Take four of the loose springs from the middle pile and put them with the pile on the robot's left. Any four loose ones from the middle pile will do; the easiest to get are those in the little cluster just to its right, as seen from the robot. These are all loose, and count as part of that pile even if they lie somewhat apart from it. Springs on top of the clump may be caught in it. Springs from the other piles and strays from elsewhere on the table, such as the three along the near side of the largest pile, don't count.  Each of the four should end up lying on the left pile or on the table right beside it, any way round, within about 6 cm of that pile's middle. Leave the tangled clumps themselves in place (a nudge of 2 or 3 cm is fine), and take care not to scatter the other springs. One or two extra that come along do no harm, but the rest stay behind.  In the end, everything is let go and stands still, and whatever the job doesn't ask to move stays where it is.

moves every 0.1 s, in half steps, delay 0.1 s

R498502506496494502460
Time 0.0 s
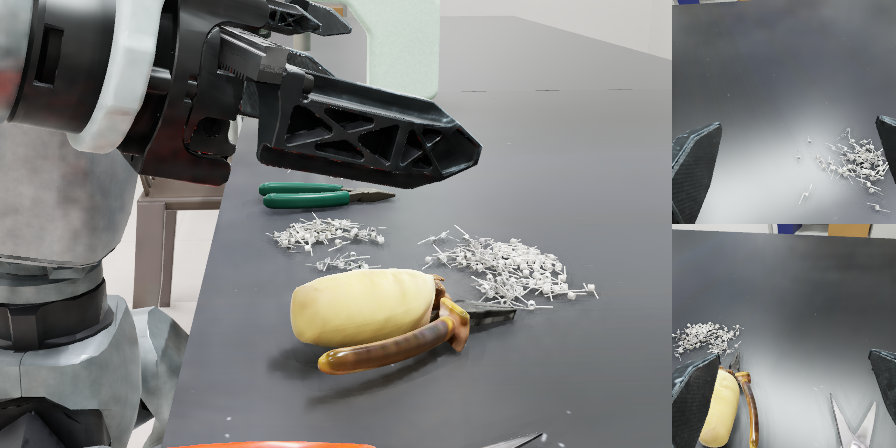C517 R503519335587527542542507409083e438526346 L497522473591525466466494406082e433531456

R499502514492488503460
R496504530484472507460
R495506542479462509479e478466465
R492510559469448512491e477454453
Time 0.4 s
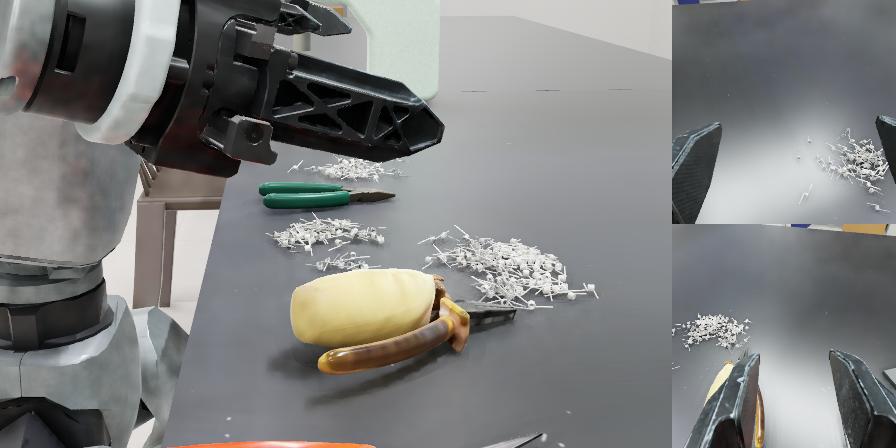C517 R503520337583529547548505412037e437526345 L497522473591525466466494406082e433531456

R491510573469438512500
R491510583465428512500
R486512587463424514500
R484516587459424517500e540434431
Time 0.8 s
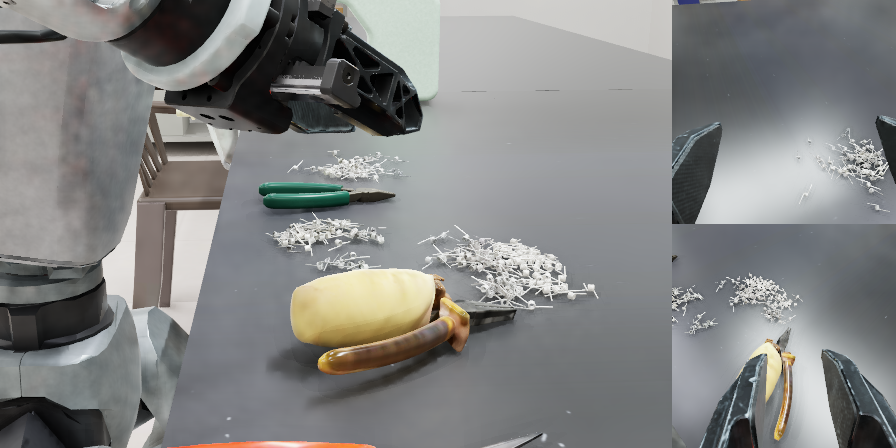C517 R502522348560548564575494434028e436518336 L497522473591525466466494406082e433531456

R484518587459424519500e558422430
R482522589461426519500
R482524587467432518500
R479532576471442516500
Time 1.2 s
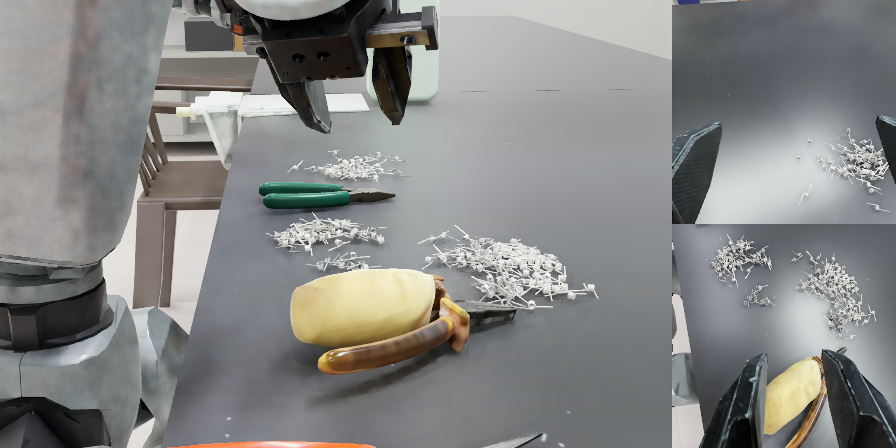C517 R499525363521571567597491478028e446506324 L497522473591525466466494406082e433531456

R476540566473450520500e595430486
R477548552481464517500e576450497
R479554539485476515500
R488552529497490510500
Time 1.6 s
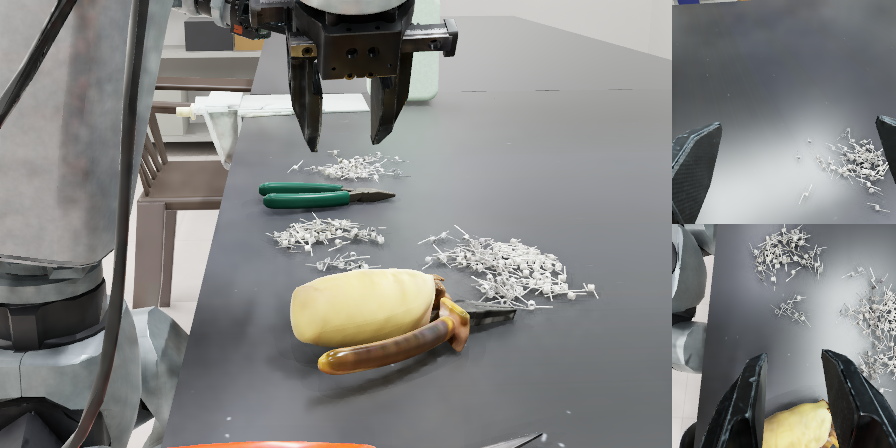C517 R497531376494583555599498515028e465495321 L497522473591525466466494406082e433531456

R495550518496496506500
R507542510
R514532507
R516524503
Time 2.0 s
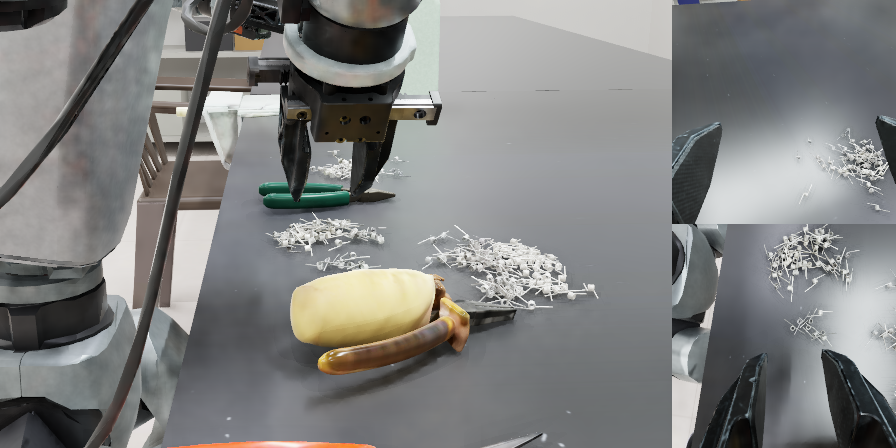C517 R495539380487583554598504519028e469498323 L497522473591525466466494406082e433531456

R516520503
R516514505
R514512505
R514508503
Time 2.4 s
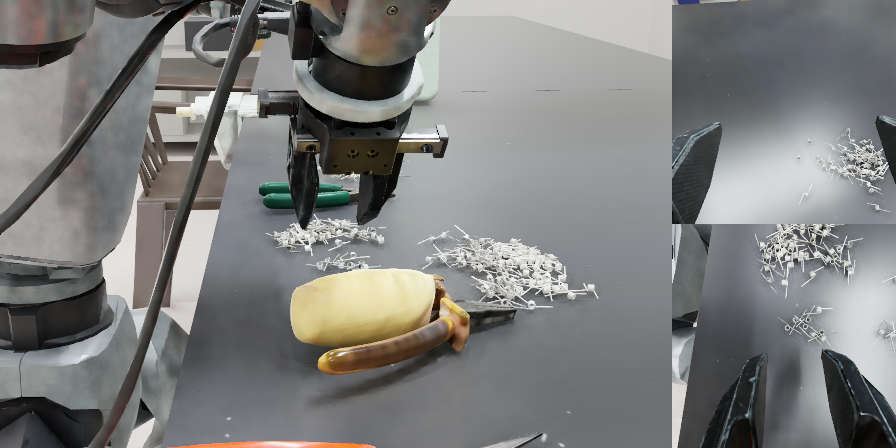C517 R496543381486583553598504518028e470501323 L497522473591525466466494406082e433531456

R514506501
R514502501
R512498501
R510496501
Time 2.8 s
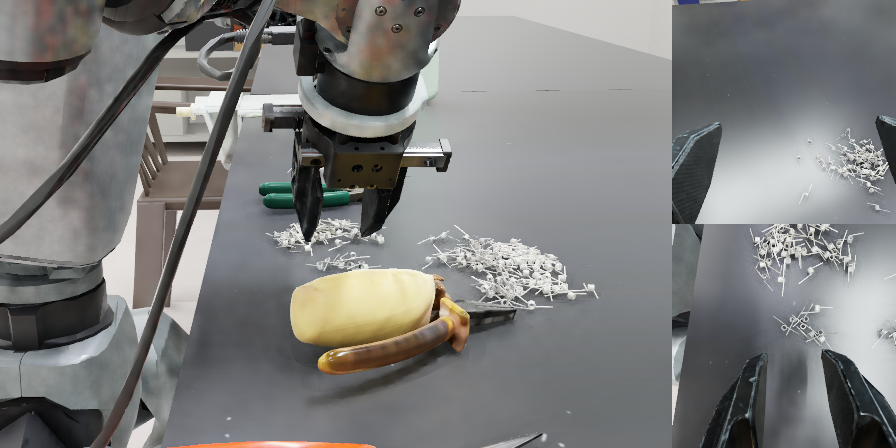C517 R496545381486584553598505518028e471502324 L497522473591525466466494406082e433531456

R510494501
R510494501
R510494501
R510494501
R510494501
R510494501
R510494501
R508496501
R506496502
R506496500
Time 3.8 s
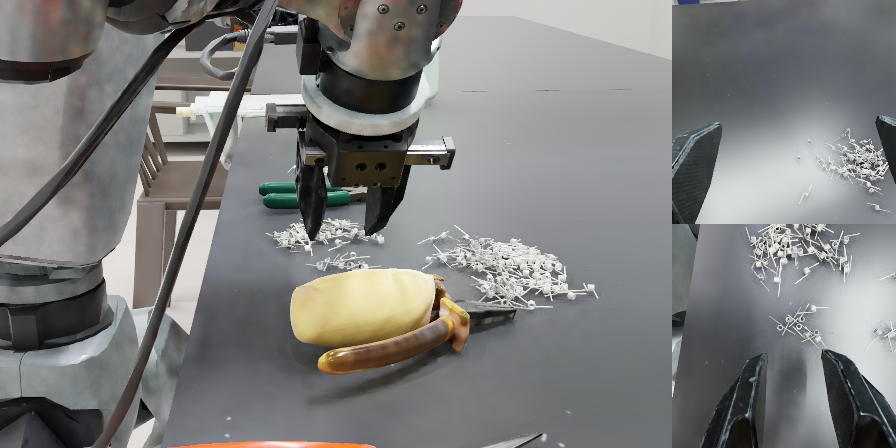C517 R497545381488584553598503518028e471502324 L497522473591525466466494406082e433531456

R504498500
R504498500
R504498500
R504498500
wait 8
R502504504
R505510508
R505518512
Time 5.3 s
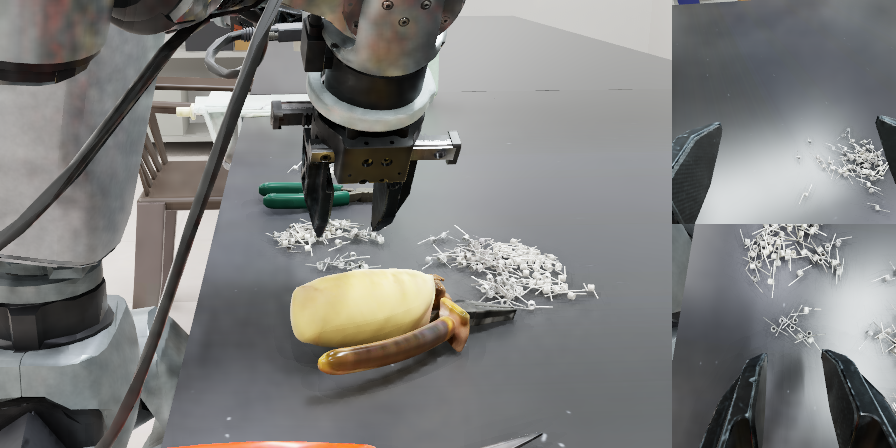C517 R498544382489584554598502518028e471502324 L497522473591525466466494406082e433531456

R503526514
R503524512
R501522510
R500514504
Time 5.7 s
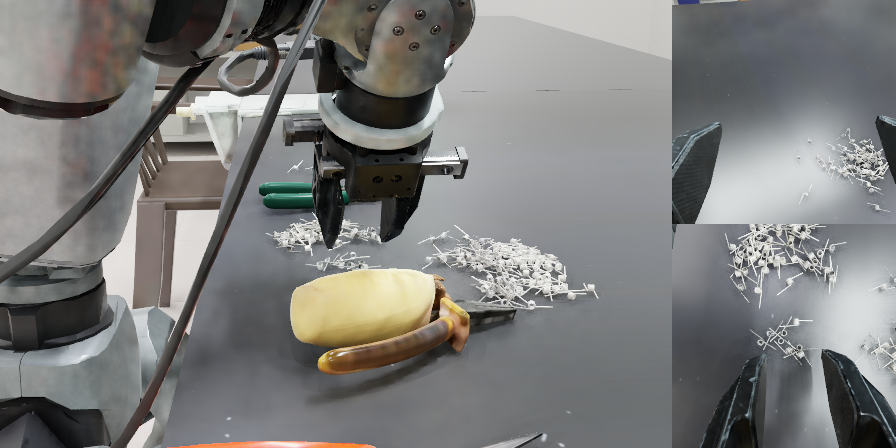C517 R499547385489583554598501518028e474505326 L497522473591525466466494406082e433531456

R498508500
R496504498
R496504498
R496504498
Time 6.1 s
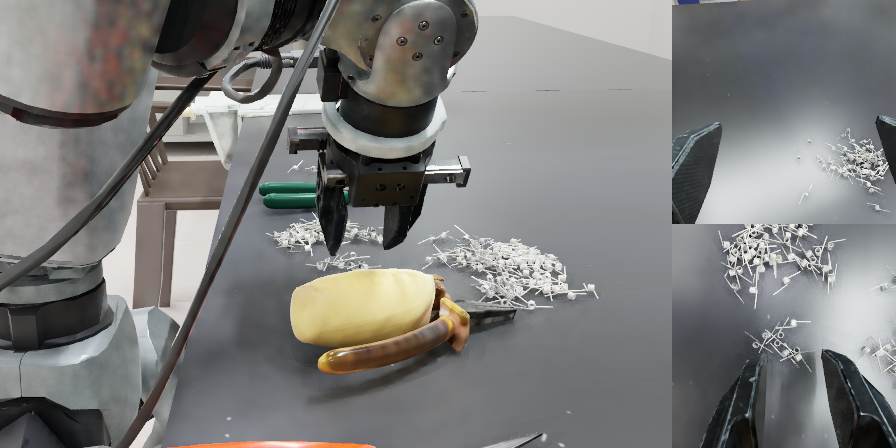C517 R500548385489584554598501518028e474506327 L497522473591525466466494406082e433531456

R496502500
R496502500
R496502500
R494502500
R494502500
R494502500
R494502500
R494502500
R496502500
hold
R498506500
R496508500
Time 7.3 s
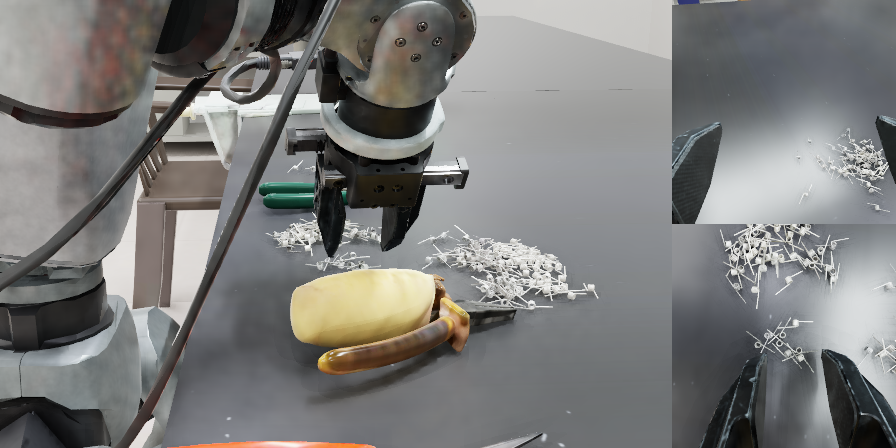C517 R499549385488584553598502518028e474506327 L497522473591525466466494406082e433531456

R498508500
R498510500
R500510500
R500512500
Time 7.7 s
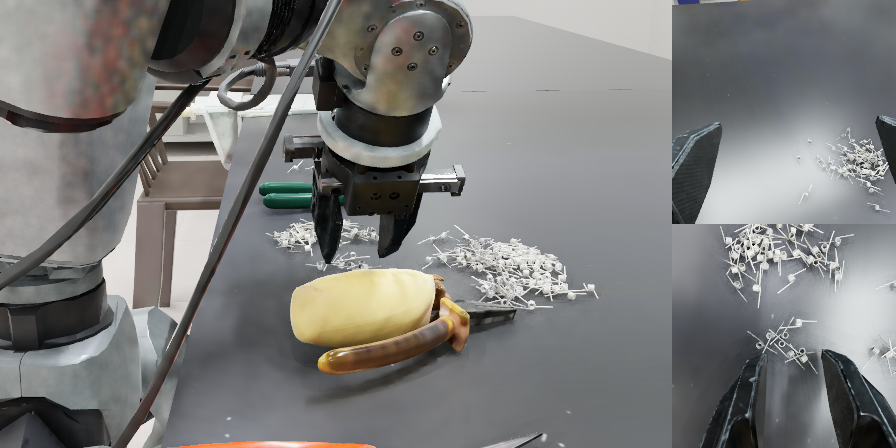C517 R499550385488584553598502518028e474506327 L497522473591525466466494406082e433531456

R500512500
R500512500
R500512500
R500512500
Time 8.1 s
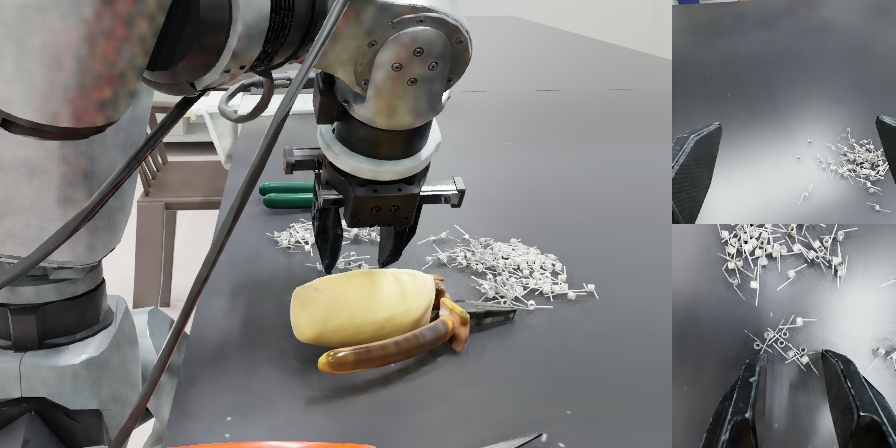C517 R499551385489584554598502518028e474507327 L497522473591525466466494406082e433531456

R500500500500500500500
R500500500500500500500
R498498498
R500500498
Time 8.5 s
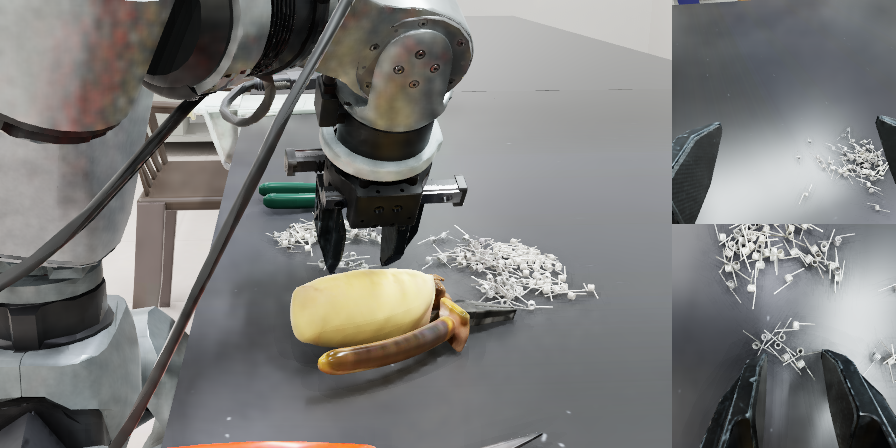C517 R499551386489583554598500519028e474507327 L497522473591525466466494406082e433531456

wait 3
R500500500500500500494
R500500500500500500494
R500500500500500500489
R500500500500500500489
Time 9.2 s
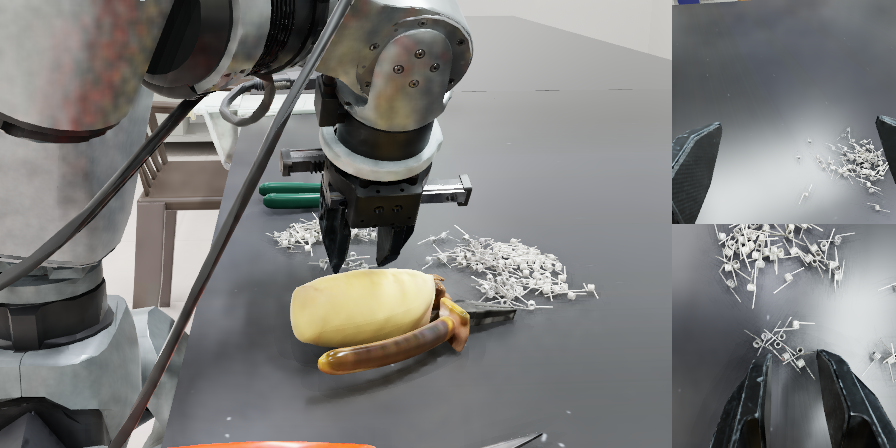C517 R499551386489583554598500519021e474507327 L497522473591525466466494406082e433531456

R500500500500500500490
R500500500500500500493
R500500500500500500494
R500500500500500500494
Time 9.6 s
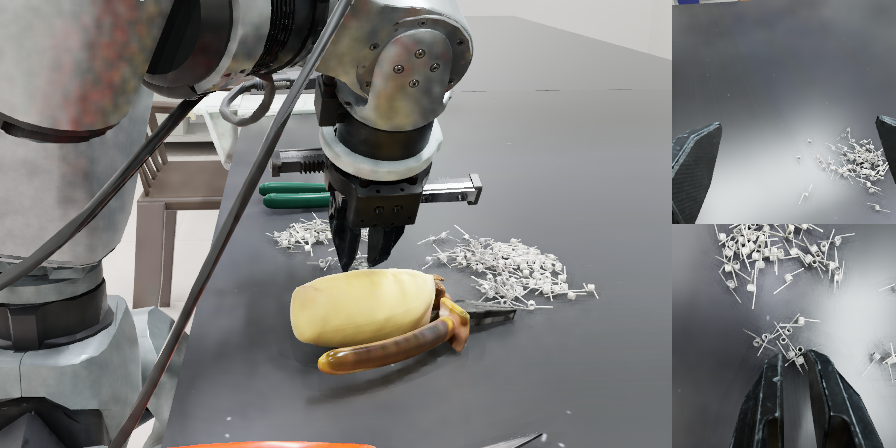C517 R499551386489583554598500519011e474507327 L497522473591525466466494406082e433531456

R500500500500500502495
R500500500500500502495
R500494500500500500504
R500490498
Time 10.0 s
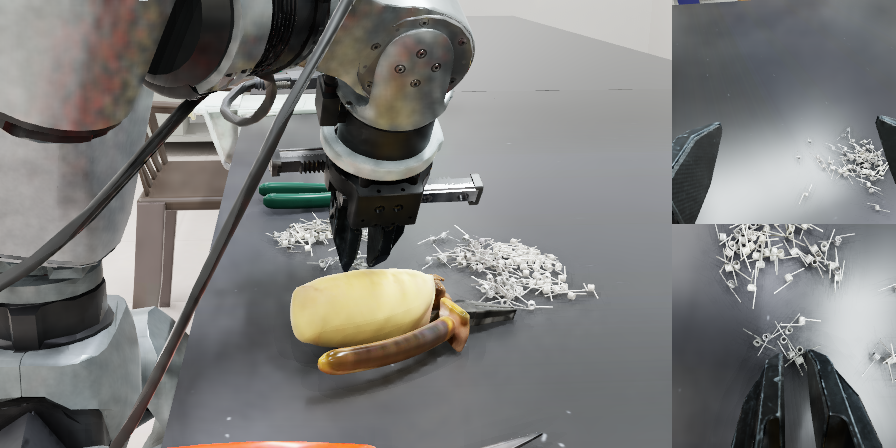C517 R499551386489583554598500520010e474507327 L497522473591525466466494406082e433531456

R502480494
R501470492
R503466484
R504464476
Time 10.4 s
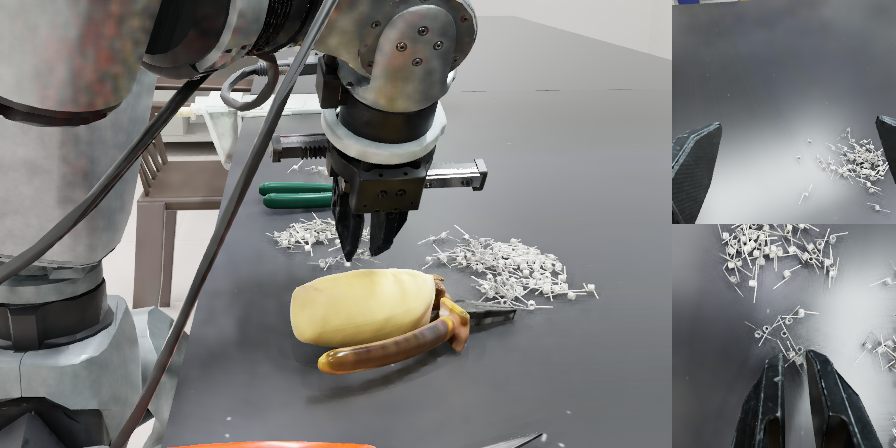C517 R500548384490584553598500519010e473505326 L497522473591525466466494406082e433531456

R502470476
R505472480
R505482490
R504490498
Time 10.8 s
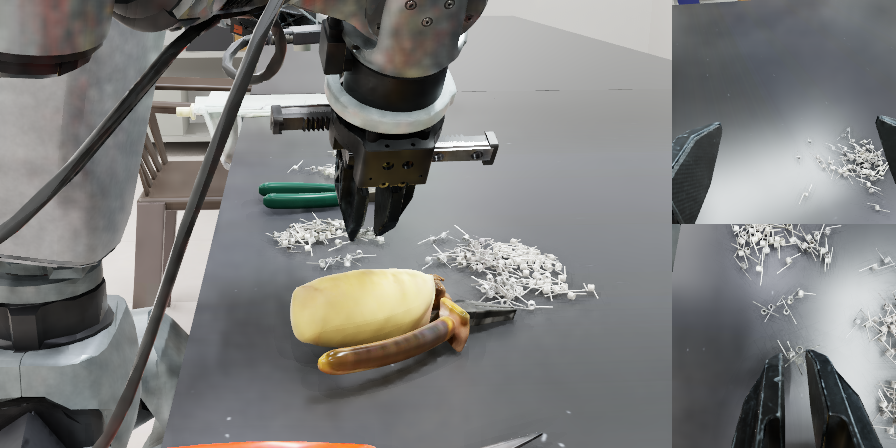C517 R500544380490584553598500519010e472501324 L497522473591525466466494406082e433531456

R502496502
hold
hold
R505496510
R507494520502502502500
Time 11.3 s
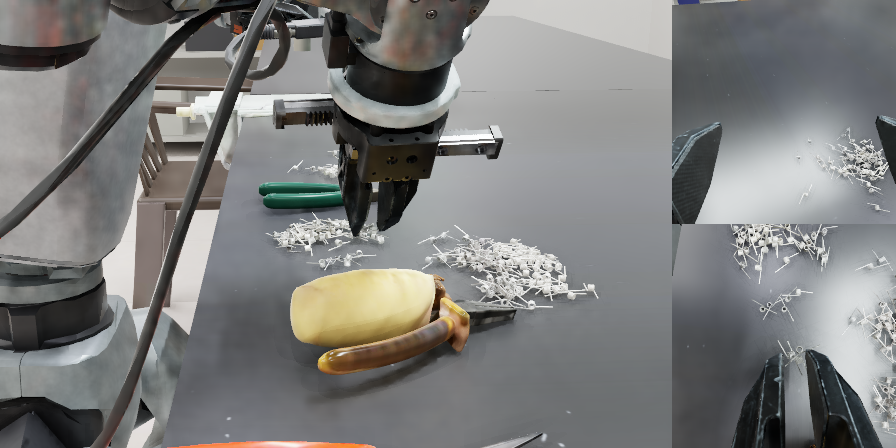C517 R501543379490584553598500519010e471501324 L497522473591525466466494406082e433531456

R513494541
R516496559504502506500
R519496581504502504500
R520500589502506506500
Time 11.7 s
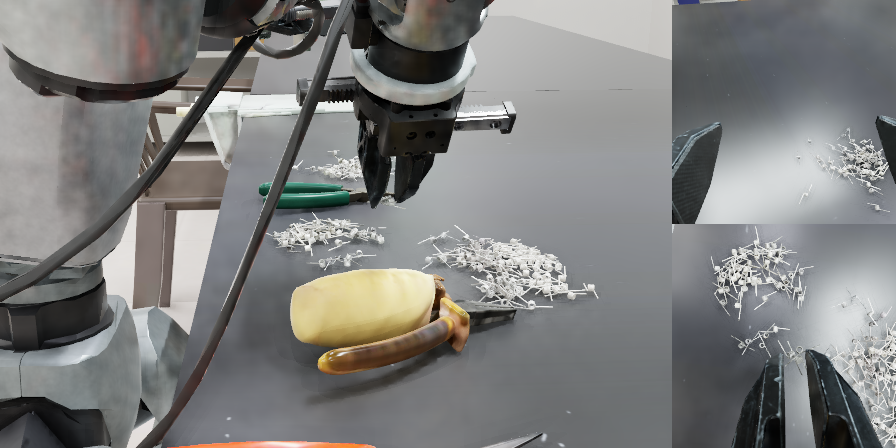C517 R504541387490582556598499520010e478504327 L497522473591525466466494406082e433531456

R517502603500508506500
R513506609500508506500
R504508620500508506500
R502510622500508504500
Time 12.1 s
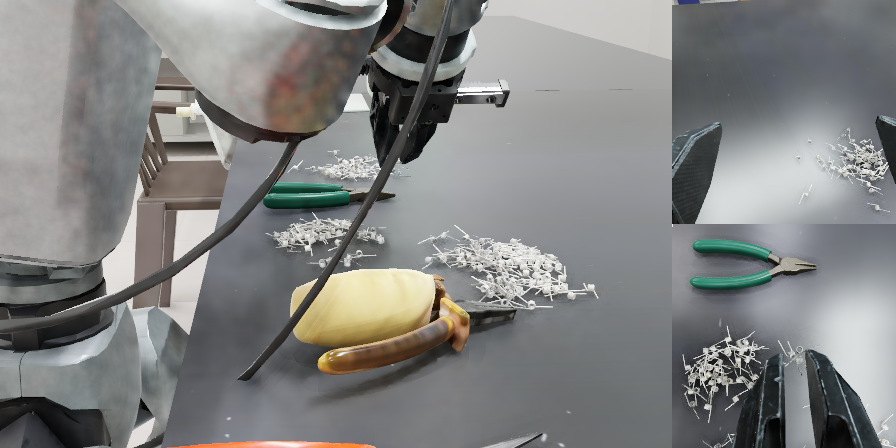C517 R506540409488578561598501518010e492511345 L497522473591525466466494406082e433531456

R500510624500508502500
R504512618498510500500
R503514612500508498500
R505518606500506498500
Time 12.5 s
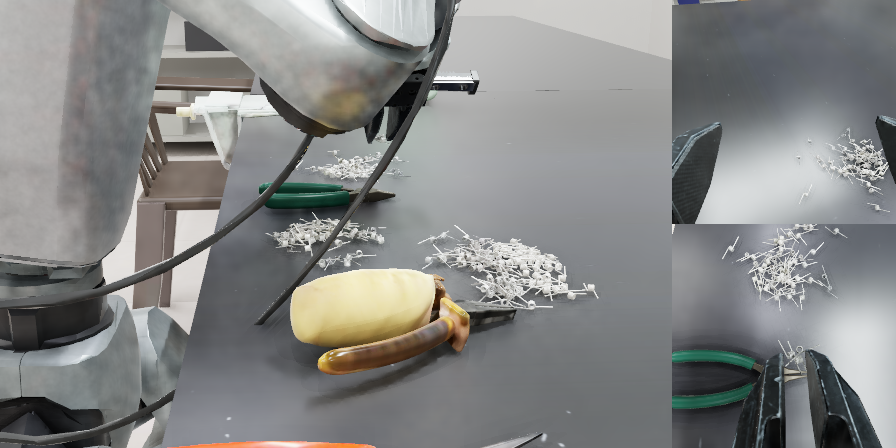C517 R505540432487576563599503516010e498514365 L497522473591525466466494406082e433531456

R510532586
R511538571500504496500
R509536546
R506528530
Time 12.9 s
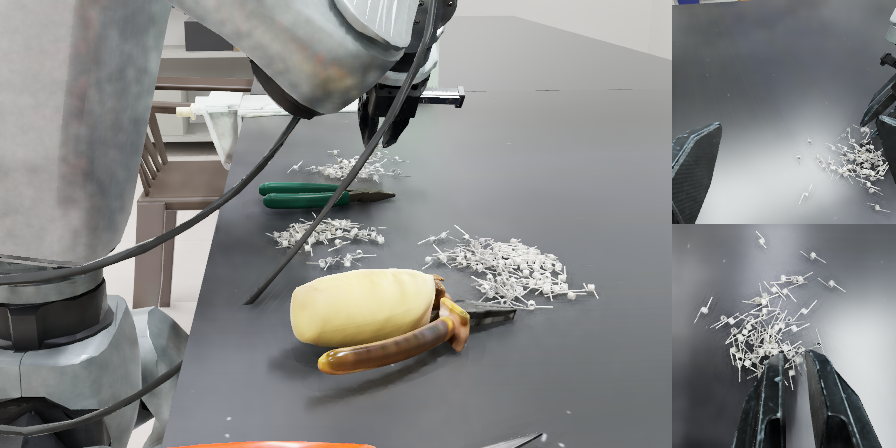C517 R505545446488576563599505512010e496515378 L497522473591525466466494406082e433531456

R503516514
R497504510
R496498506
R496496506
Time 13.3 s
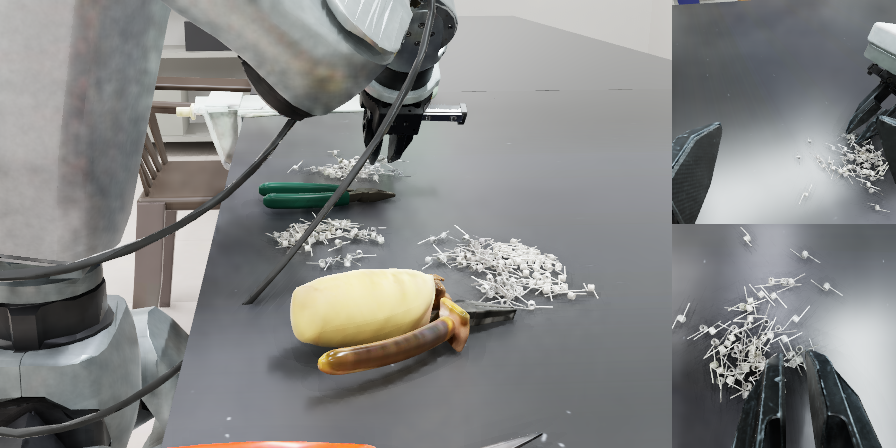C517 R506549449490577563599504511010e495515380 L497522473591525466466494406082e433531456

R496496506502496496527
R496496506502496496527
R496496506502496496518
R496496506
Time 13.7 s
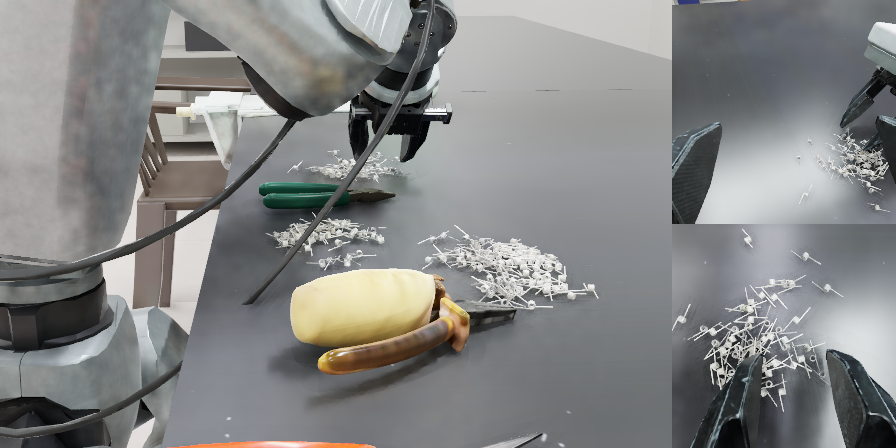C517 R506549449490576564599504511035e495515380 L497522473591525466466494406082e433531456

R496496504
R498498504
R496498504
R496496506
R498496504
R496496504
R496496504
R498496504
R498496504
R496496504
R496496504
R498496504
R496496504
R496496506
R498496504
R496496504
R496496504
R498496504
R496496504
R496496506
R498496504
R496496504
R496496506
R496496506
R496496504
R496496504
R496496506
R496496506
R496486502
R496476498500494496500
R495456482498490496494
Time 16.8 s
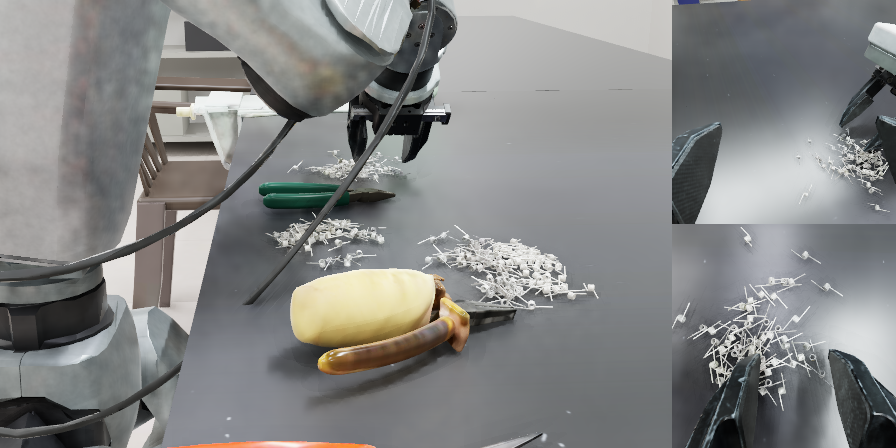C517 R506549448490577563599503512036e495515380 L497522473591525466466494406082e433531456

R494442470498486496494
R486448439496482498489
R477460417496478498489
R473476394496478498492
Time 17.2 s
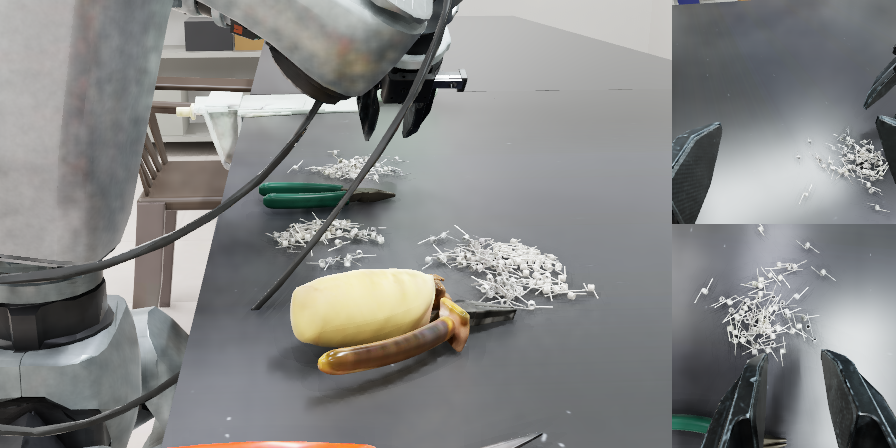C517 R507542440488579560598502517025e499512373 L497522473591525466466494406082e433531456

R465484388496474498500
R462488382496472498500
R468488378498472496500
R468488380498472496500
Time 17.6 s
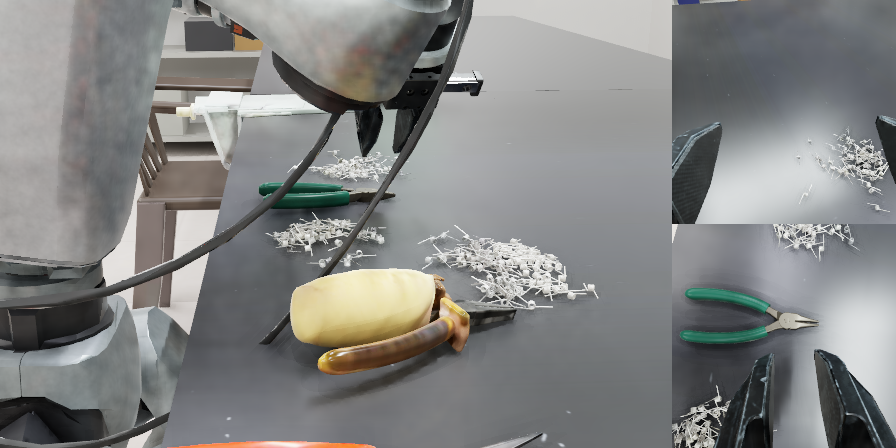C517 R504541417482582554596503527020e498509354 L497522473591525466466494406082e433531456

R469484386500470496500
R471488398502472496500
R480494401502478494500
R483514431504480496500
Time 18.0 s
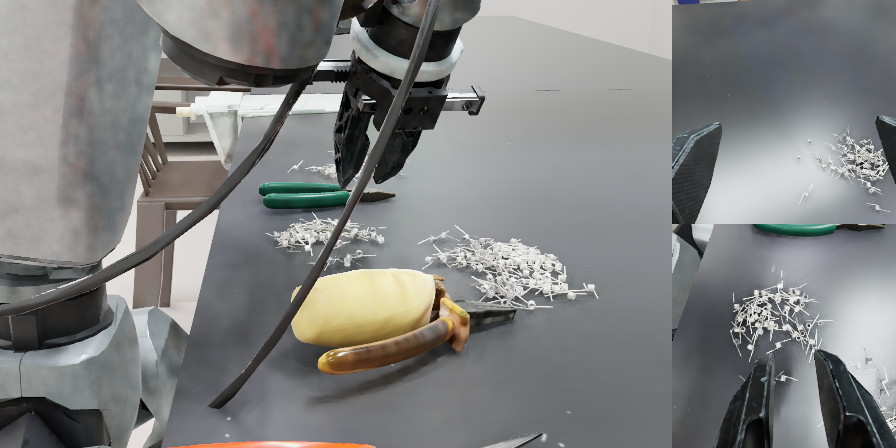C517 R499541394475584548592505538020e488504334 L497522473591525466466494406082e433531456

R493532452504484494500
R503538478504490494500
R505534488502496494500
R504520498
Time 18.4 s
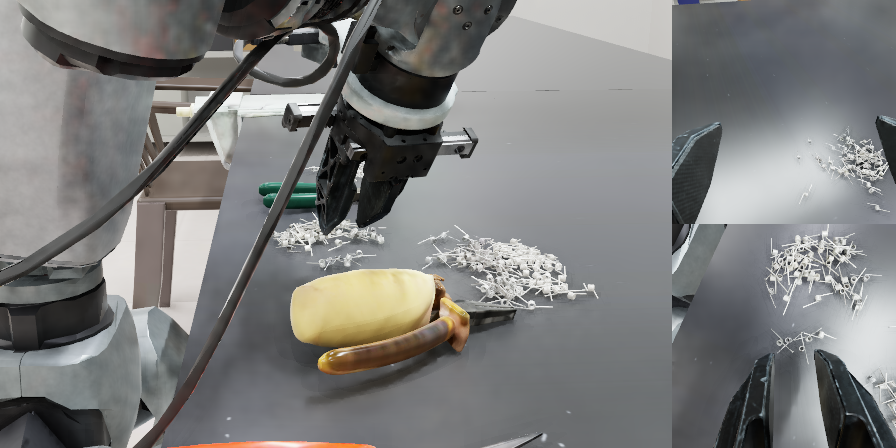C517 R497545386472583548589504545020e480502328 L497522473591525466466494406082e433531456

R502508500
hold
hold
hold
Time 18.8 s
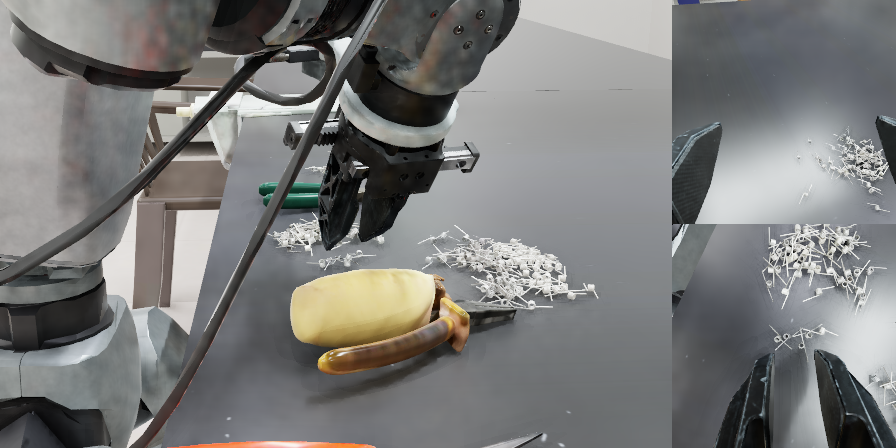C517 R497547386473583548589503545020e480503328 L497522473591525466466494406082e433531456

R502504504
R503506508
R505506510
R507506508
R506508506
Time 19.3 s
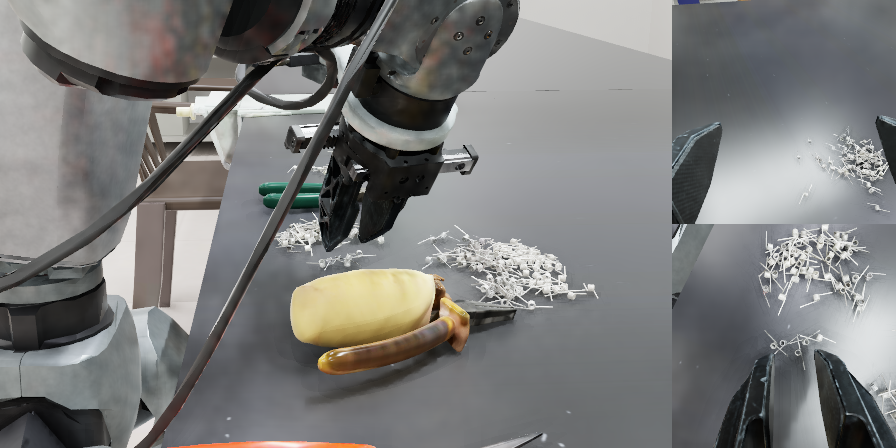C517 R497548387473583548589502546020e480504329 L497522473591525466466494406082e433531456

R504510506
R504508504
R504508502
R504508500
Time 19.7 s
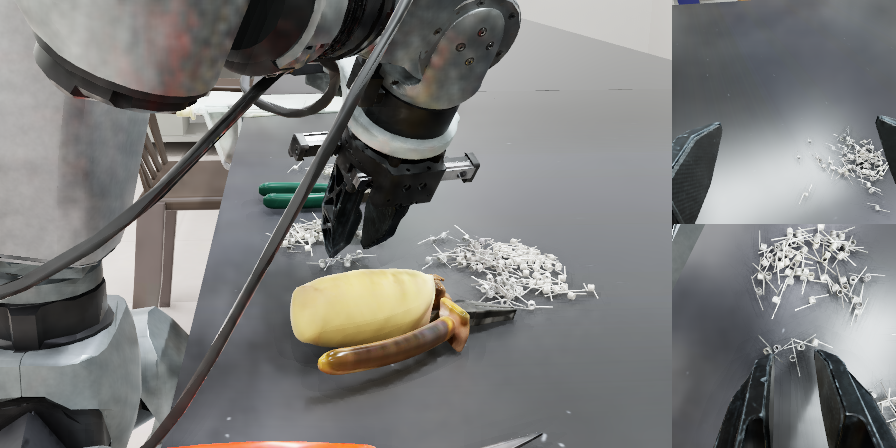C517 R498549388473583548589503546020e481505330 L497522473591525466466494406082e433531456

R502510500
R500510500
R500512500
R500512500
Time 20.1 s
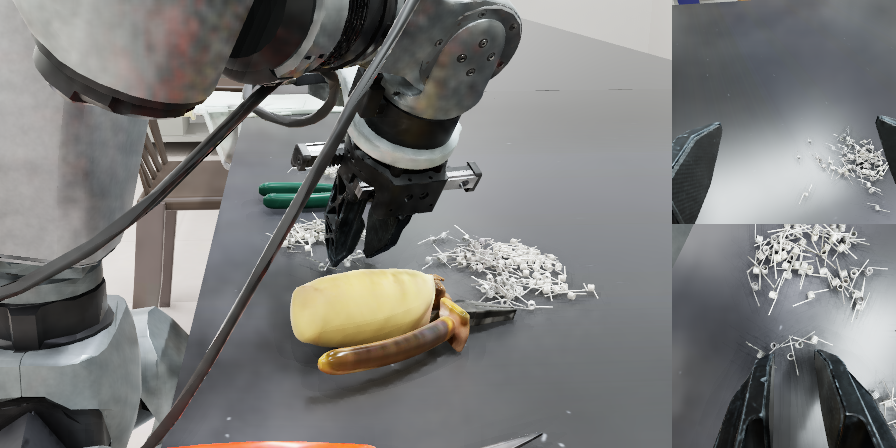C517 R498551388473584548589502545020e481506330 L497522473591525466466494406082e433531456

R500512500
R500500500
R500500500500500500500
R500498498
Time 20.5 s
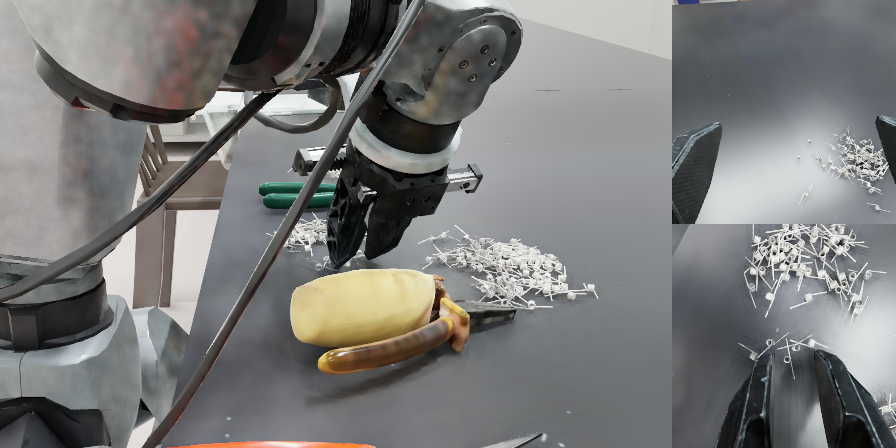C517 R498551388474583549588501547020e481506330 L497522473591525466466494406082e433531456

R500500498
hold
hold
R502500496
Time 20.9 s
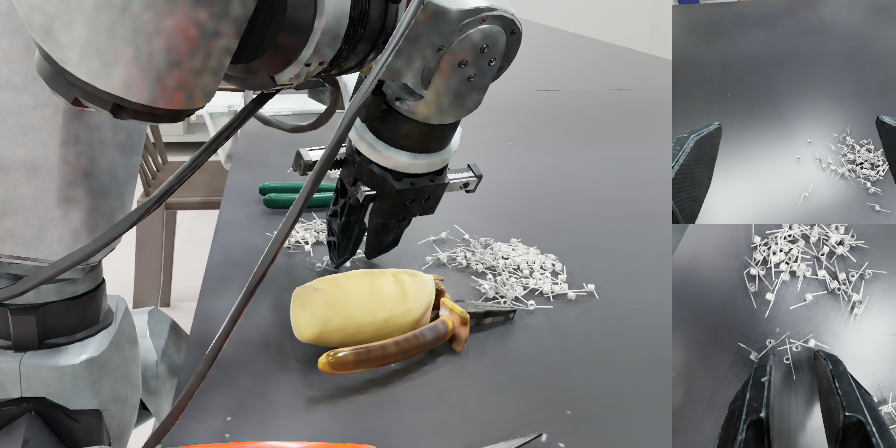C517 R498551388474583549589501546020e481506330 L497522473591525466466494406082e433531456

R502500496500500500494
R502500496500502500494
R502500496500502500491
R502500498498502500492
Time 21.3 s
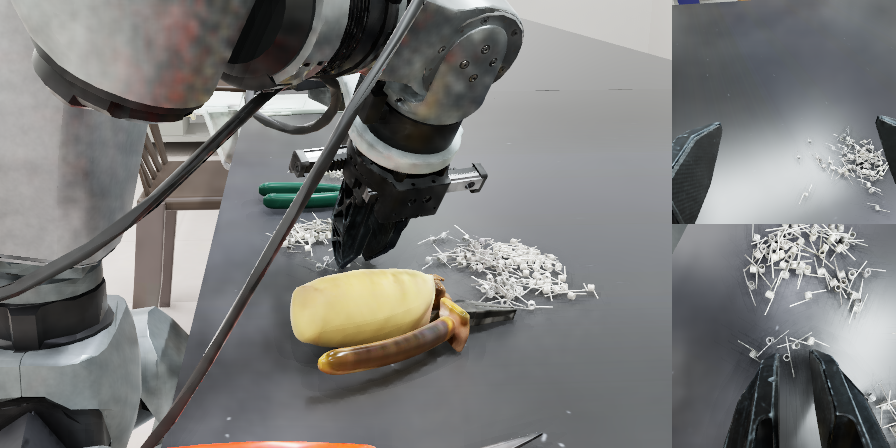C517 R499551388474583549588500547014e481506330 L497522473591525466466494406082e433531456

R500500498498500500494
R500500498498500502495
hold
hold
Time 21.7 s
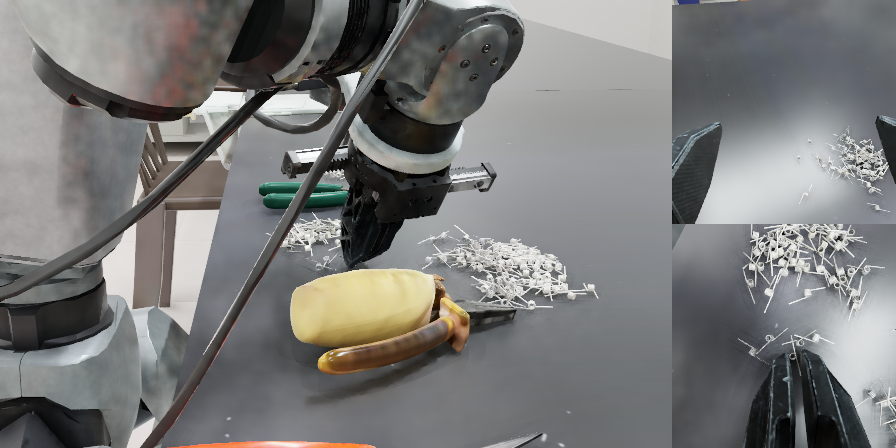C517 R499551388474583549589501546004e481506330 L497522473591525466466494406082e433531456

hold
R500500500500500500504
R500494500
R500490500
R502480496
R506470494
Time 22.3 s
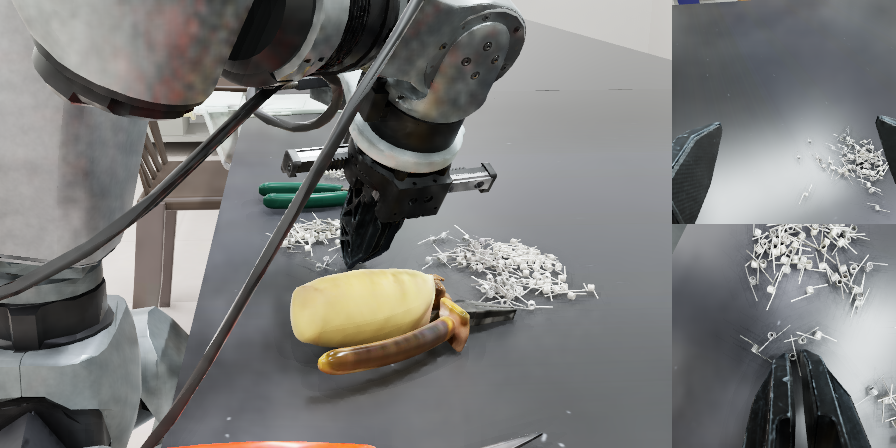C517 R499551387474584548589502546004e481505330 L497522473591525466466494406082e433531456

R511464485
R513462479
R513466479
R515472481
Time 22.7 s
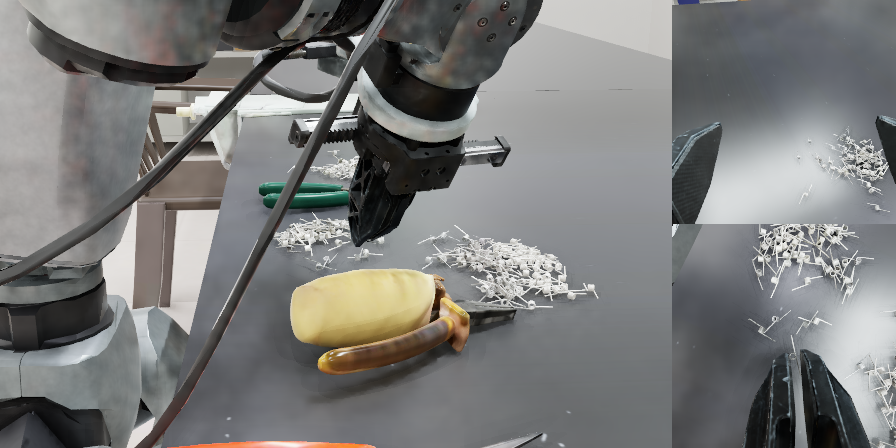C517 R500546384474584547589502546004e480502328 L497522473591525466466494406082e433531456

R509482491
R506488498
R504492502
R502494502
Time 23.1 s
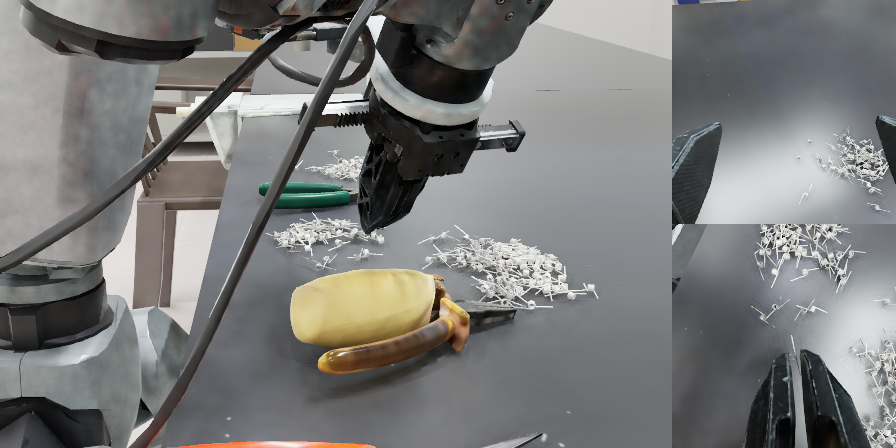C517 R501544382473584548589502546004e480501327 L497522473591525466466494406082e433531456

R504494502
R502494502
R502494502
R502494502
R502496502
R502496502
R502496502e502490498
R502496502e502490498
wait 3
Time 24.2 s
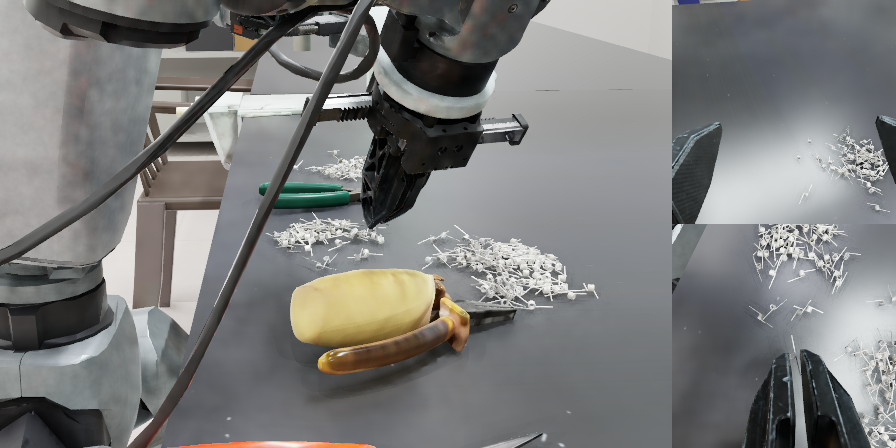C517 R502543382474584548589501546004e480500327 L497522473591525466466494406082e433531456

hold
hold
R505498510500502500500
R507496522502504500500
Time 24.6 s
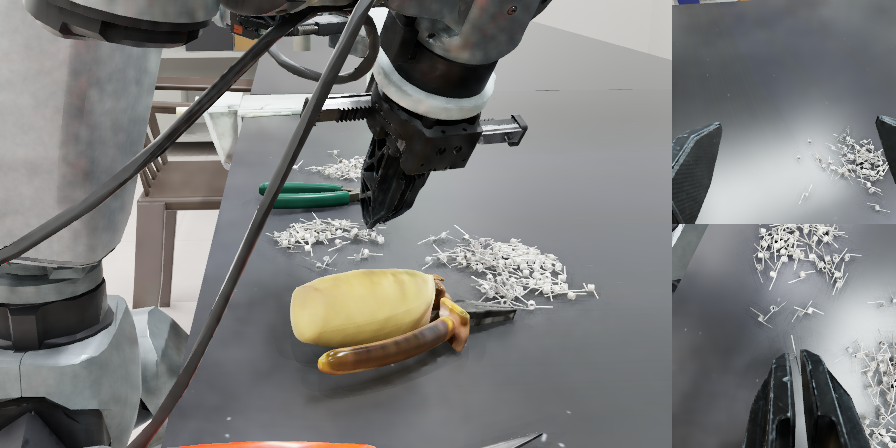C517 R502543382473583548589501546004e480500327 L497522473591525466466494406082e433531456

R513494547504510502500
R516494567504514504500
R518494589504518504500
R517496601502522506500
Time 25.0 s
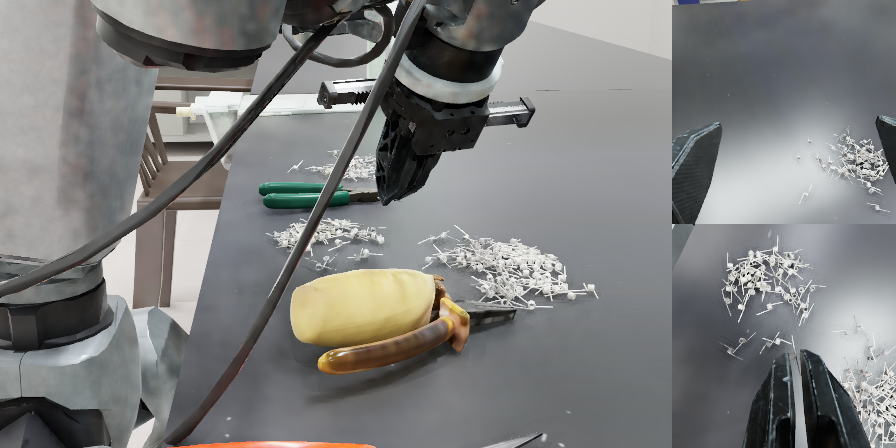C517 R505541392476582553591499542004e486503333 L497522473591525466466494406082e433531456

R510498618504524506500
R506502624504526506500
R500506626502528506500
R500506624502528506500
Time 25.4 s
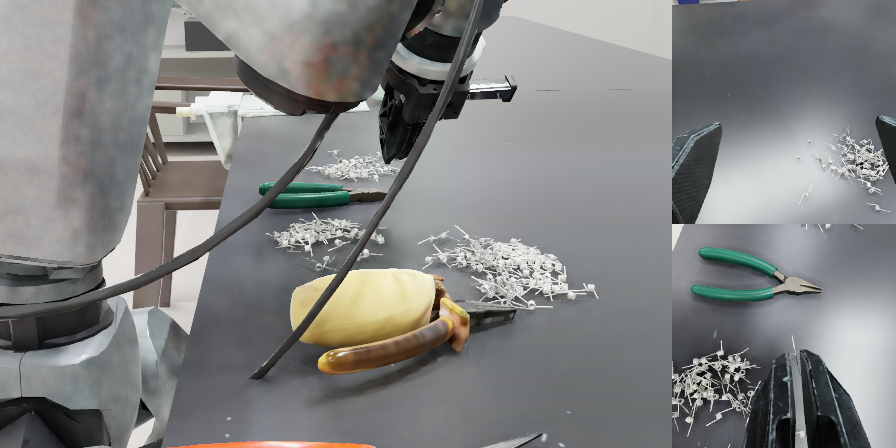C517 R506540415481578559595500531004e496509348 L497522473591525466466494406082e433531456

R506512616500526504500
R505516612500524502500
R508528594500518500500
R515542573498518498500
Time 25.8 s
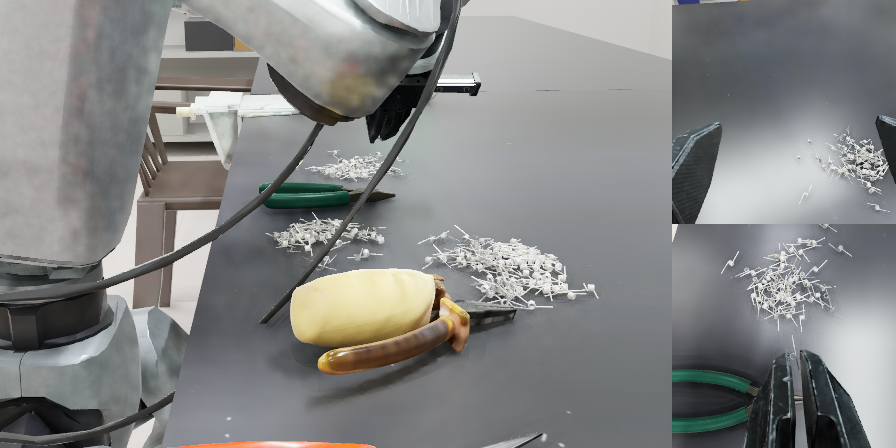C517 R505542437485576563598504518004e499513368 L497522473591525466466494406082e433531456

R513542545500510496500
R504532532
R505520514
R499506510
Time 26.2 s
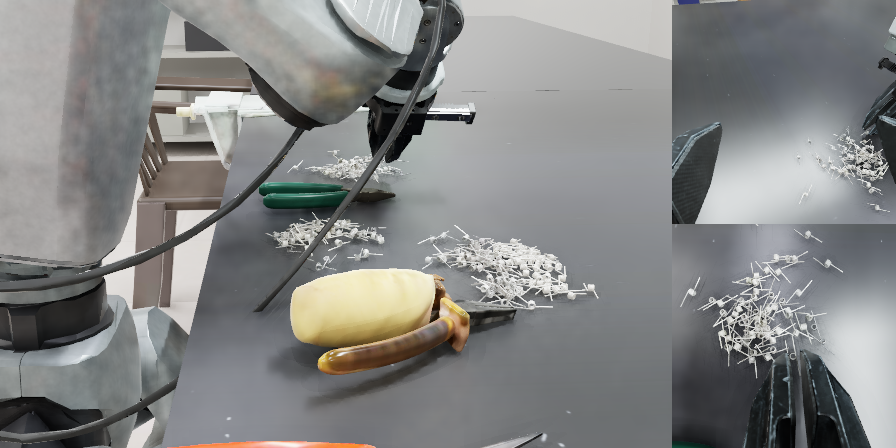C517 R506548444489576564599504512004e496516375 L497522473591525466466494406082e433531456

R498500506
R496496506
R496496506500498496534
R496498506500498496534
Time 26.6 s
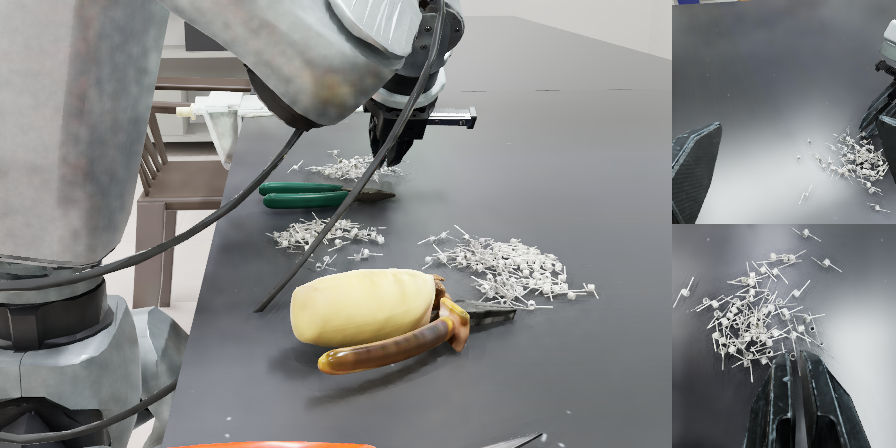C517 R507549444490576564599504512009e496516375 L497522473591525466466494406082e433531456

R496498506500498496522
R496496506
R496496506
R496496504
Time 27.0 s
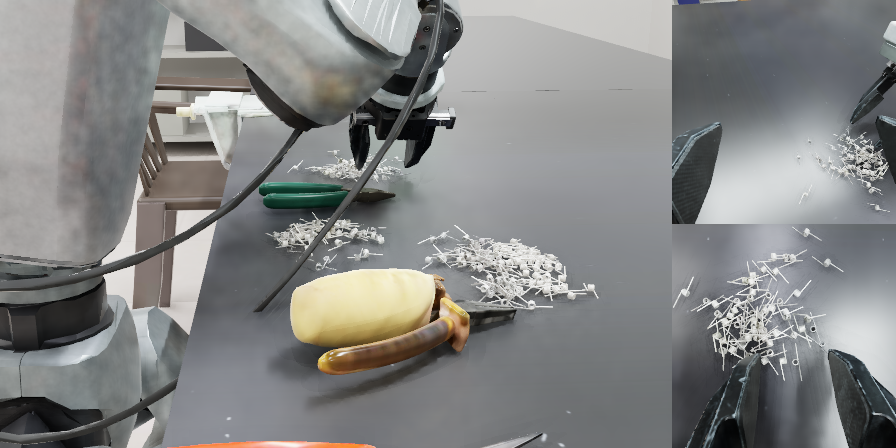C517 R507549444490577564599504512036e496516376 L497522473591525466466494406082e433531456

R496496506
R496496506
R496496506
R496496506
R496496506
R498496504
R498496502
hold
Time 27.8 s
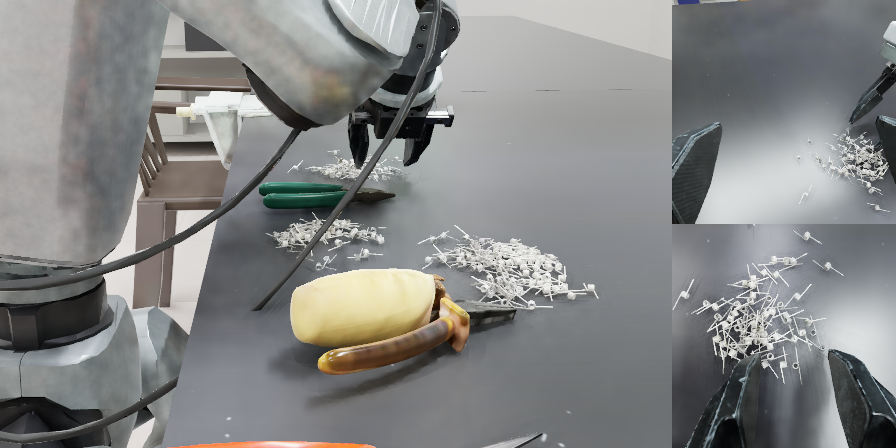C517 R506549445491577564599502512036e496516376 L497522473591525466466494406082e433531456

hold
hold
hold
R500490500
R500482498
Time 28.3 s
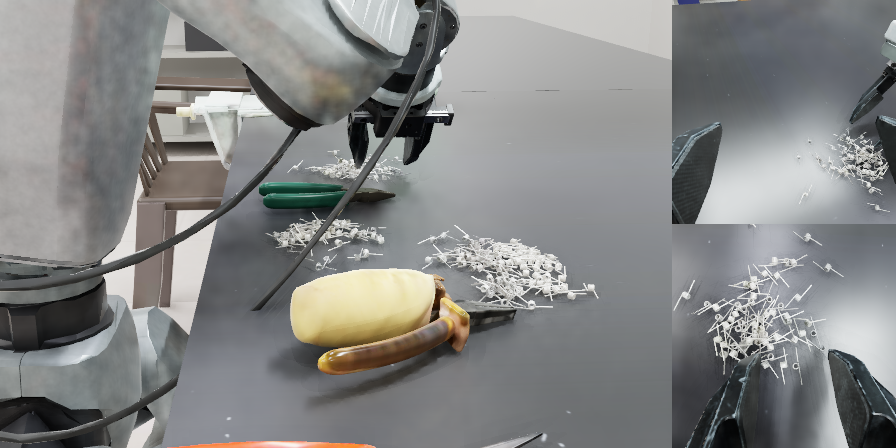C517 R506549445491577564599502512036e496516376 L497522473591525466466494406082e433531456

R499462490
R501448484
R502440470
R500440462
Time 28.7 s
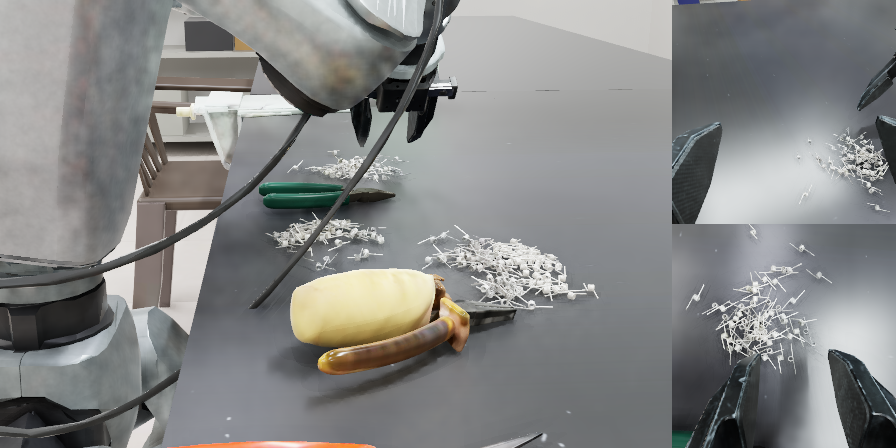C517 R507542443492577563599500513036e498513375 L497522473591525466466494406082e433531456

R499446454
R497452454
R498464462
R498472472
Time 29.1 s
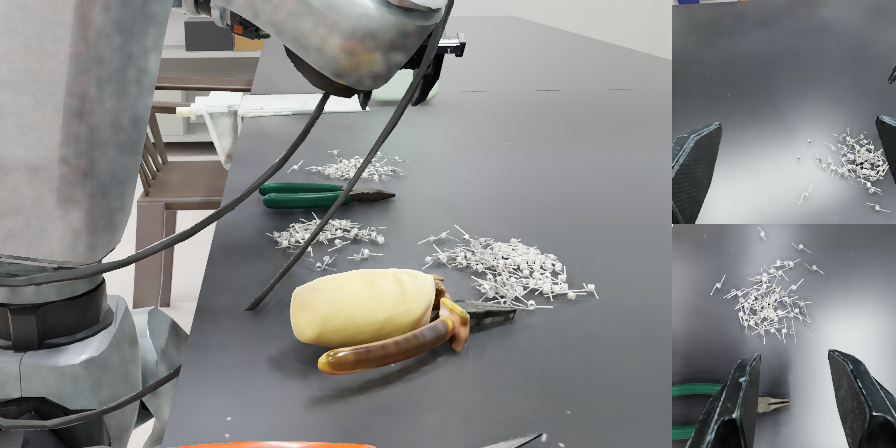C517 R507534435492577563599500513036e501510371 L497522473591525466466494406082e433531456

R499484486
R501492492
R502496498
R502498498
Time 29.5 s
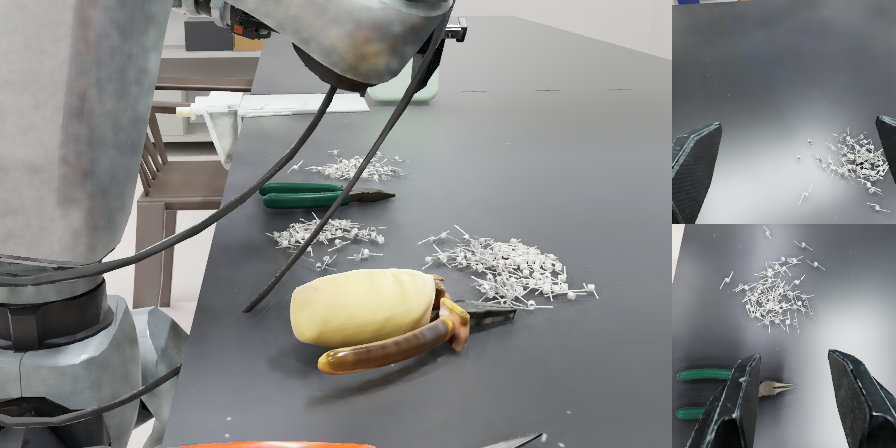C517 R507531433491577563599501513036e501509369 L497522473591525466466494406082e433531456

hold
hold
hold
hold
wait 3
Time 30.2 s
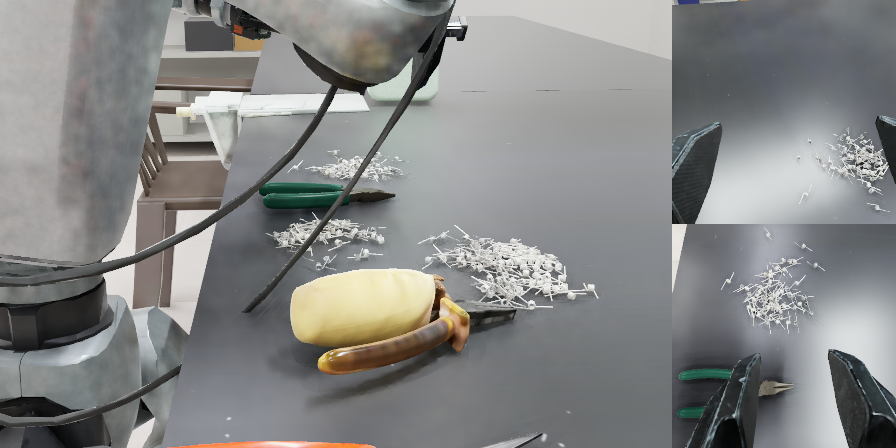C517 R507531433491576564599501513036e501509369 L497522473591525466466494406082e433531456

hold
hold
hold
hold
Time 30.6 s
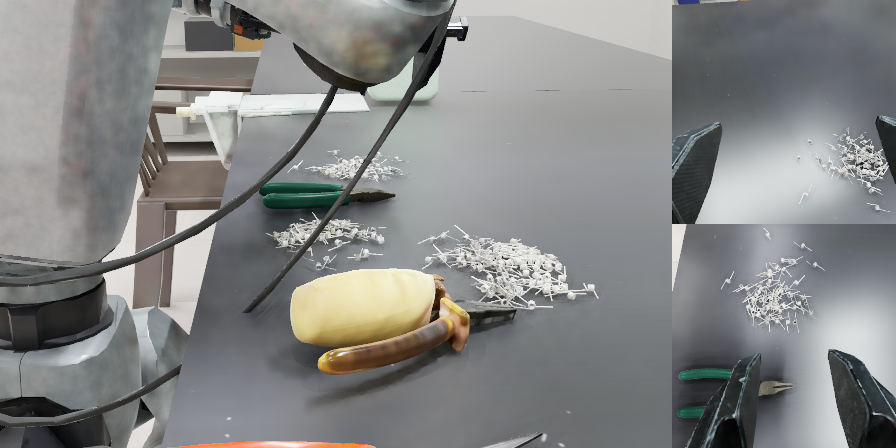C517 R507531433491576564599501513036e501509369 L497522473591525466466494406082e433531456

hold
hold
hold
hold
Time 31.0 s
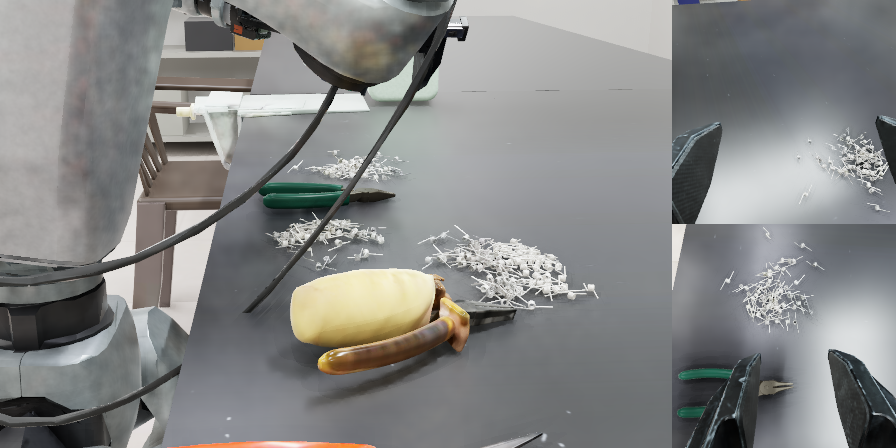C517 R507531433491576564599501513036e501509369 L497522473591525466466494406082e433531456

hold
hold
hold
hold
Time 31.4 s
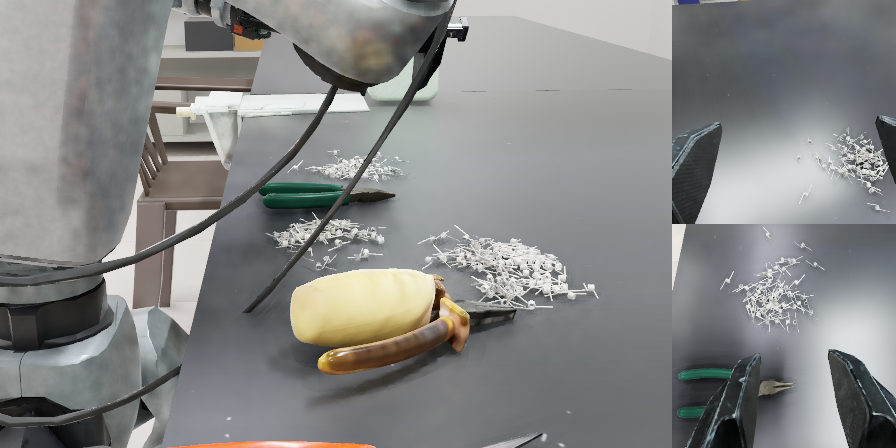C517 R507531433491576564599501513036e501509369 L497522473591525466466494406082e433531456

done
